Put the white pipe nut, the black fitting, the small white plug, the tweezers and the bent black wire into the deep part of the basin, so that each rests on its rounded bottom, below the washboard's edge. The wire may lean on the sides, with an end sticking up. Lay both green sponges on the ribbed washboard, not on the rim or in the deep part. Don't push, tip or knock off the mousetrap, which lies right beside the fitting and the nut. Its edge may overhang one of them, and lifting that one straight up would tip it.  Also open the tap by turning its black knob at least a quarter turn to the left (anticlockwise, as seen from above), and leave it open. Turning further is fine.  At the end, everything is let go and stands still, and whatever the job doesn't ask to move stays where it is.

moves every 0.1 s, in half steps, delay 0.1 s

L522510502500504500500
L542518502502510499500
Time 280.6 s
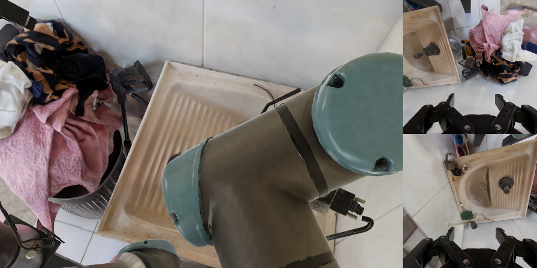C560 R544611313523588542411502546087 L412611378522588543410501544088

L590538505504520500500
L627554507506528499500
L661568506509536500500
L682578506509540500500
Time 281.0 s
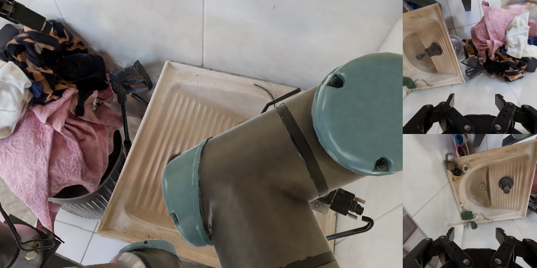C560 R544611313523588542411502546087 L421614378525587542413501550088

L695584506509542500500
L700586506509544500500
L704588505511546499500
L704588505511546499500
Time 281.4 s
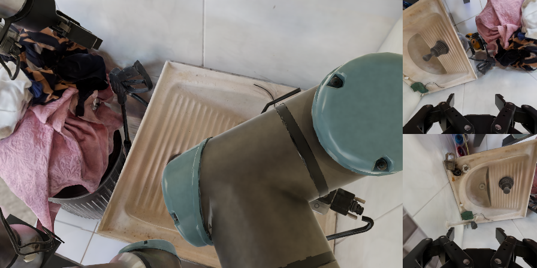C560 R544611313523588542411502546087 L443624379533585541423499564088

L706590504511546499500
L706590504511546499500
L706590504509546500500
L706590504509546500500
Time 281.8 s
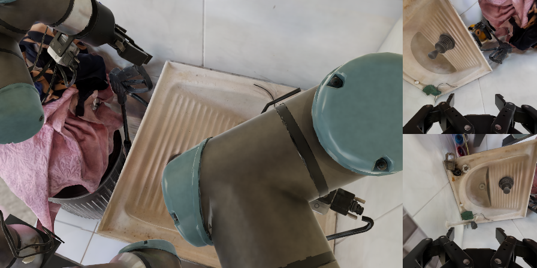C560 R544611313523588542411502546087 L468634380541583537437496578088

L705590503511546499500
L705588503511544499500
L703592499511544499500
L704592496511544499500
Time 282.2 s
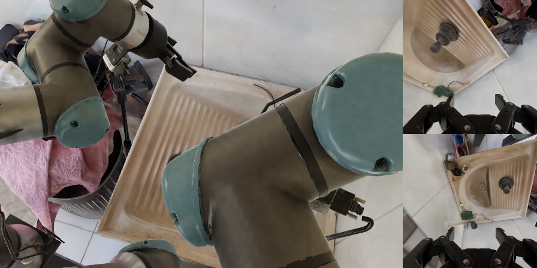C560 R544611313523588542411502546087 L493645381547582532453493588088

L703596495511544499500
L703598490511544499500
L701600487509544500500
L700602485509542500500
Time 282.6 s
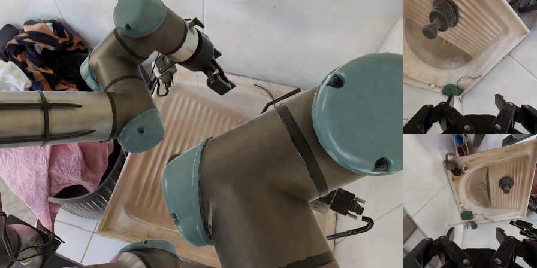C560 R544611313523588542411502546087 L517657381553580527470489595088

L700604481508542498500
L698604477508542498500
L696606474508540498500
L695608472508540498500
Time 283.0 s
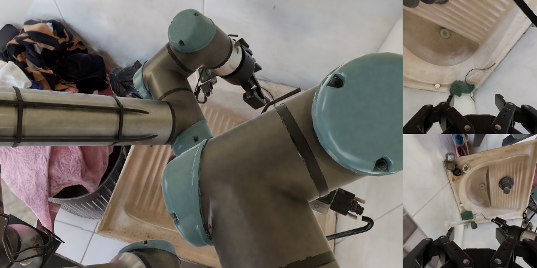C560 R544611313523588542411502546087 L541669379558579520487485598088

L695608472511540499500
L694610470511540499500
L691608469511540499500
L687606469508540498500
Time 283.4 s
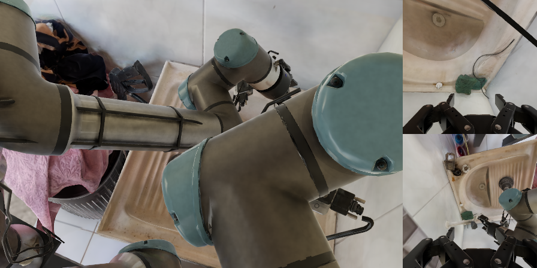C560 R544611313523588542411502546087 L565682376561578513503482598088

L659590473506534499500
L632576477506528499500
L588554485504518500500
L554534490503512501500
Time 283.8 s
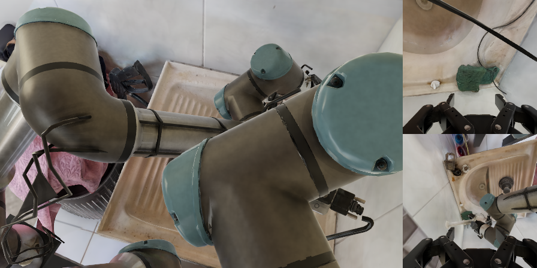C560 R544611313523588542411502546087 L585692373563578506517478596088

L529520495500506500500
L516510496
L507506496
L503504498
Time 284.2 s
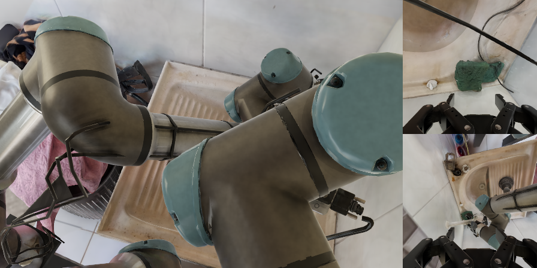C560 R544611313523588542411502546087 L589695372563578505521478595088

L502502499
L502502499
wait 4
L495516498502504499500
L492534498502508499500
L491554500502510499500
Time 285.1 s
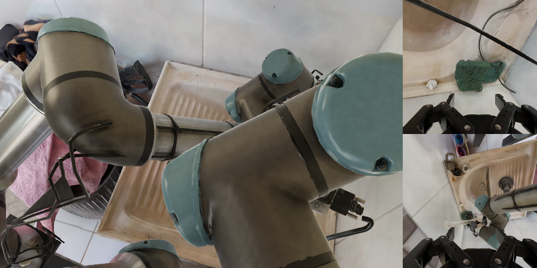C560 R544611313523588542411502546087 L590696372563578504521478595088

L491570505503510501500
L495574512501508502500
L499572514
L500554512
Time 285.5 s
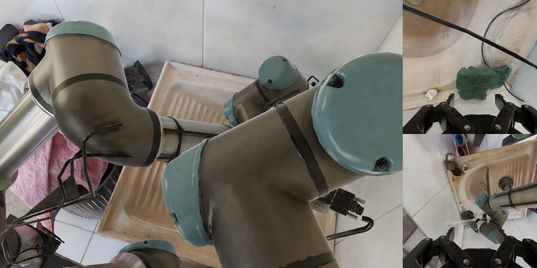C560 R544611313523588542411502546087 L589704371563578502525477594088

L501534511
L499518507499500498460
L498508505501500497460
L498504505501498497460
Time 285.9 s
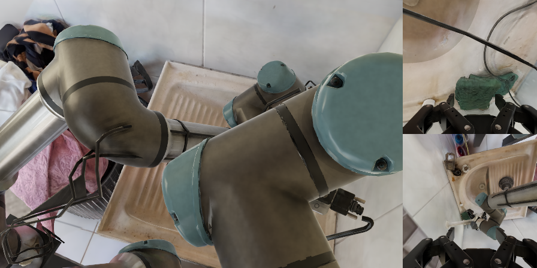C560 R544611313523588542411502546087 L589709372563578501526478594088

L497502504
L497502504500498500474
L497502504500500500484
L499500503500500500484
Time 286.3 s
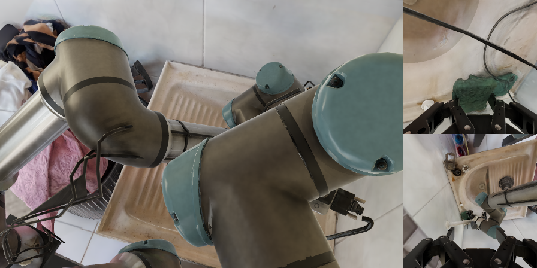C560 R544611313523588542411502546087 L589709373563577502526477594063

L500500500500500500484
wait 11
L490478499
L482458496499498503490
L440452503499490507490
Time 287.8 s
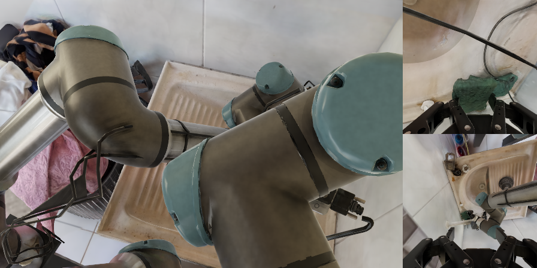C560 R544611313523588542411502546087 L589709373563577502526477594063

L401454511500482512490
L353466520500472516490
L319476528499466519490
L295492534499460523490
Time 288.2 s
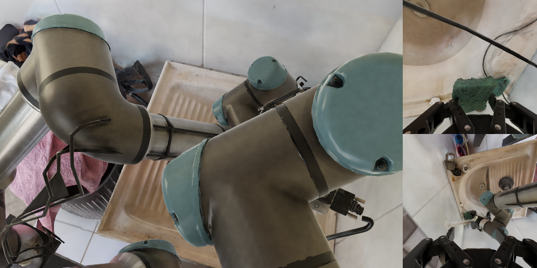C560 R544611313523588542411502546087 L579704373560580505521478595063

L281506535497458524490
L277528535498456526490
L276548533498456526490
L281570530498456526490
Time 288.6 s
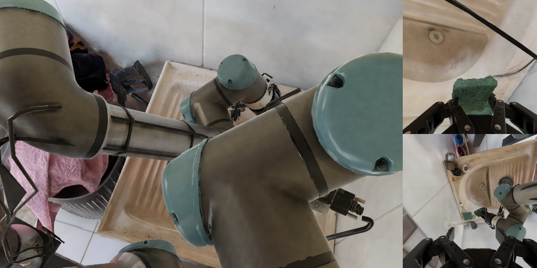C560 R544611313523588542411502546087 L554705377549586514506481598063

L287586529499458523490
L295598527499460523490
L300608527498460522490
L334610523500468516490
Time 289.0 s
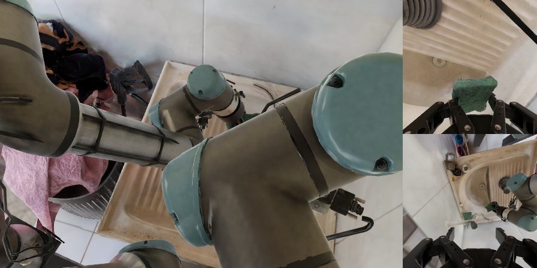C560 R544611313523588542411502546087 L528715380537591521491481598063

L366610522500476512490
L407594517499486507490
L436580513500492504490
L462554510
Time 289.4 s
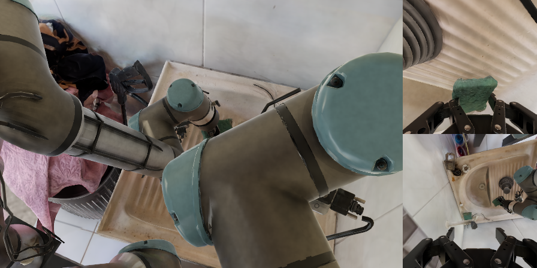C560 R544611313523588542411502546087 L511727383529593524481481596063

L478534505
L489518504500498500525
L493510504500500500525
L495506503500500500525
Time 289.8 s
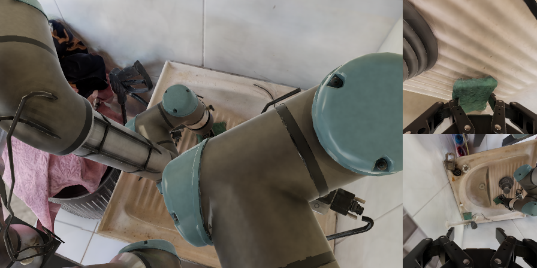C560 R544611313523588542411502546087 L508732383528593525480480596063

L497504502500500500525
L498502501500500500517
hold
hold
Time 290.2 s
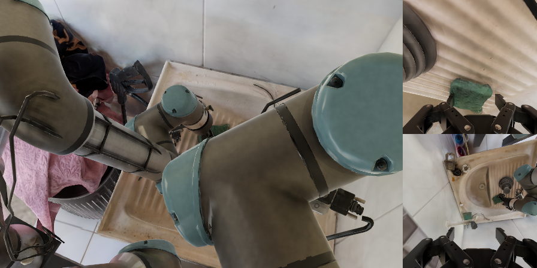C560 R544611313523588542411502546087 L507733384528593525480480596087

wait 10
L506476499
L512452498
L547418499502500495493
L580392499503500489493
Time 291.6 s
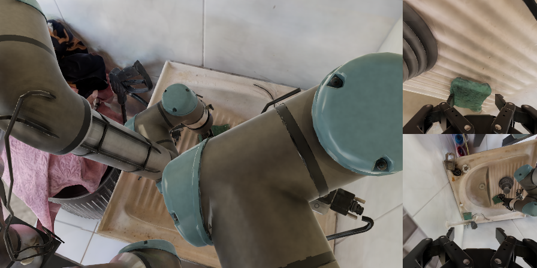C560 R544611313523588542411502546087 L508731383528593524480481596087

L624386504506502478482
L656388509509502470482
L680394512510502465476
L693400514511502462477
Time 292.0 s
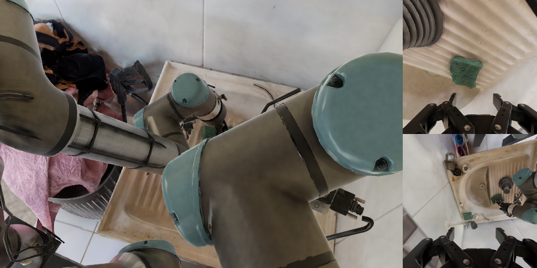C560 R544611313523588542411502546087 L521718384535590526479480596076

L702412514512502459476
L707418515512504459477
L712428515511504457479
L715436516512504456480
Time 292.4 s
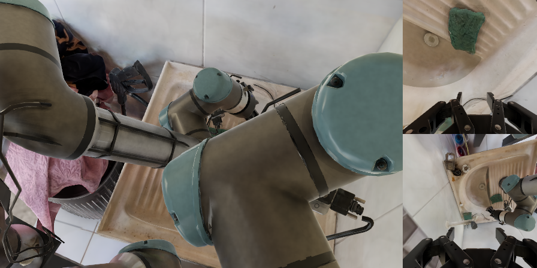C560 R544611313523588542411502546087 L545706386550582530477479595053

L712446515512504456481
L709454514511504457483
L679464513510502465487
L647474510509502470488
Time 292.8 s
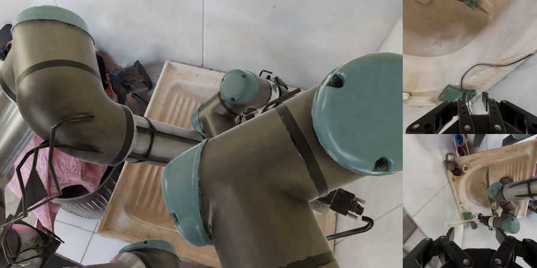C560 R544611313523588542411502546087 L570699388564570533475479594034

L600484506506502478500
L561492503504500486500
L533496502502500492500
L516500500
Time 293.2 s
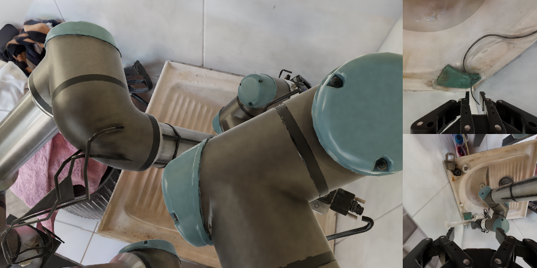C560 R544611313523588542411502546087 L584696389571562534473479594026

L507502501
L504502500
hold
hold
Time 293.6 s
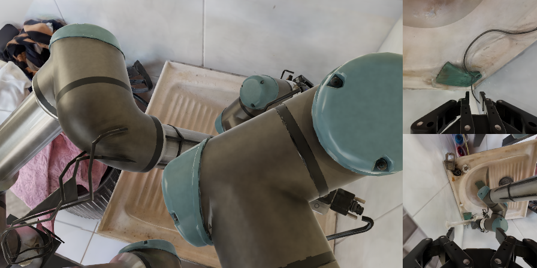C560 R544611313523588542411502546087 L586696389571561534473479594026

hold
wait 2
L515518506499504503500
L531534510499510503500
L546548518499510503500
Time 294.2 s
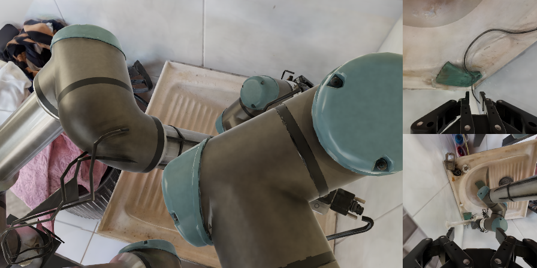C560 R544611313523588542411502546087 L587697389572561534473479594026

L555556524499508503500
L544544521
L530530517
L516518512500500500474
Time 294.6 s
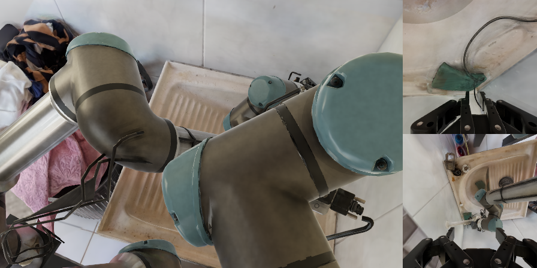C560 R544611313523588542411502546087 L592703391572562531477479595026

L507510508500500500474
L503504505500500500474
L500502504
L499500503500500500488
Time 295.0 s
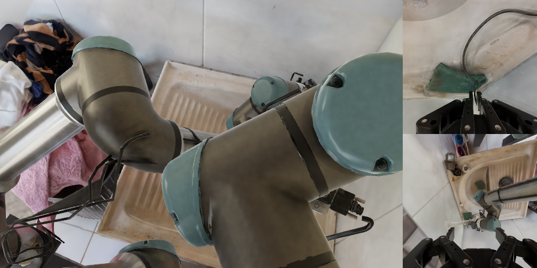C560 R544611313523588542411502546087 L594704392572562531477479595007

hold
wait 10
L487482489496496500497
L475466480491492500497
L446476457470470503497
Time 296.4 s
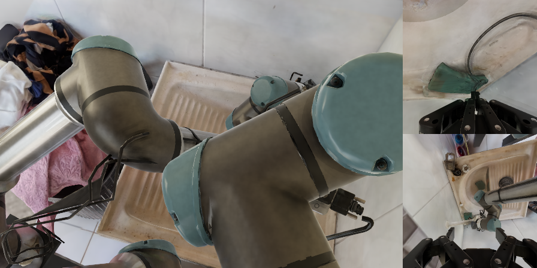C560 R544611313523588542411502546087 L593704392572562531476479595003

L422492438450450505497
L401512425431430508497
L386524415419418511497
L379532409413410512497
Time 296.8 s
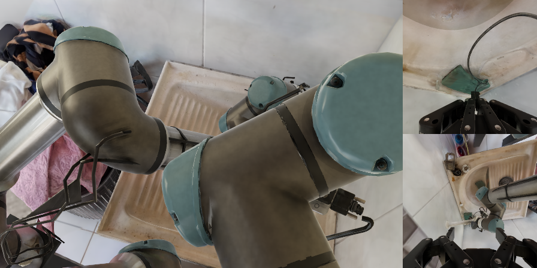C560 R544611313523588542411502546087 L585703386565569531460496592003

L374536405410406511497
L364546399415400513497
L356556393422396511497
L349582396453396515497
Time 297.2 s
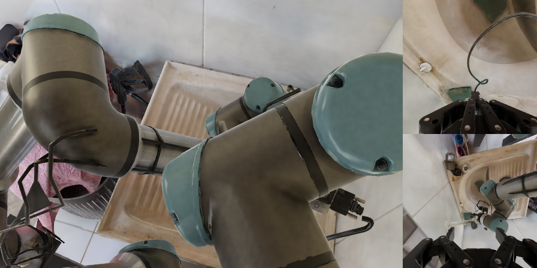C560 R544611313523588542411502546087 L570707374550583525428523566003

L344604401486396519497
L362640433504392528497
L380668461512388534497
L406688495509382536497
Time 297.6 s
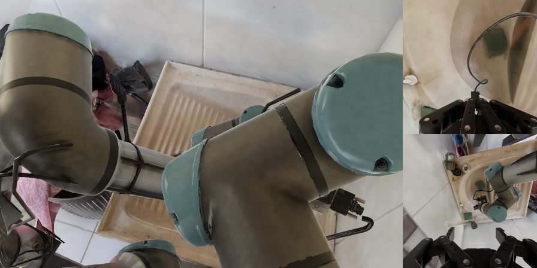C560 R544611313523588542411502546087 L552719363530590532406523524003

L425704517502378536497
L442698528498380533497
L454692532494386531497
L463664528495406524497
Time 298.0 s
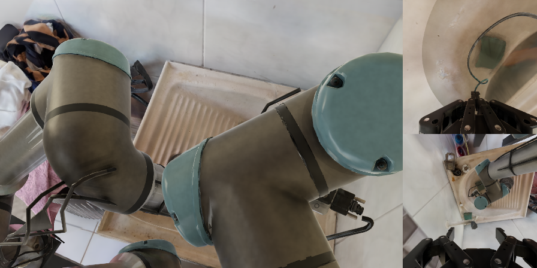C560 R544611313523588542411502546087 L542743363497592540403508476003

L470638521496428518497
L479612512498452513497
L486596503498472508497
L491568500497484504497
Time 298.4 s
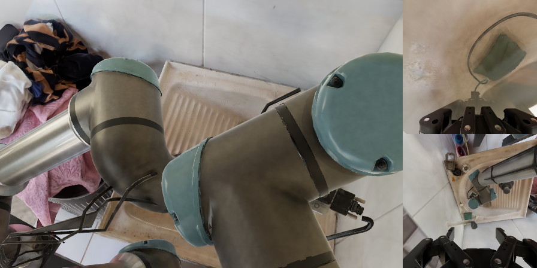C560 R544611313523588542411502546087 L539760366477591534416499446003

L495546498499492503497
L497526499500496500523
L500514500500498500523
L500508500500500500523
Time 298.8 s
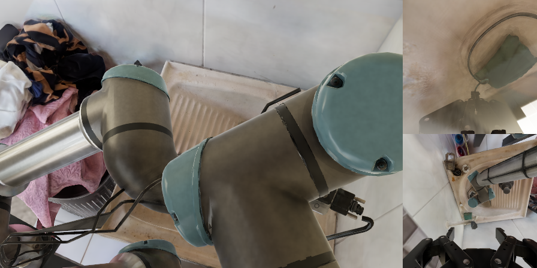C560 R544611313523588542411502546087 L538766366474591532419498442003

L500506500500500500523
L500504500500500500510
hold
hold
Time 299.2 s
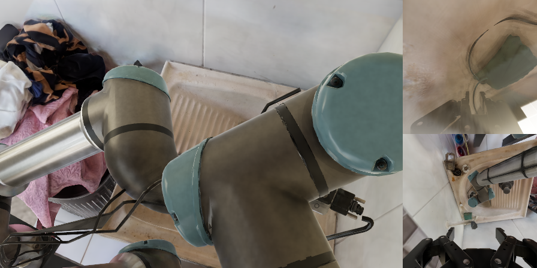C560 R544611313523588542411502546087 L538767366474591532419498441026

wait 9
L507476492
L512454484
L535422472487490484500
L556396460472482470500
L571390456454470450506
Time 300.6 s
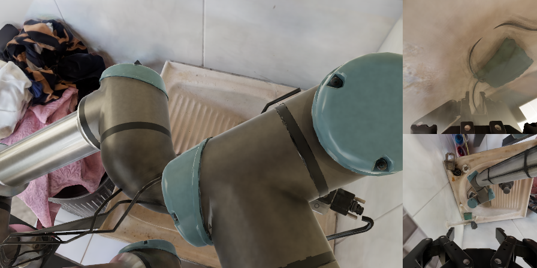C560 R544611313523588542411502546087 L539763364476592530420498441026

L584390458439460436506
L596384458430454424509
L603376459427452417509
L612354458430452415507
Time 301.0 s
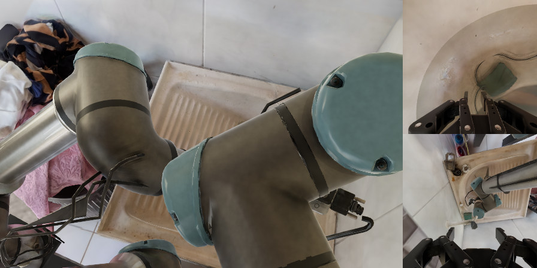C560 R544611313523588542411502546087 L549750359496600506430502429032

L616334458436454417505
L617318460446458423505
L616308461454462429505
L610306464462466436500
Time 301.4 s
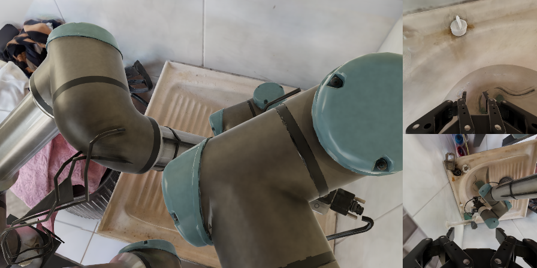C560 R544611313523588542411502546087 L563732354532593482446502416038

L606308464467468441500
L588336469473474451500
L572364474478478460500
L549408482485486474500
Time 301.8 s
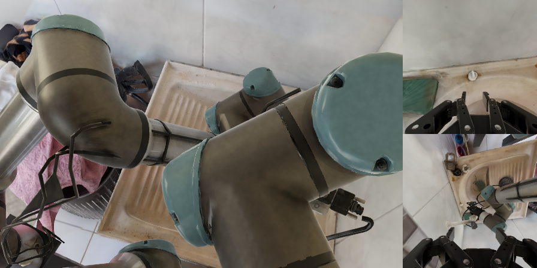C560 R544611313523588542411502546087 L576710350556579476459501409040

L532442487491492484500
L517466493495496491500
L509482495
L505490497
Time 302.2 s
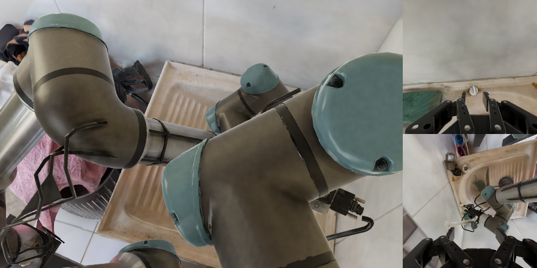C560 R544611313523588542411502546087 L580702348564573475463500407040

L503492498
L503496498
L502496499
hold
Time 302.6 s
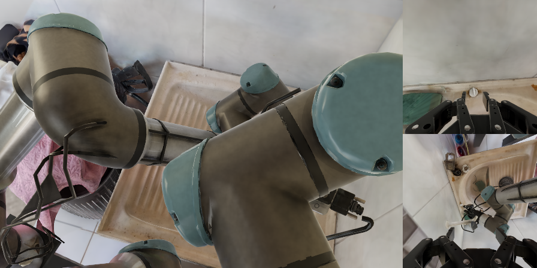C560 R544611313523588542411502546087 L581701348565572475464500407040

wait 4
L510520494
L522538490
L532552484
L539564483
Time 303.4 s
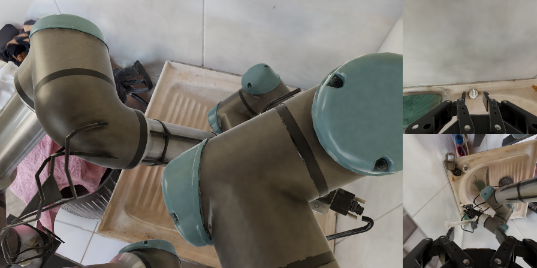C560 R544611313523588542411502546087 L582702347565572475463500407040

L539564483
L540562485
L530548488
L518534492
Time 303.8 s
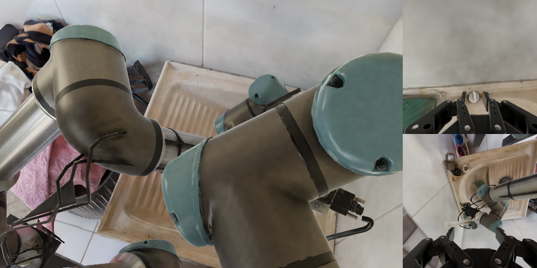C560 R544611313523588542411502546087 L587708345565572475463500407040

L511522496500498500467
L505514497500498500467
L502510499500498500467
L500508500
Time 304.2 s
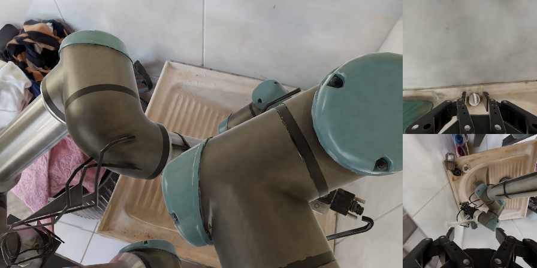C560 R544611313523588542411502546087 L589711345565572475464500407033

L500506500501500502482
L498506501501500502483
L498506501501500502483
L498506501501500502483
L498504501
L498504501
L497504499
L497504499
L497504499
L497504499
L497504499
L497504499
L497504499
L497504499
L497504499
L497504499
L497504499
L497504499
L497504499
L497504499
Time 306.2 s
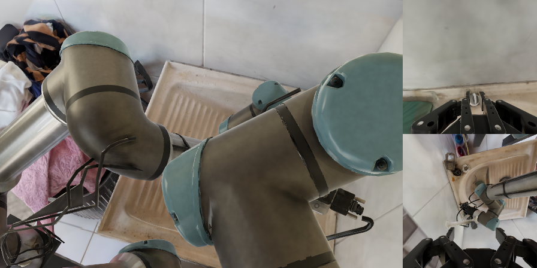C560 R544611313523588542411502546087 L589711344565572475464501407024

L497504499
L484488504501502502490
L470472508501504502490
L438486512515528506490
L411500517529550507490
L390522520542572509490
L375544522550588511490
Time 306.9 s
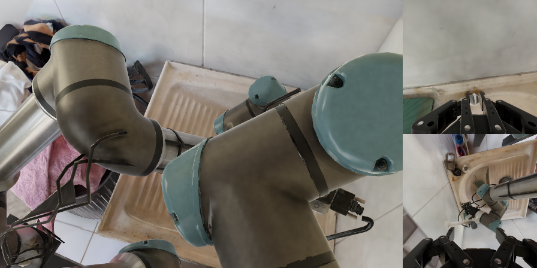C560 R544611313523588542411502546087 L583711345561575473455505411024

L375564526551600513490
L378580531549608514490
L388596542543614515490
L399608549537616516490
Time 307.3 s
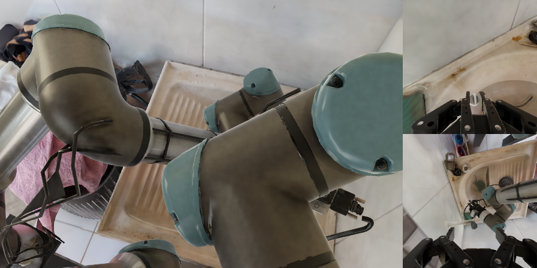C560 R544611313523588542411502546087 L568718348545584469424518438024

L412620560530618517490
L420632565527620519490
L427636570522620520490
L430640571521622521490
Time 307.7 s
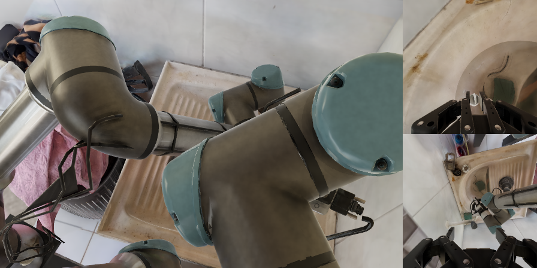C560 R544611313523588542411502546087 L558733355522591466403517484024

L432638572521618521490
L434636571519616522490
L443624559517598518490
L452614545513580516490
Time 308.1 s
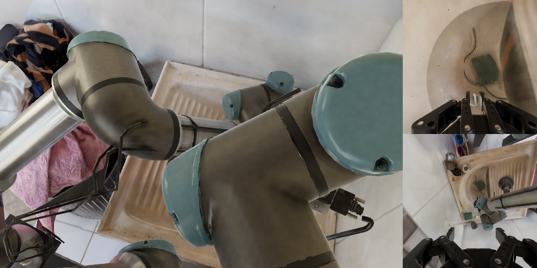C560 R544611313523588542411502546087 L550750363497595470406508534024

L463600523509554511490
L472588507504534507490
L482564501502518503490
L489540497501510502490
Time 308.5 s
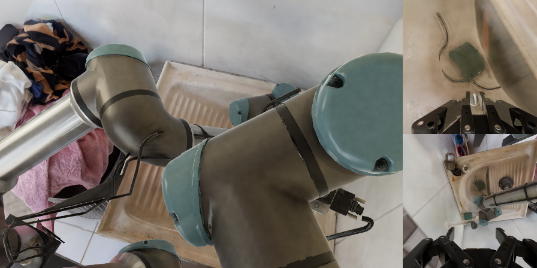C560 R544611313523588542411502546087 L545763367485596476418502557024

L495522498501504502514
L497510499500502500513
L497504499500500500513
L500500500500500500513
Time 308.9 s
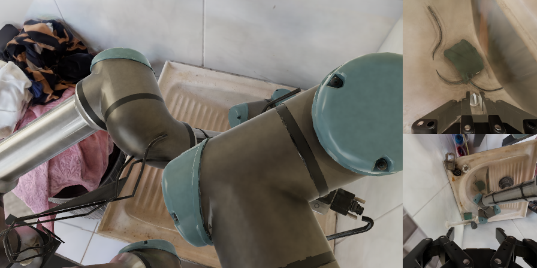C560 R544611313523588542411502546087 L544766367484596477420501560027

L500500500500500500507
hold
hold
hold
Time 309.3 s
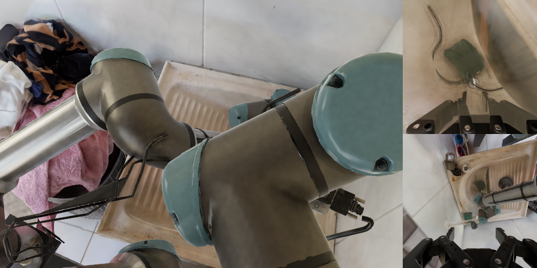C560 R544611313523588542411502546087 L544767367484596477420501560037

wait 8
L505474504
L509448511
L504426482520480498513
L500408454538460499513
L486422414558436497530
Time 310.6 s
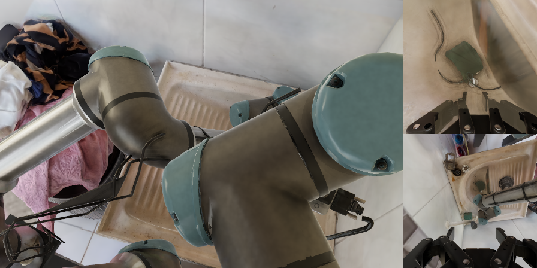C560 R544611313523588542411502546087 L545762367484596479418499558037

L476440383571420497530
L463474367571408497530
L455504361568402494528
L456522380553412493520
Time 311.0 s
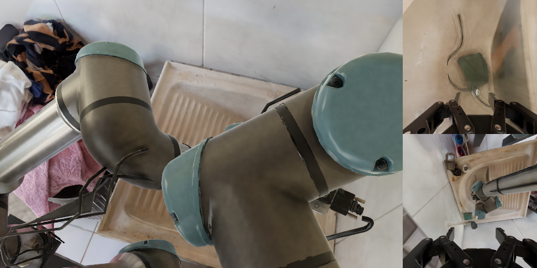C560 R544611313523588542411502546087 L542755354487599501405487529065

L461530401542424493516
L472524433527448494506
L482514460516468496505
L490506478510482497500
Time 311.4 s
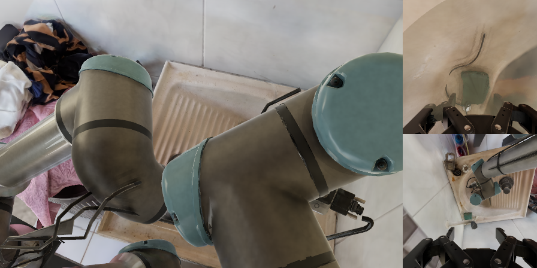C560 R544611313523588542411502546087 L537759342486598516401487495083

L497500490503492498500
L500498496
hold
hold
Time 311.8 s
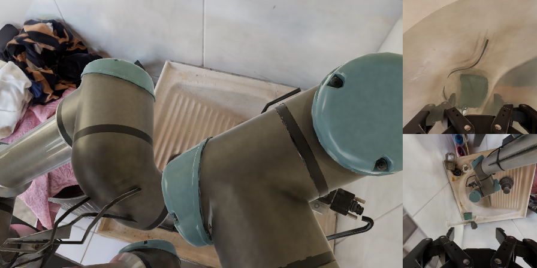C560 R544611313523588542411502546087 L536760340486597517401488489083

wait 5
L493518504501500502500
L488538507502500503500
L485556510
L482570512
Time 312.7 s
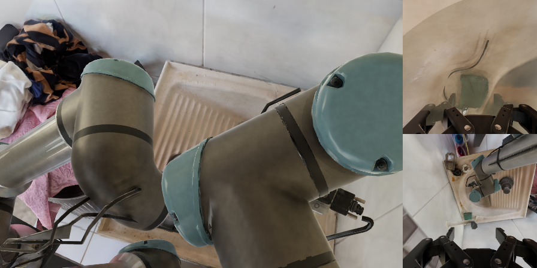C560 R544611313523588542411502546087 L536760340486597517401488489083

L484572513
L486572512
L490554510
L493538508
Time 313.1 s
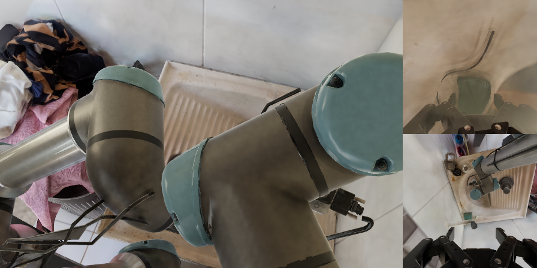C560 R544611313523588542411502546087 L534768341485597518401487489083

L494524506501498502467
L496514505501498502467
L497508504501498502467
L497506504
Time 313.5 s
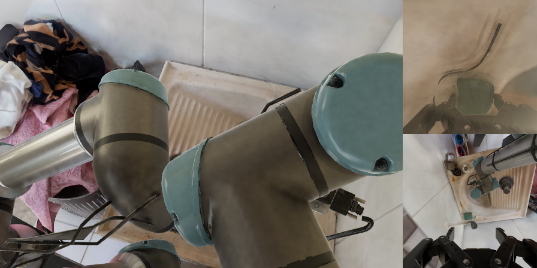C560 R544611313523588542411502546087 L534772341485597518402487489076

L497504502501500502482
L497504502
hold
hold
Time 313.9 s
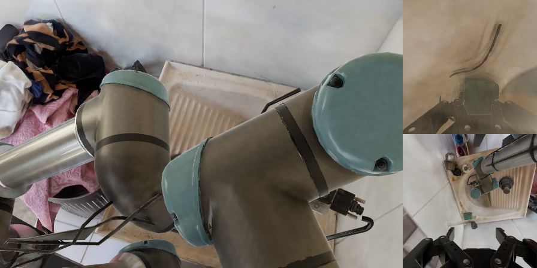C560 R544611313523588542411502546087 L534772342484597518402486488050

hold
hold
hold
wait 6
L506498499499486498500
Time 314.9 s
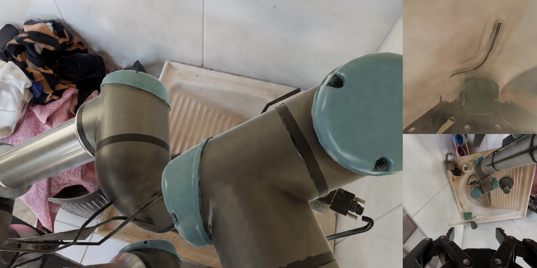C560 R544611313523588542411502546087 L533772342484597518402486489050

L510500497500472496500
L516498496502446492500
L520498498503426489500
L519500497503424489500
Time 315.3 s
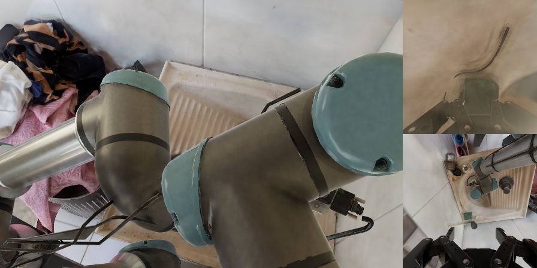C560 R544611313523588542411502546087 L535772341484597517403488478050

L517500497504428491500
L512502498503448494500
L506502499503466496500
L503488498498482497506
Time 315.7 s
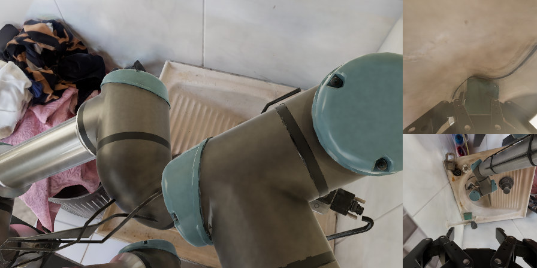C560 R544611313523588542411502546087 L537772341484598514413492451050

L501474497498494497506
L492462493491502489537
L482450492486508483537
L483460494487508484532
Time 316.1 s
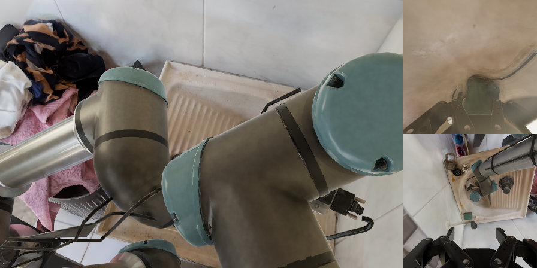C560 R544611313523588542411502546087 L537769340485598512415494447056

L486472496490508487531
L492482498493504492517
L497490499
L498494501
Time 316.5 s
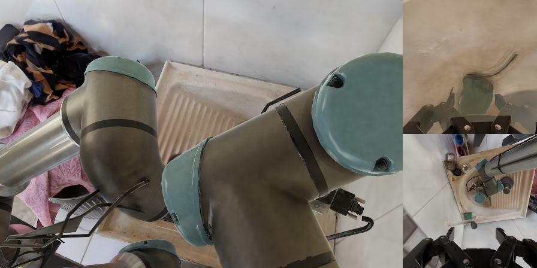C560 R544611313523588542411502546087 L535766340491599507414496450087

L500498500
hold
hold
hold
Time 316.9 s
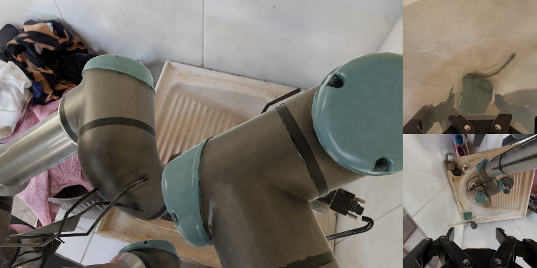C560 R544611313523588542411502546087 L535765340492599507413496450087

hold
L493510495510494506500
L483522491520488512500
L482536492521488513500
L481548495517490511500
L484554500513494507500
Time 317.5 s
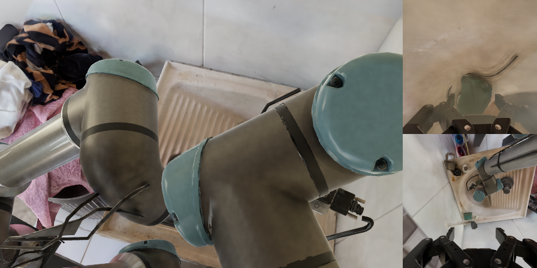C560 R544611313523588542411502546087 L534767339489599512415497447087

L488556502507496505500
L492544502
L494532501
L497520499501500502461
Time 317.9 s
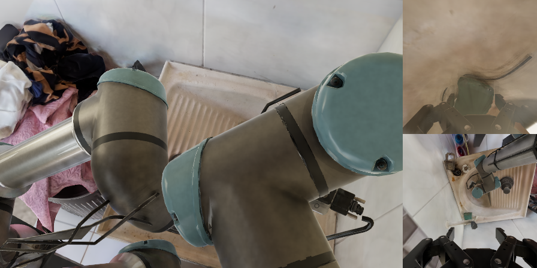C560 R544611313523588542411502546087 L532773339486598515417497445087

L497512499500500500461
L499508498500500500461
L499506498
L499504498500500500473
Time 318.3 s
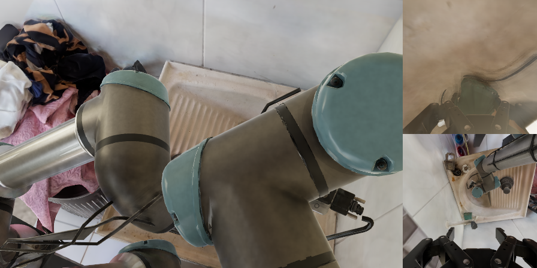C560 R544611313523588542411502546087 L532774340486598516417497445075

L499504498500500500473
L499502498500500500473
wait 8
L503488496
L505476493
L512456484501500506490
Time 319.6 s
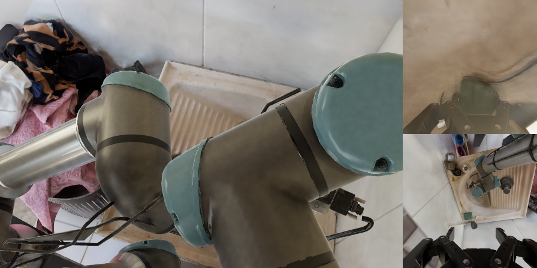C560 R544611313523588542411502546087 L532775339486598516417497444075

L520438478503502510490
L530420492504520511490
L538410506506540510490
L544402537503572505490
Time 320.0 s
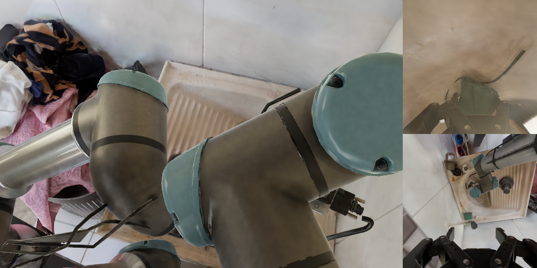C560 R544611313523588542411502546087 L533769337483597517416494446075

L546398562501596502490
L545400580496614497490
L544404595494624494490
L535418588493612492490
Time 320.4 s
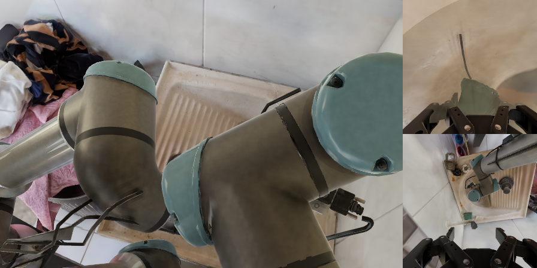C560 R544611313523588542411502546087 L538758343488597522402493480075

L529430578493598492490
L519450556494566494490
L512466534497542495490
L507478521498522497490
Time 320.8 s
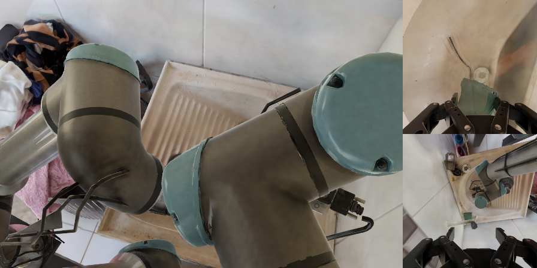C560 R544611313523588542411502546087 L542750352500598521402495521074

L504486511499510498490
L502490508
L501492506
L502492503
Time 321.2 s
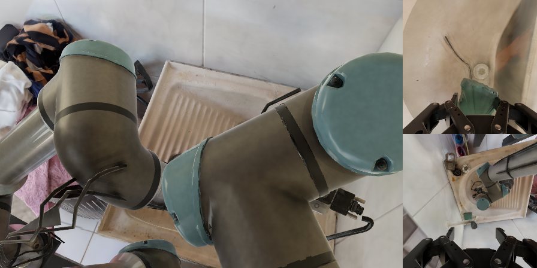C560 R544611313523588542411502546087 L542749354502598521404496528074

L502494503
L501496502
hold
hold
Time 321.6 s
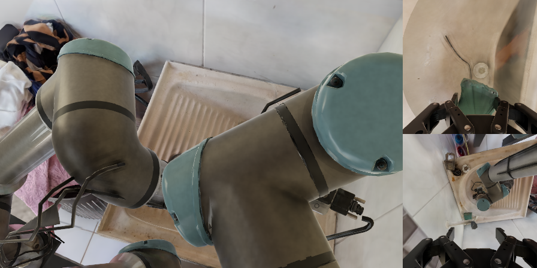C560 R544611313523588542411502546087 L543748354503598521404497528074

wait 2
L486492503493514504490
L472482507485526506490
L443462518471552514490
L416446526459574521490
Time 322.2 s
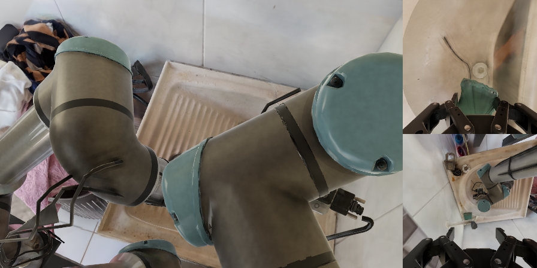C560 R544611313523588542411502546087 L542747355502598518406496533074

L391430556457592526490
L373418580458604528490
L367414615473602526490
L366414641486598524490
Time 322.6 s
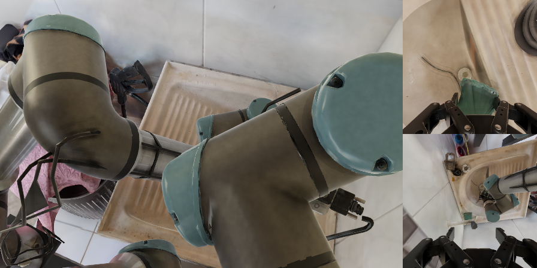C560 R544611313523588542411502546087 L530739361495600502423495564074

L361418657499592519490
L359420666508586514490
L350420663512584509490
L343422658516584507490
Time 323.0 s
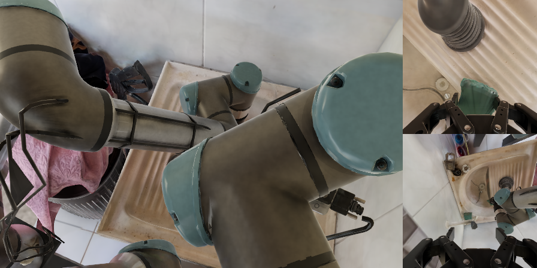C560 R544611313523588542411502546087 L514729379488599503454492588074

L347442645515578503490
L355460633514572501490
L388494599512552500490
L420520570507534501490
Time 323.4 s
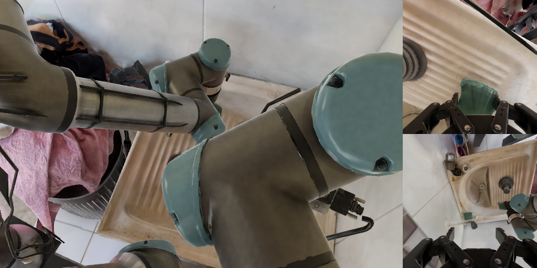C560 R544611313523588542411502546087 L496722397489599513485486598073

L449532540504518500490
L469536522503508501490
L481532511
L487524505
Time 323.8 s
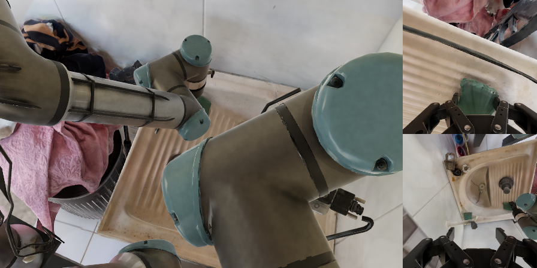C560 R544611313523588542411502546087 L488724403491598517496483598073

L492516502501502502514
L492512502501502502511
L491512500499502503511
L491512500499500503511
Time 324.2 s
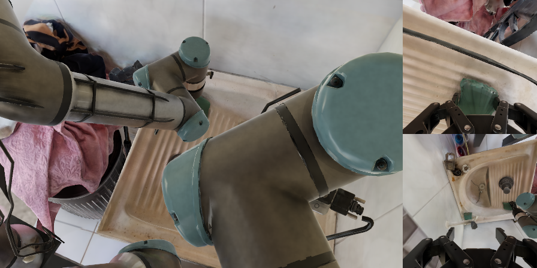C560 R544611313523588542411502546087 L488725404491598517496482598075

L493510499498500501507
L497506499
L497504499
hold
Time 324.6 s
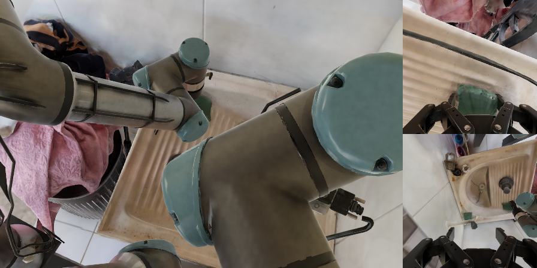C560 R544611313523588542411502546087 L487726404490598517496483598084

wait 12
L503478496
L505456493
L522436481503496496500
L541424470506490490500
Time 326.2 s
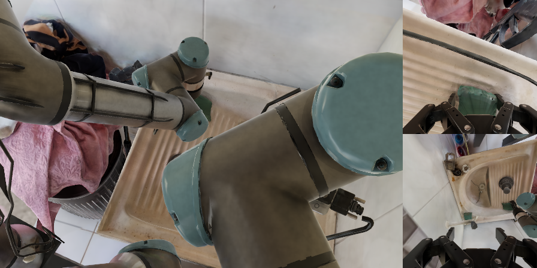C560 R544611313523588542411502546087 L487724404490598516496483598084

L580432451511478475500
L614442434518466463500
L646452417523456451500
L668458407527448442500
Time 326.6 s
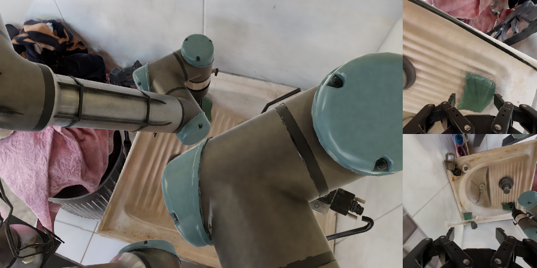C560 R544611313523588542411502546087 L495716399497598520487479597084

L684462402528446434500
L693466402528444432500
L700468403528446427500
L701474404528448427500
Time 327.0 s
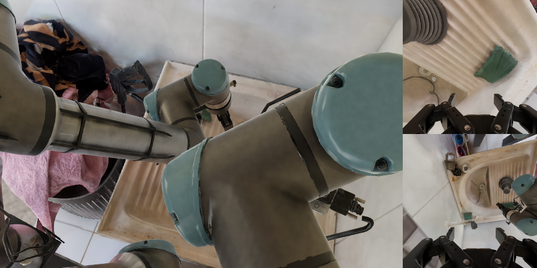C560 R544611313523588542411502546087 L517711388516593534460475588084

L705476407529450424500
L705478411528452423500
L712478424528456423500
L714480436525462422500
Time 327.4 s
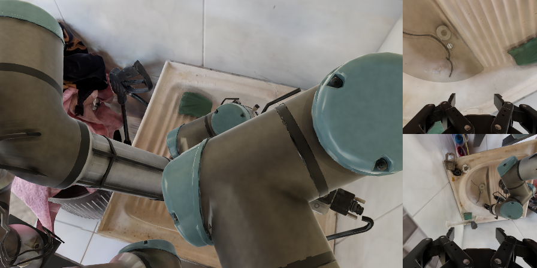C560 R544611313523588542411502546087 L542708377534580550435481574084

L712486458521472427500
L708490476518482430500
L677494489516490443500
L648498498513494454500
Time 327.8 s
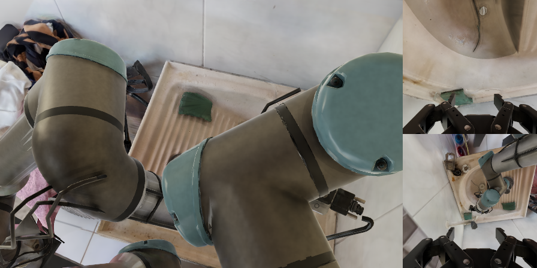C560 R544611313523588542411502546087 L567706372549561563423497563084

L598500500509498470500
L560502501505498481500
L532502500501500490500
L515502498
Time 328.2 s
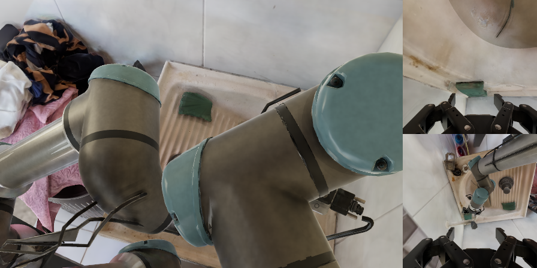C560 R544611313523588542411502546087 L581706372556550566422506562084

L508502498
L503502498
hold
hold
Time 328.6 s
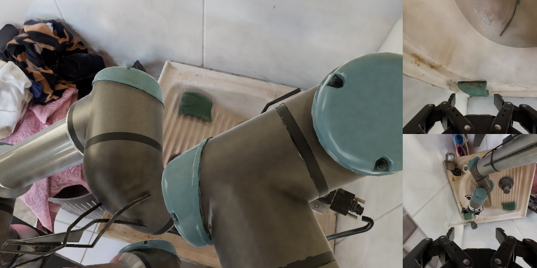C560 R544611313523588542411502546087 L583706372557549566422507562084

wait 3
L510512510503498501500
L521522521
L533530534
L540532547
L536528549
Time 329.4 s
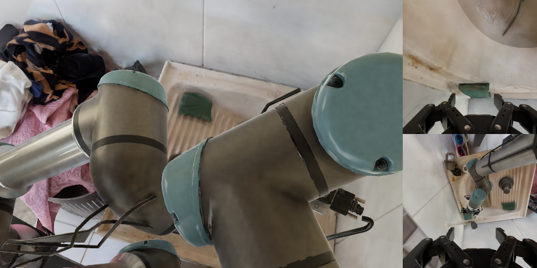C560 R544611313523588542411502546087 L585708373557549566422507562084

L531522543
L521518534
L514514529
L505512522
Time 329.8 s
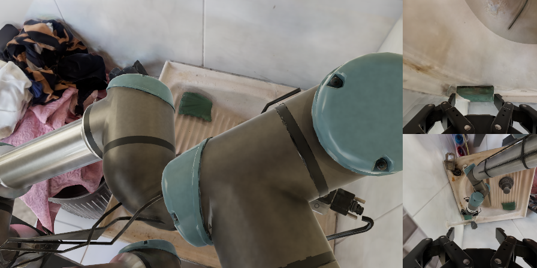C560 R544611313523588542411502546087 L589711378556549567422507562084

L501512518
L498510513
L496506509
L497502506500498500473
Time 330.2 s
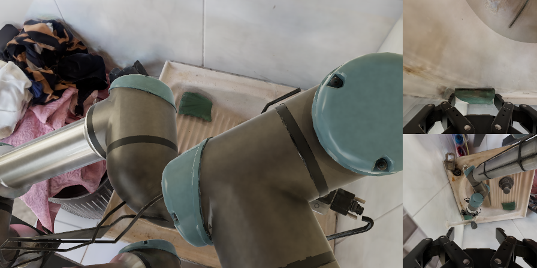C560 R544611313523588542411502546087 L590712380556549567421506562084

L498500505500498500473
L497500504500498500473
L497500504
L497502504500500500483
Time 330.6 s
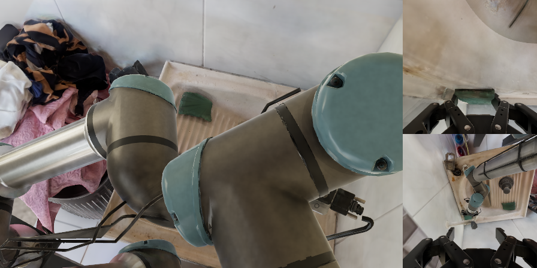C560 R544611313523588542411502546087 L590712380556549567421506561074

L499500503500500500483
L499500503500500500483
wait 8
L484484493
L470466487498498501490
L423460472493492504490
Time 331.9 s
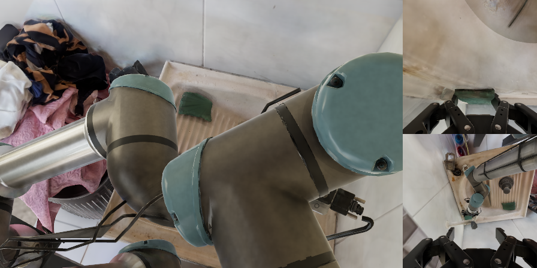C560 R544611313523588542411502546087 L589712380556549567421506561074

L384458457490484506490
L343464443484478509490
L313468435478474510490
L297484455460490515490
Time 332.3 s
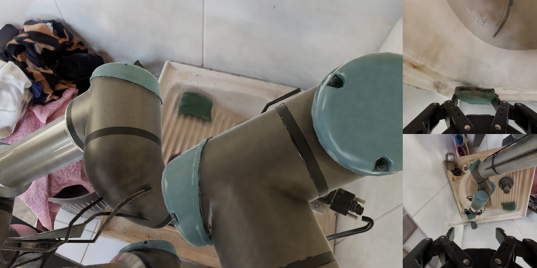C560 R544611313523588542411502546087 L577708376551553568418507556074

L289498475443506518490
L313518513426532518490
L335532546412550519490
L347538562413572516490
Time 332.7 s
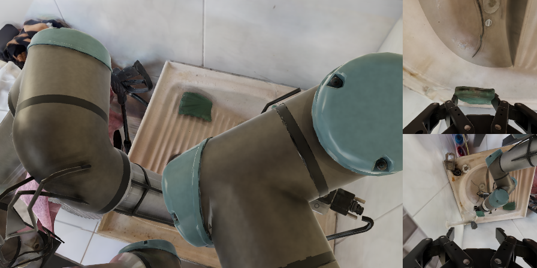C560 R544611313523588542411502546087 L554708373547570554418513555074

L349538570415588513490
L328524557445604503490
L309512544469614494490
L291496523503616480490
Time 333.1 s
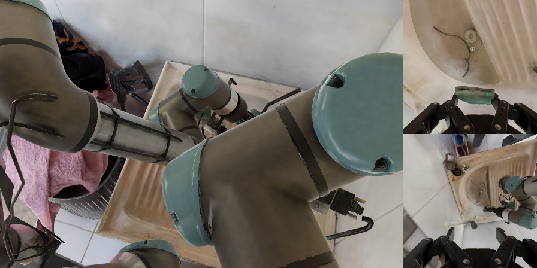C560 R544611313523588542411502546087 L535714381552585510439529574074

L276490505525616470490
L271484492541614463490
L270482486552614457490
L290504480549598461490
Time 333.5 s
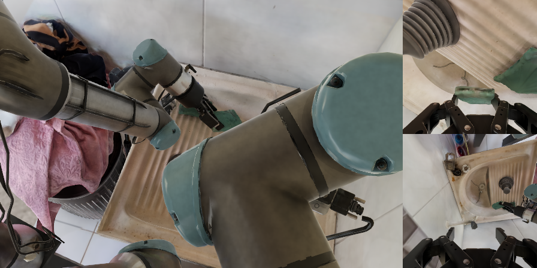C560 R544611313523588542411502546087 L509714383559580487484528595074

L310526475542584465490
L358542476529558475490
L401550477518536483490
L438550484511520491490
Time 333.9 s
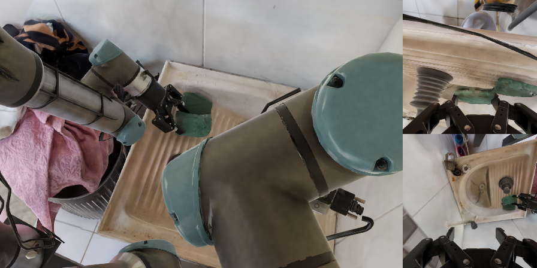C560 R544611313523588542411502546087 L486716381564574478522510597073

L462546489504510495490
L476532495
L487522498
L493512499500500500514
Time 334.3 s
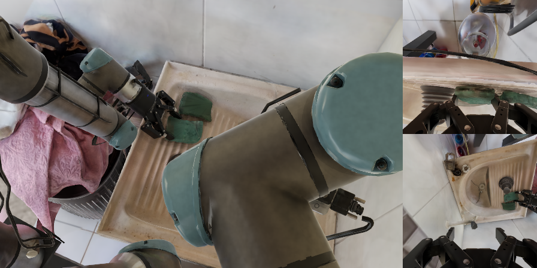C560 R544611313523588542411502546087 L480721379564573476528506596073

L495506498500500500511
L497504499500500500511
L497502499500500500511
L497502499500500500505
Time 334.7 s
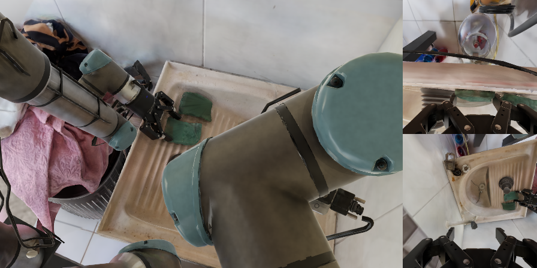C560 R544611313523588542411502546087 L480722379565573476529506596082

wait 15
L490478503
L482458508
L455416514
L431382520
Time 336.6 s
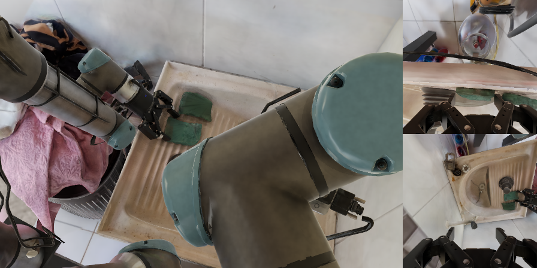C560 R544611313523588542411502546087 L479720380565573476529506596084

L402360522
L382348522
L365346520
L354344517
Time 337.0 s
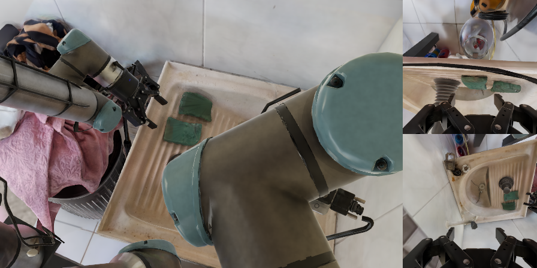C560 R544611313523588542411502546087 L468705383564573476529506596084

L351348516
L353350515
L373372514
L393392509
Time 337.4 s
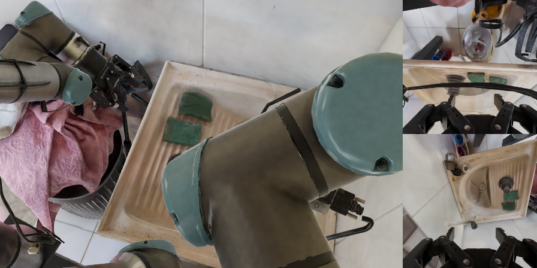C560 R544611313523588542411502546087 L451687385564573476529506596084

L428426506
L454454503
L476474502
L487488501
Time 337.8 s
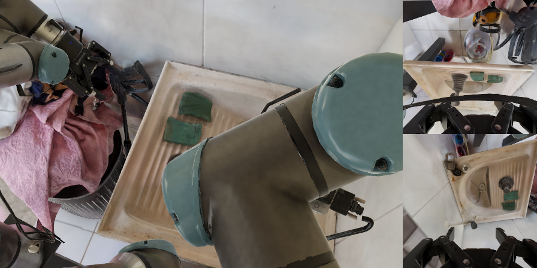C560 R544611313523588542411502546087 L441676386564573476529506596084

L494494501
L497496499
hold
hold
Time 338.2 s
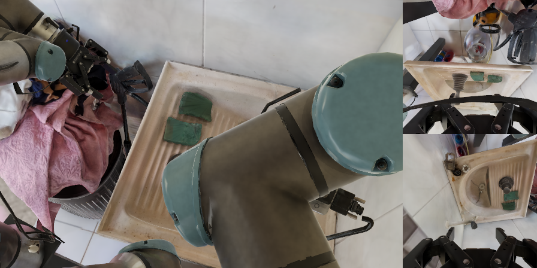C560 R544611313523588542411502546087 L440675386565573476529506596084

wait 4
R501522493497506504500
R499544487494510506500
R501592472489522513492
R499630462483532519492
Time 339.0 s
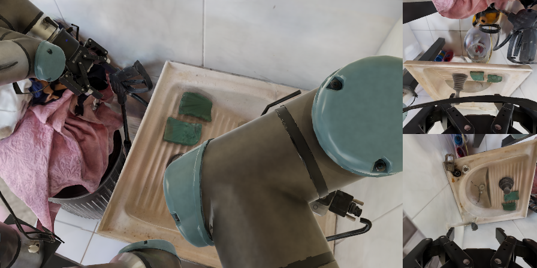C560 R544613312523588541412501548087 L440675386565573476529506596084

R499666453479540523485
R498688444476546527486
R498702439474550528487
R497710437474550528487
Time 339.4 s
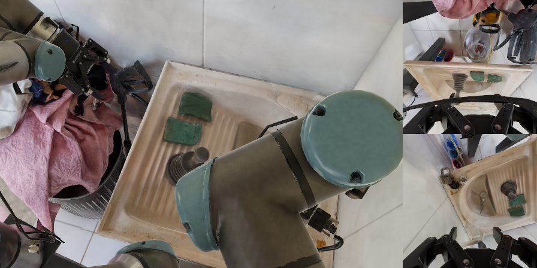C560 R544631307520593530421498561076 L440675386565573476529506596084

R497714437474550528493
R497714437476548527493
R496716436476546527500
R496714436478544526500
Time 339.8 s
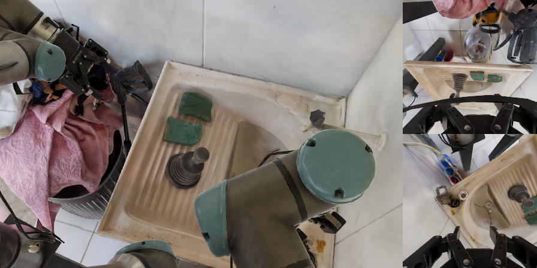C560 R544657299514598516435496576066 L440675386565573476529506596084

R496710436480542525500
R495706437479540523500
R495676446483534519500
R495646455485528515500
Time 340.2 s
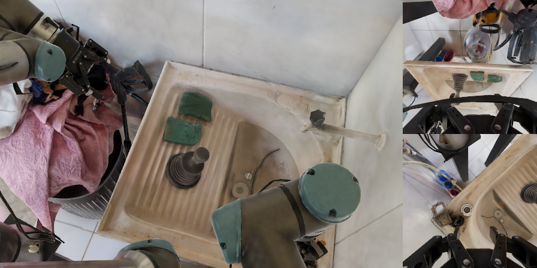C560 R544682292505600506450498587066 L440675386565573476529506596084

R496598468490520510500
R497560481493512508500
R499532489496508505500
R499516494
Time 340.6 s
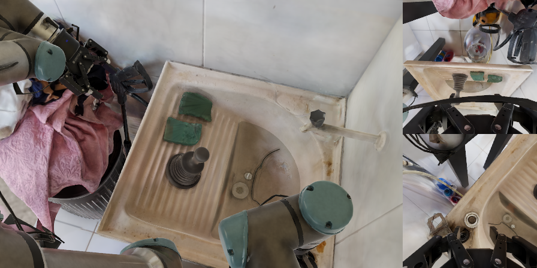C560 R544696288500600501459500591066 L440675386565573476529506596084

R498508497
R499504498
hold
hold
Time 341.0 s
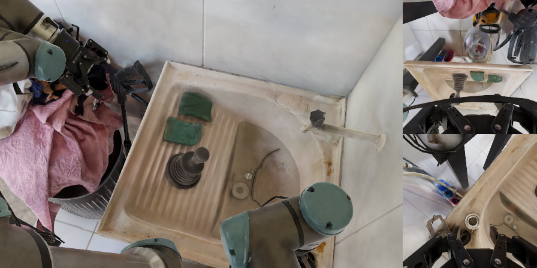C560 R544697287500600500460500592066 L440675386565573476529506596084

hold
hold
R500524500
R502548499502498499500
R502572499
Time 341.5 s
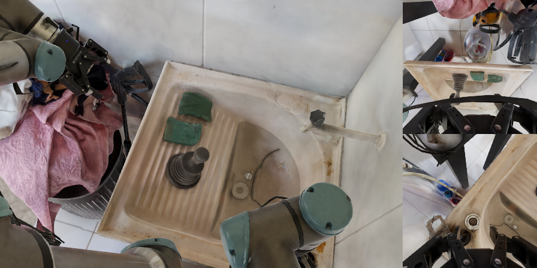C560 R544698287500600500460500592066 L440675386565573476529506596084

R502588499
R501590502
R500586500
R500564500
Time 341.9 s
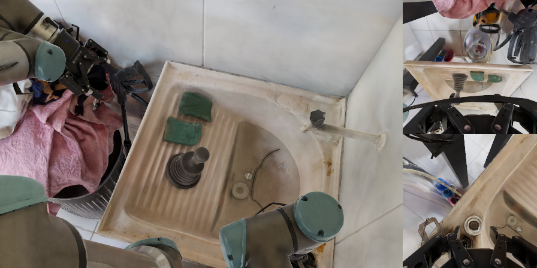C560 R544708287500600500460500591066 L440675386565573476529506596084

R500542500
R500524500500498500466
R500512500500498500466
R500506500500500500466
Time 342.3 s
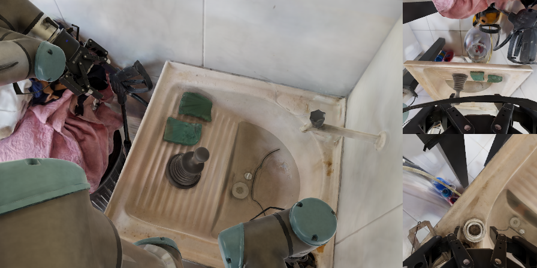C560 R544714287500600500459500591066 L440675386565573476529506596084

R500502500
R500500500500500500482
R498498501500500500485
R498498501500500500485
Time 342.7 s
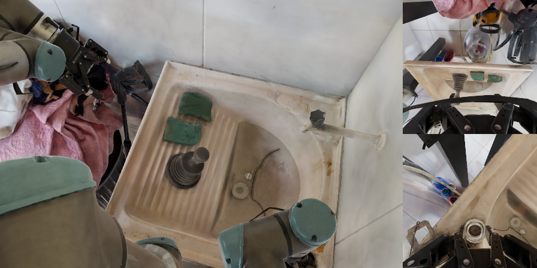C560 R544715287500600500459500591047 L440675386565573476529506596084

R498498501500500500485
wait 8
R497476504
R496452509500502500490
R488458552501514502490
R483470597502528499490
R474506643502538499490
R467540672502546499490
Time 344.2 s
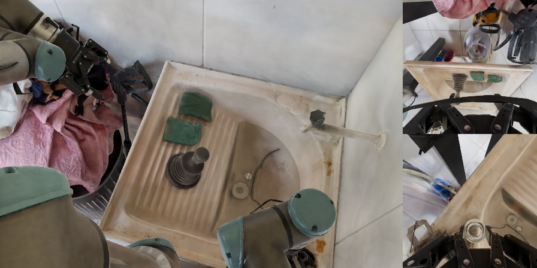C560 R543711292500600500464500593047 L440675386565573476529506596084

R468580680502546499490
R468612680502546499490
R471640670501542497490
R474658659499538498490
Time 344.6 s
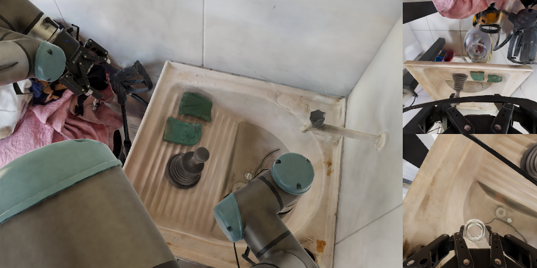C560 R539719313500600501482499598047 L440675386565573476529506596084

R476670651499534498490
R478676645499532498490
R477676641499530498490
R479674635499530498490
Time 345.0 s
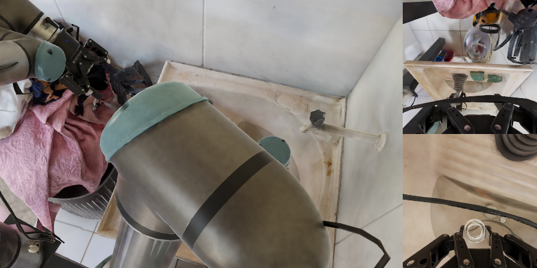C560 R537739331501600500497500600047 L440675386565573476529506596084

R483656613499526498490
R487638592499520498490
R491618562499514498490
R496602539499508498490
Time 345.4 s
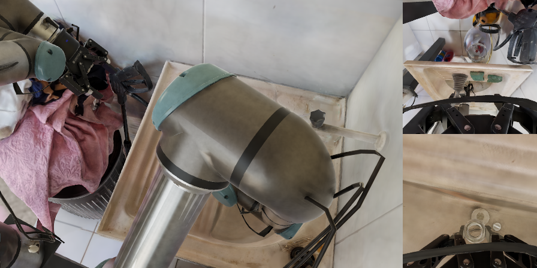C560 R535759345502600500508500600047 L440675386565573476529506596084

R499572523
R501546513
R502524508500500500514
R501510506500500500513
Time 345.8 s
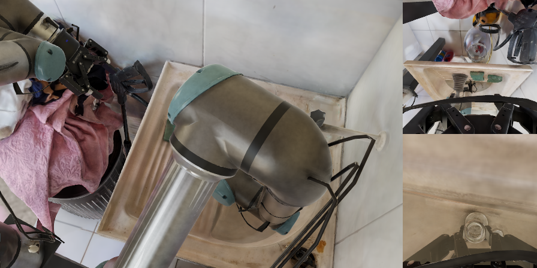C560 R534769348502600499511501599047 L440675386565573476529506596084

R503502505500500500513
R502498503500500500513
R502496503500500500505
R500496500
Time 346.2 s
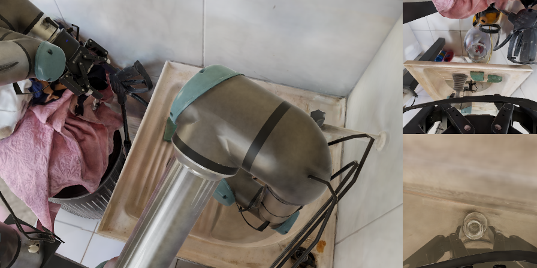C560 R534770349502600499511500599060 L440675386565573476529506596084

hold
hold
R500496500
hold
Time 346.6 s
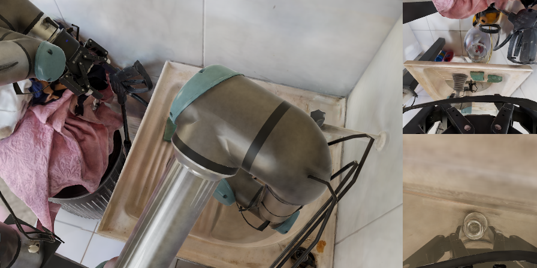C560 R534770349502600499511501599060 L440675386565573476529506596084

hold
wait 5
R500476500
R500450500
R505404476498510497500
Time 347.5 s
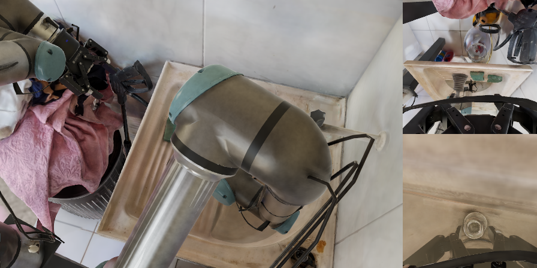C560 R534769349502600499511501599060 L440675386565573476529506596084

R510366453496520493500
R518338426494530490500
R525322406493538488500
R528312393492542486493
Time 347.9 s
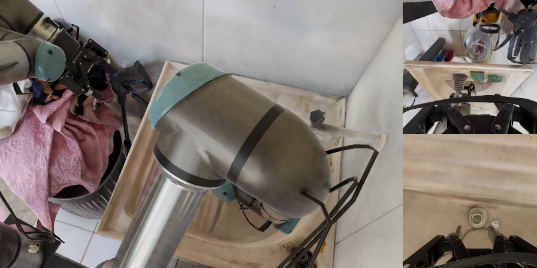C560 R535754344505600498517501598060 L440675386565573476529506596084

R528310386492544486493
R528308382491544484491
R529308379491546484490
R536314370491548484495
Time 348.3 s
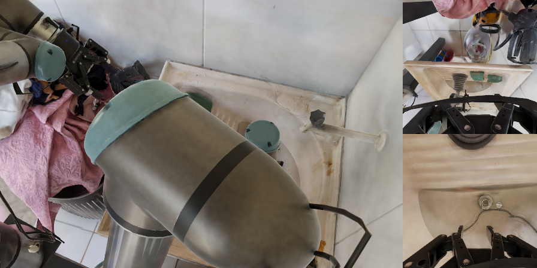C560 R539731332510599493535503594053 L440675386565573476529506596084

R541322363492552486495
R553344349495558487500
R564364336496564489500
R575394326498570492500
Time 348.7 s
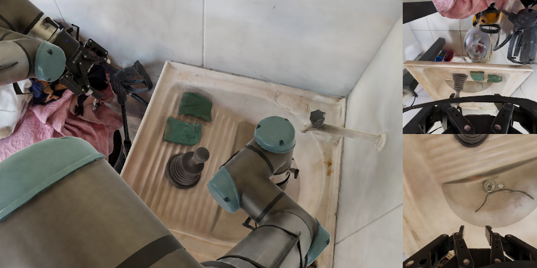C560 R544710316514598488554503584049 L440675386565573476529506596084

R584420321501572493500
R574444345503562496500
R564460368503552496500
R542476410502536499500
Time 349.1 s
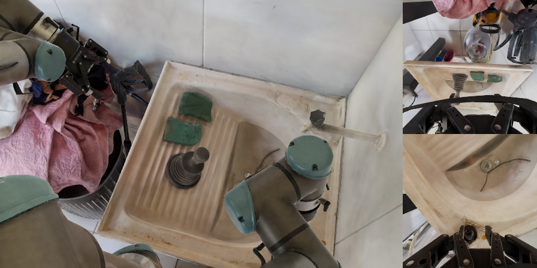C560 R554699295513598484576501565048 L440675386565573476529506596084

R526486444500522500500
R513494470500512500500
R505498484500506500500
R502498492
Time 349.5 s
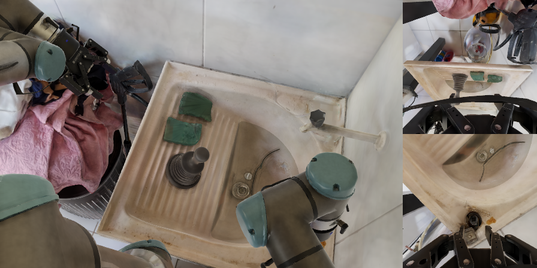C560 R558696287512598483583500556048 L440675386565573476529506596084

R500500496
hold
hold
hold
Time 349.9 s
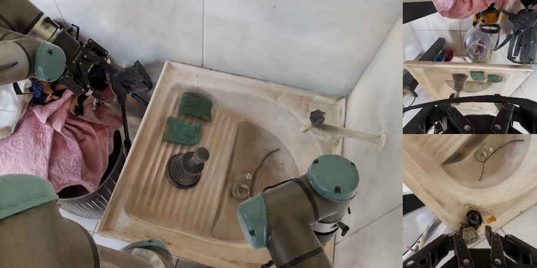C560 R558696286512598483583500555048 L440675386565573476529506596084

hold
R502524499
R506548499
R508572498
R507588496
R505590497
R504588495
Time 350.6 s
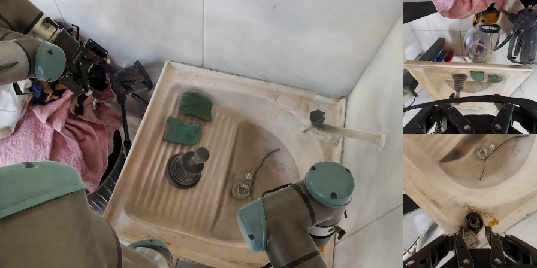C560 R559704286512598483583500555048 L440675386565573476529506596084

R503564496
R502542499
R500524500498500501463
R500512500498500501463
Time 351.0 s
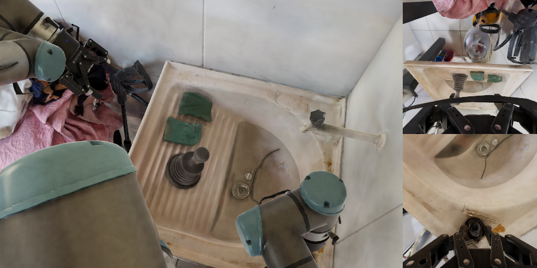C560 R559712286512598483583500555048 L440675386565573476529506596084

R500506500498500501463
hold
R501502502500498500479
R501500502500498500487
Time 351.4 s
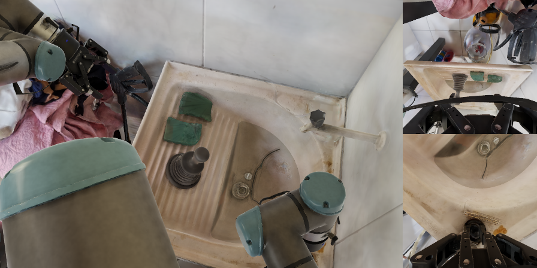C560 R559713285511598482583500555024 L440675386565573476529506596084

R501500502500498500487
R501500502500500500487
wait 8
R489498497
R477498492
R466498489
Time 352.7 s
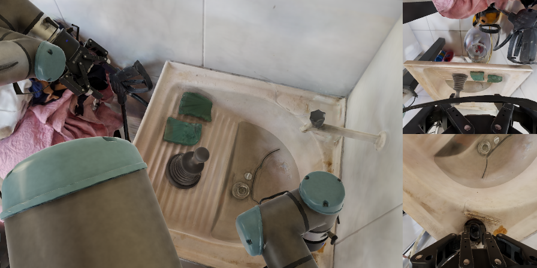C560 R559713285511598482583501555024 L440675386565573476529506596084

R455498484
R449498483
R449498483
R452476488503498501490
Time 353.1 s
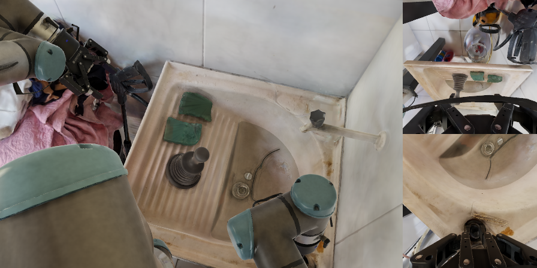C560 R554713284511598482583501555024 L440675386565573476529506596084

R456454495
R439442522510484515490
R423438547517472527490
R399452586526452543490
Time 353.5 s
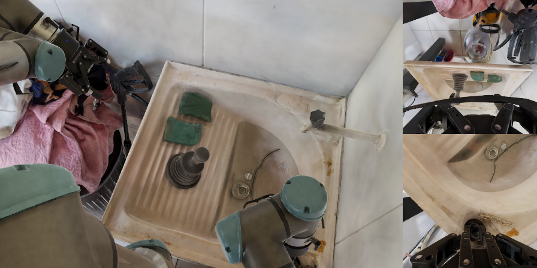C560 R548709283510598484582501557024 L440675386565573476529506596084

R381466614534436552490
R392516631528430546490
R409560640523428537490
R439608637512434521490
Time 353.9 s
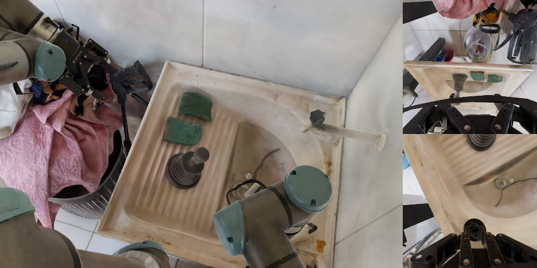C560 R536706295493600495566508575024 L440675386565573476529506596084

R464642630505438504490
R484664623499444494490
R493676618495448487490
R500682615494450485490
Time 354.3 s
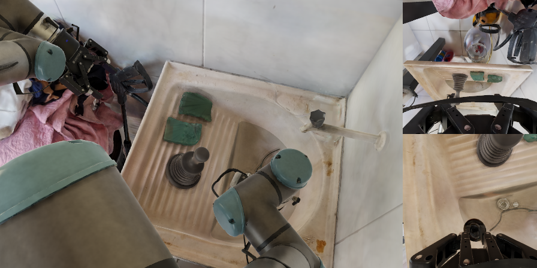C560 R531721311489599496543508590024 L440675386565573476529506596084

R501686614493450483490
R503680608495452482490
R503674604495454482490
R503654583495462487490
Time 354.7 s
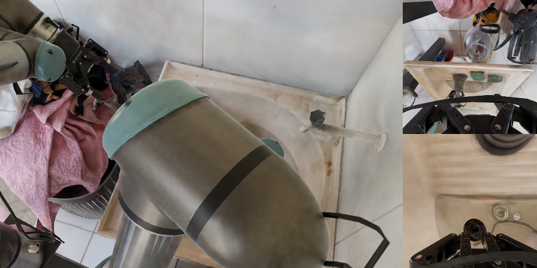C560 R531743325497600491524509597024 L440675386565573476529506596084

R503634563496470489490
R503614539498480492490
R504598520500488496490
R503568510499494498490
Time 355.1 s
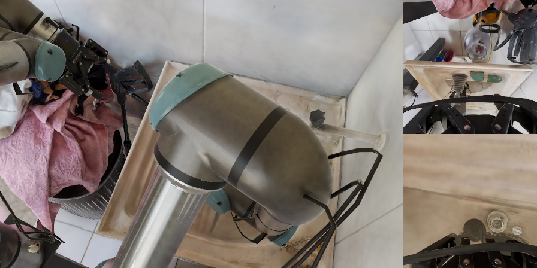C560 R531760333504599490511510599024 L440675386565573476529506596084

R502544503
R501524502500500500514
R501510502500500500513
R501504502500500500513
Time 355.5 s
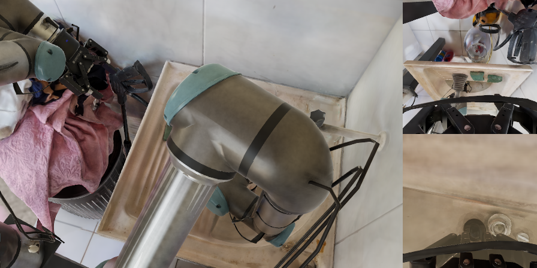C560 R532767334504599489510510599024 L440675386565573476529506596084

R501502502500500500513
R501500502500500500505
hold
hold
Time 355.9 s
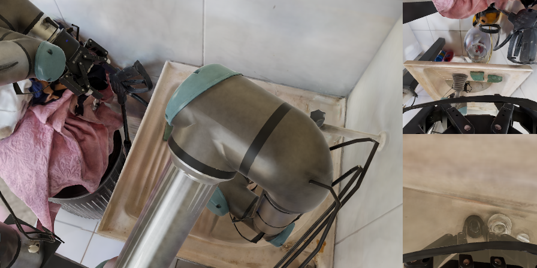C560 R532767334504599489510510599037 L440675386565573476529506596084

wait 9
R501476502
R499454503
R510412485502492499500
R518376467503486501500
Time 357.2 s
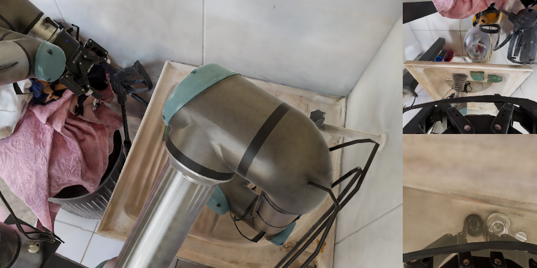C560 R532765334505599490510510599037 L440675386565573476529506596084

R532348443504478503493
R545332425504474503493
R552326412505470504489
R557324404506468503489
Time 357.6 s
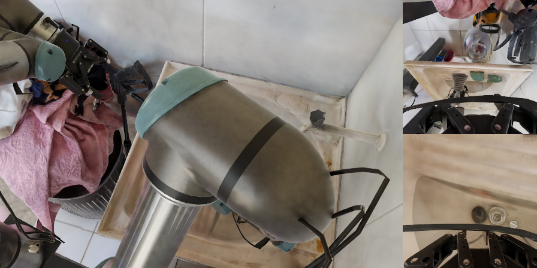C560 R536748329505600491502509600034 L440675386565573476529506596084

R560326398506468503492
R563328394507468505493
R569334386507468505500
R574340381507470505500
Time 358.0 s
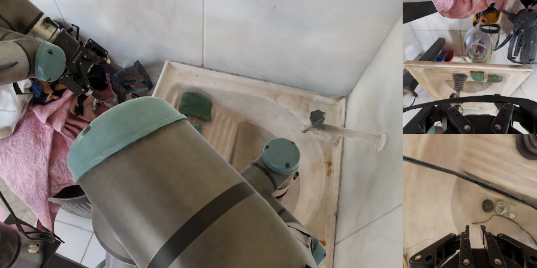C560 R543726318504600495488506599024 L440675386565573476529506596084

R577352375508472507500
R580362373507474508500
R570386388506478506500
R562406406505482504500
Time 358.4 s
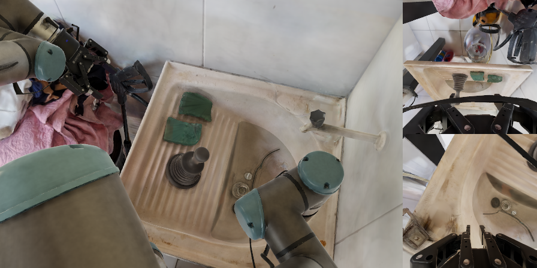C560 R553708303502600498476502597022 L440675386565573476529506596084

R542436436504488503500
R526460460504492503500
R513478479
R508490489
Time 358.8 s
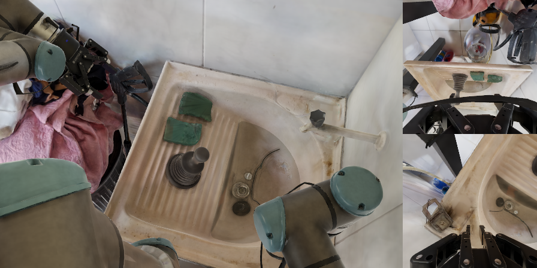C560 R558699294501600500470500595022 L440675386565573476529506596084

R504496495
hold
hold
hold
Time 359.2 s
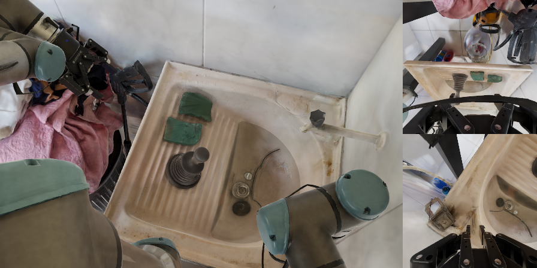C560 R559698293500600501470499595022 L440675386565573476529506596084

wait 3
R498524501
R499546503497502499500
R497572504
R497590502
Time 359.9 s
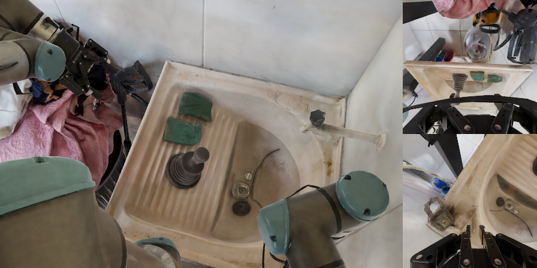C560 R559700293500600501470499595022 L440675386565573476529506596084

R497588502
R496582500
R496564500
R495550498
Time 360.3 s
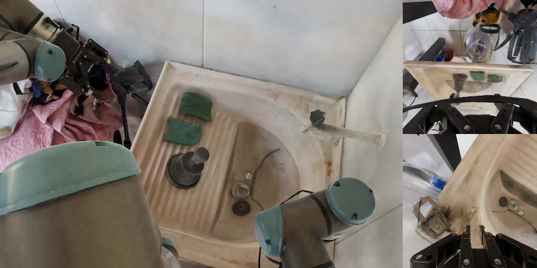C560 R559710294501600500470500596022 L440675386565573476529506596084

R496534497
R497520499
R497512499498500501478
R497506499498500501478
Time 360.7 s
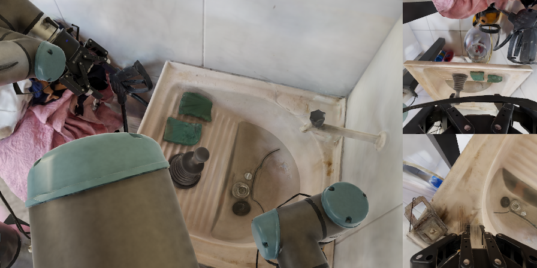C560 R559715294501600500470500596022 L440675386565573476529506596084

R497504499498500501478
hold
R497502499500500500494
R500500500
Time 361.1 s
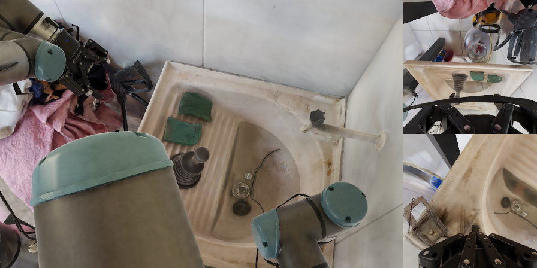C560 R559715294500600499471501596001 L440675386565573476529506596084

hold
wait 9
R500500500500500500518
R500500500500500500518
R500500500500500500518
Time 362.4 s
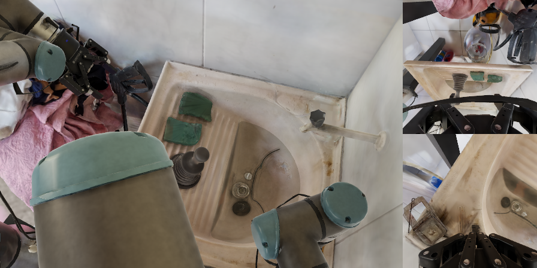C560 R559715294500600499471501596001 L440675386565573476529506596084

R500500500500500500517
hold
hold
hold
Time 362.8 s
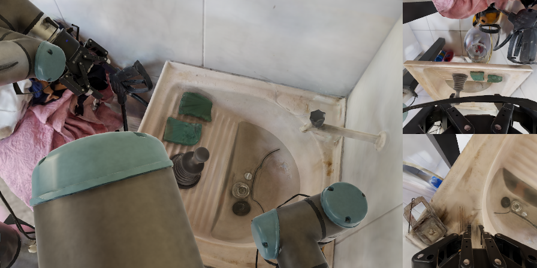C560 R559715294500600499470501596019 L440675386565573476529506596084

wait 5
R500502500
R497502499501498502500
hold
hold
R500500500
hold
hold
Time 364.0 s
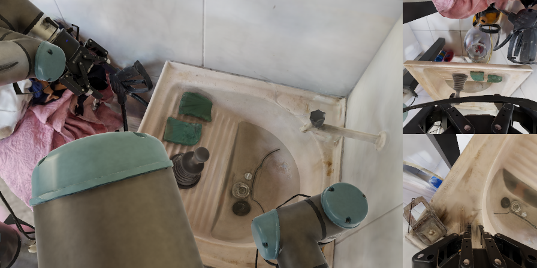C560 R559715294500600500470500595018 L440675386565573476529506596084

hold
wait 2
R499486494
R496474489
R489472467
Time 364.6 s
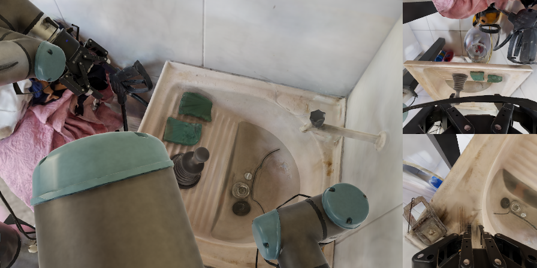C560 R559715293499600500470500595018 L440675386565573476529506596084

R483474450501498497500
R482492446
R482508451
R487518464
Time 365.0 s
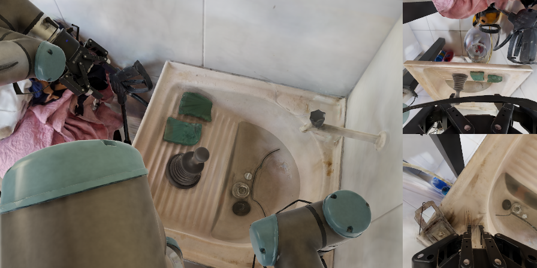C560 R557712289500600500469500595018 L440675386565573476529506596084

R493522479
R496518489
R497512495
R498508497500500500482
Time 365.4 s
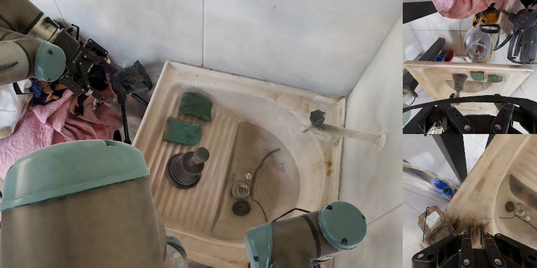C560 R556715285500600500469500595018 L440675386565573476529506596084

R499504498500500500482
R499502498500500500482
hold
hold
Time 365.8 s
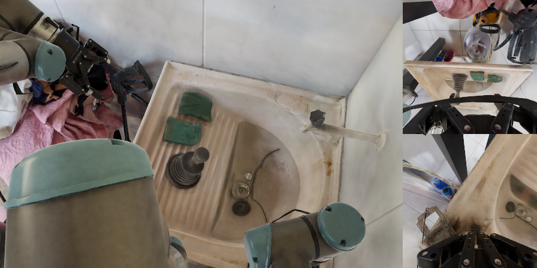C560 R556715285500600500469500595005 L440675386565573476529506596084

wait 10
R497478504499498498496
R496456505
R468456534503484485496
R443462562510470472496
R407480595514454456496
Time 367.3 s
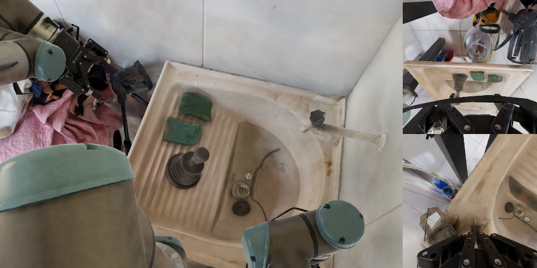C560 R554712286502600500467500594005 L440675386565573476529506596084

R379498620519442444496
R368518642520434441496
R366534654521430443496
R399564659513430461496
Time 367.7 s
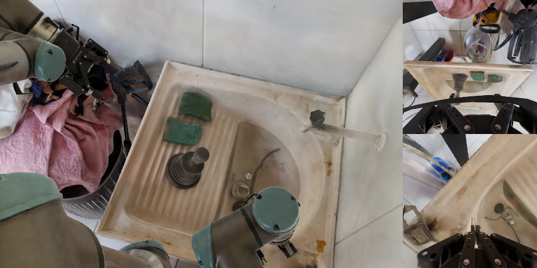C560 R542712300522597510447504585005 L440675386565573476529506596084

R431590664503434477496
R481616655491442500496
R524636649481450515496
R553648640473458529496
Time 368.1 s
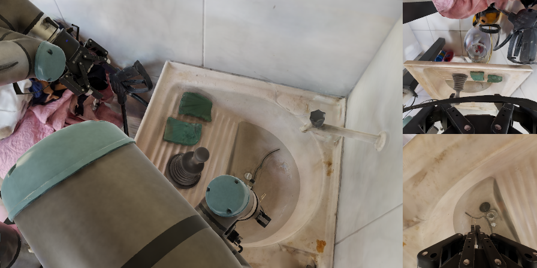C560 R533721319528594519426509567005 L440675386565573476529506596084

R572656634468462536496
R577652622466466537496
R577646613468470536496
R562632591474476531496
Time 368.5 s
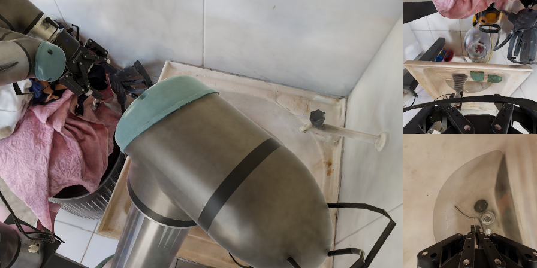C560 R541739335513599510415506553005 L440675386565573476529506596084

R548620570480482525496
R531612547486488517496
R518606529491492509496
R510600517496494505496
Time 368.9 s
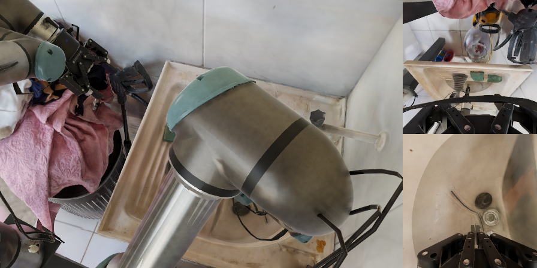C560 R548755344502600501411501546005 L440675386565573476529506596084

R506592510
R504568507
R502544503
R502524503500500500514
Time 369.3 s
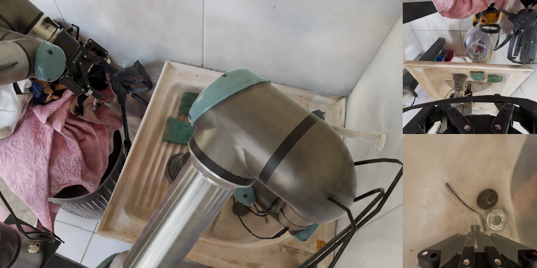C560 R548766345500600500410500544005 L440675386565573476529506596084

R500512504500500500513
R500506504500500500513
R500502504500500500513
hold
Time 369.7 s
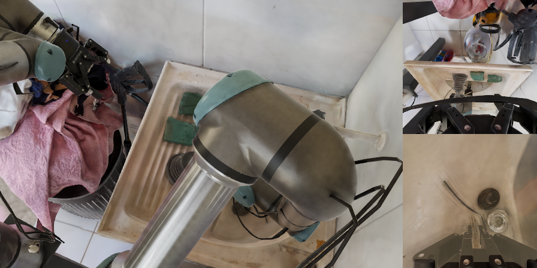C560 R549768345500600500410500544017 L440675386565573476529506596084

hold
hold
hold
hold
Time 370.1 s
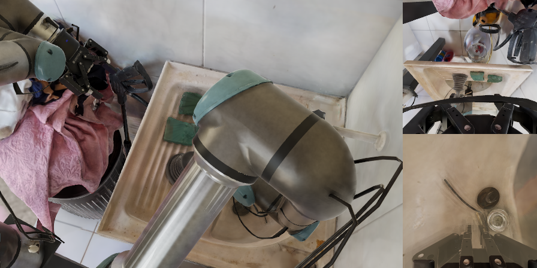C560 R549768346500600500410500544018 L440675386565573476529506596084

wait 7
R501474497
R500448496
R481412465497502499509
R462384436494506497509
R443368401490508494520
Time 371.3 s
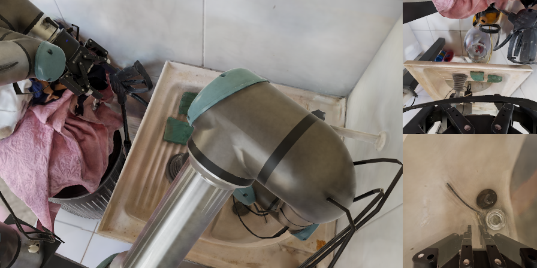C560 R548762345500600499410500544018 L440675386565573476529506596084

R429358380487510493519
R427344373487508493521
R429332377488506495520
R445316398491502496513
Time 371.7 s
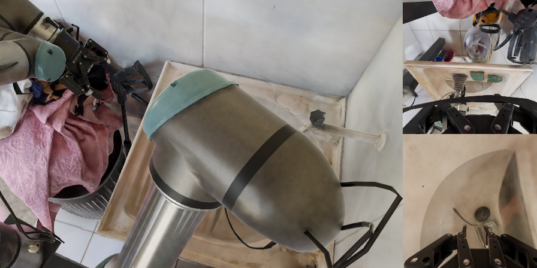C560 R540745332502600495412504547037 L440675386565573476529506596084

R460302419494498497513
R481292449497494499500
R495284471500490500500
R509280491503488501500
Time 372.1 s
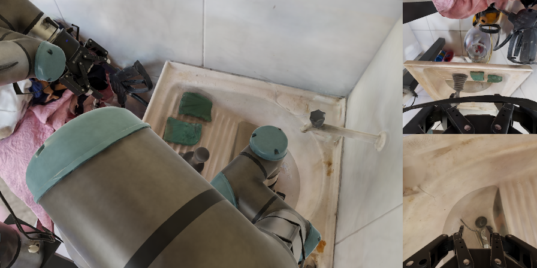C560 R535722322504600492412507546050 L440675386565573476529506596084

R519276505505486502500
R524274514506486503500
R528274517506484503500
R529272518506484503500
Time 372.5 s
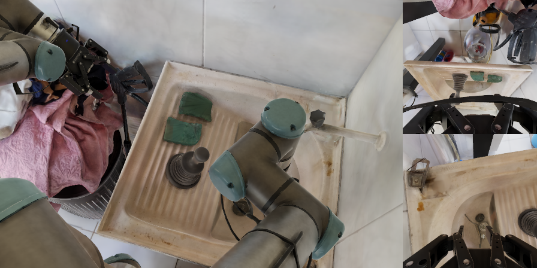C560 R537695322503600494409506542050 L440675386565573476529506596084

R529272518506484503500
R528272521506484503500
R528272521506484503500
R530272522506484503500
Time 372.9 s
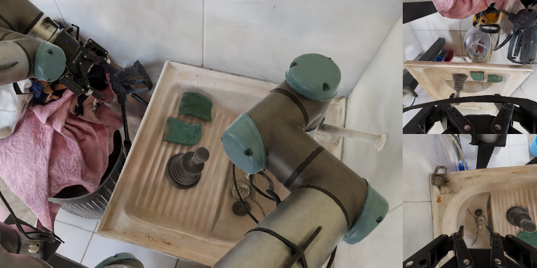C560 R541668325502600497407503535050 L440675386565573476529506596084

R531274524505484504500
R554306548505486504500
R576338570504488503500
R583394580504492503500
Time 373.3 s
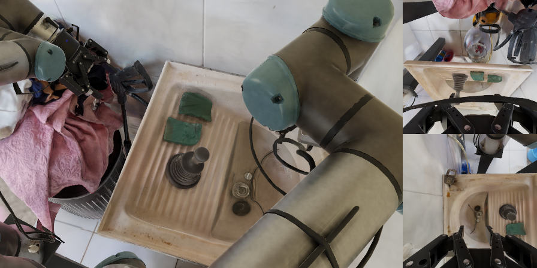C560 R545641328501600499404501529050 L440675386565573476529506596084

R584438581
R564470561
R543488540
R524496523
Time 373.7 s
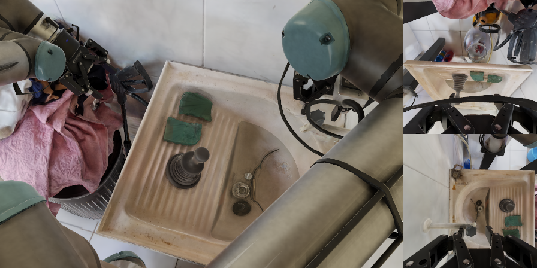C560 R554631337500600500404500527050 L440675386565573476529506596084

R513498511
R506500506
hold
hold
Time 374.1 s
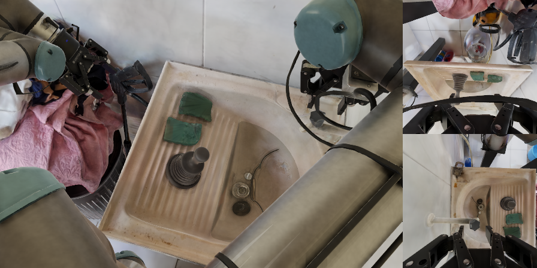C560 R557631340500600501404500526050 L440675386565573476529506596084

R495500496
R495500496
R495500496
R495500496
hold
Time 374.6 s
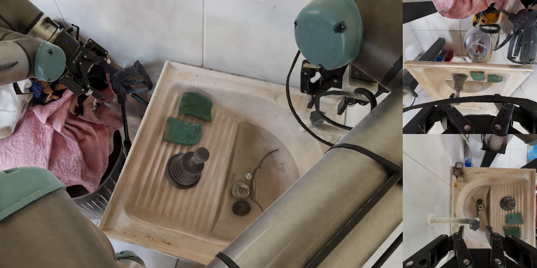C560 R557631340500600501404500526050 L440675386565573476529506596084

hold
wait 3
R502522503
R503544505
R504564507497500499500
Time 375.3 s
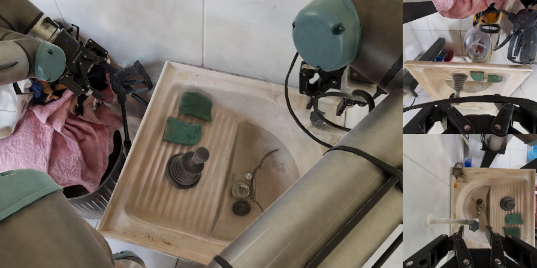C560 R557632339500600501404500527050 L440675386565573476529506596084

R502578508
R501564506
R500546504
R499528503498498501464
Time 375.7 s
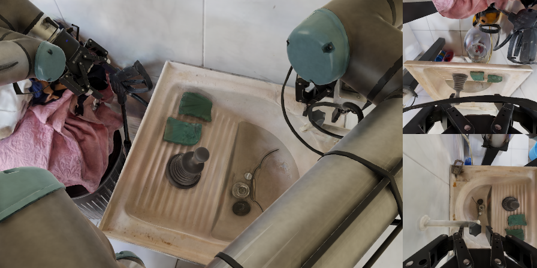C560 R557639340500600500404500527050 L440675386565573476529506596084

R501514502500498500464
R501506502500500500464
hold
R500498500500500500480
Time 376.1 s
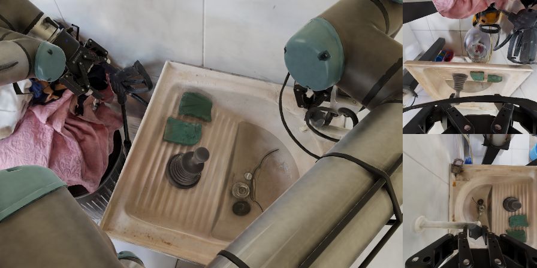C560 R557642340500600499403500526032 L440675386565573476529506596084

R502496499500500500484
R502496499500500500484
R502496499500500500484
R502496499
R502496499
R502496499
R502496499
hold
hold
hold
hold
R502496499
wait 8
R502496499500482500490
R502496499500464500490
R502496499500436500490
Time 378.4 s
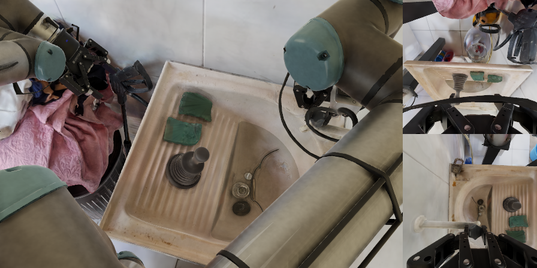C560 R557642340500600499403500524030 L440675386565573476529506596084

R501496497500412500490
R501496497500396500490
R503496496500384500490
R503496496500380500490
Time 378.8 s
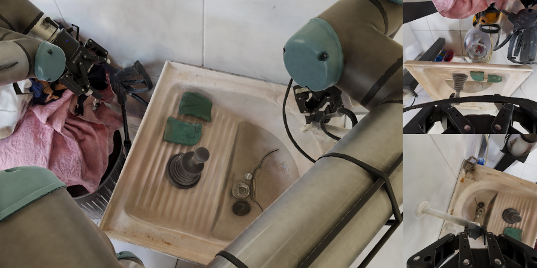C560 R557642340500600499400500491030 L440675386565573476529506596084

R503496496500378500490
R503496496500376500490
R504496495500376500490
R504496495500376500490
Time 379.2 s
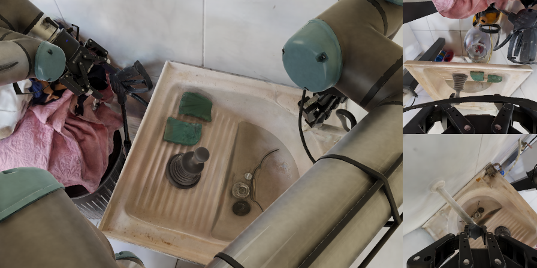C560 R557642340500600499418500443030 L440675386565573476529506596084

R505496497500376500490
R505496497500376500490
R505496497500376500490
R505496497500390500490
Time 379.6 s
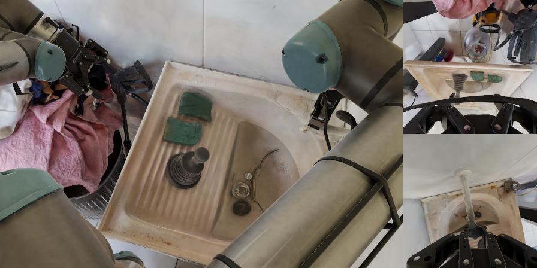C560 R557642340500600500457500410030 L440675386565573476529506596084

R505496497500404500490
R505496497500432500490
R505496497500458500490
R505496497500476500522
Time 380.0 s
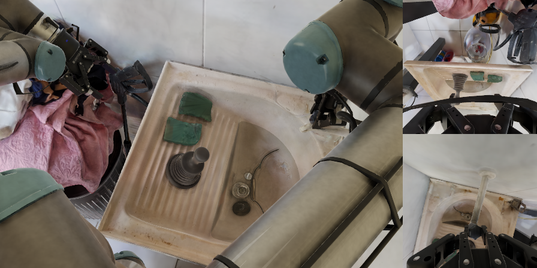C560 R557642340500600500497500400030 L440675386565573476529506596084

R505496497500490500522
R503496498500496500522
R503496498500498500522
R502496499500500500512
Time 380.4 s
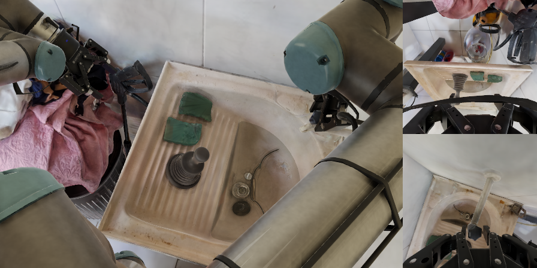C560 R557642340500600500505500400047 L440675386565573476529506596084

R502494499
R502494499
R502496499
R502496499
hold
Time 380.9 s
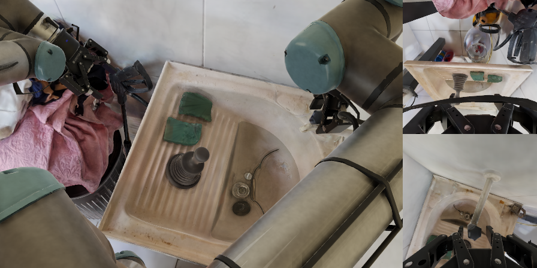C560 R557642339500600500505499400052 L440675386565573476529506596084

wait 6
R497470499
R496440497
R458412470
R421394441
R403404428
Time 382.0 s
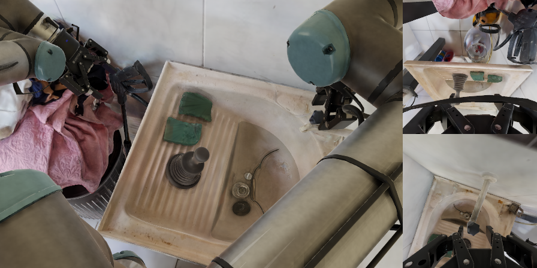C560 R556636338500600500504500400052 L440675386565573476529506596084

R398418424
R422446443
R449470462
R470484480
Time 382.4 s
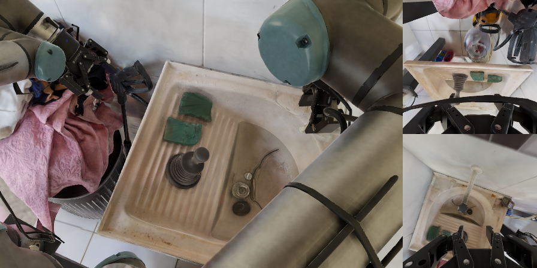C560 R545626330501600500504500400052 L440675386565573476529506596084

R485494490
R491498496
R495500498
hold
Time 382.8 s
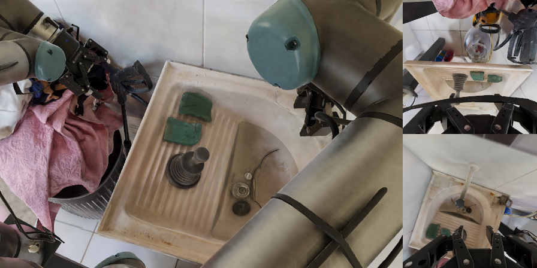C560 R543624328501600500504500400052 L440675386565573476529506596084

hold
hold
hold
hold
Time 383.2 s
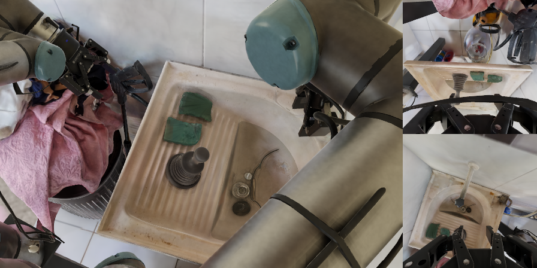C560 R542624328500600500504500400052 L440675386565573476529506596084

hold
hold
hold
hold
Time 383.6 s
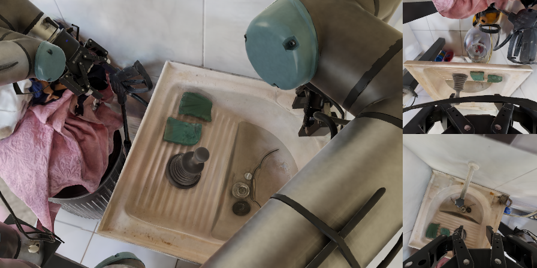C560 R542624328500600500504500400052 L440675386565573476529506596084

hold
hold
hold
hold
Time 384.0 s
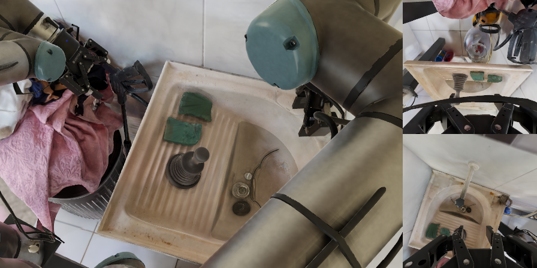C560 R542624328500600500504500400052 L440675386565573476529506596084

hold
hold
hold
hold
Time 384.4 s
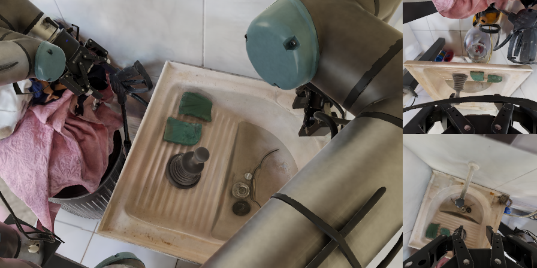C560 R542624328500600500504500400052 L440675386565573476529506596084

done
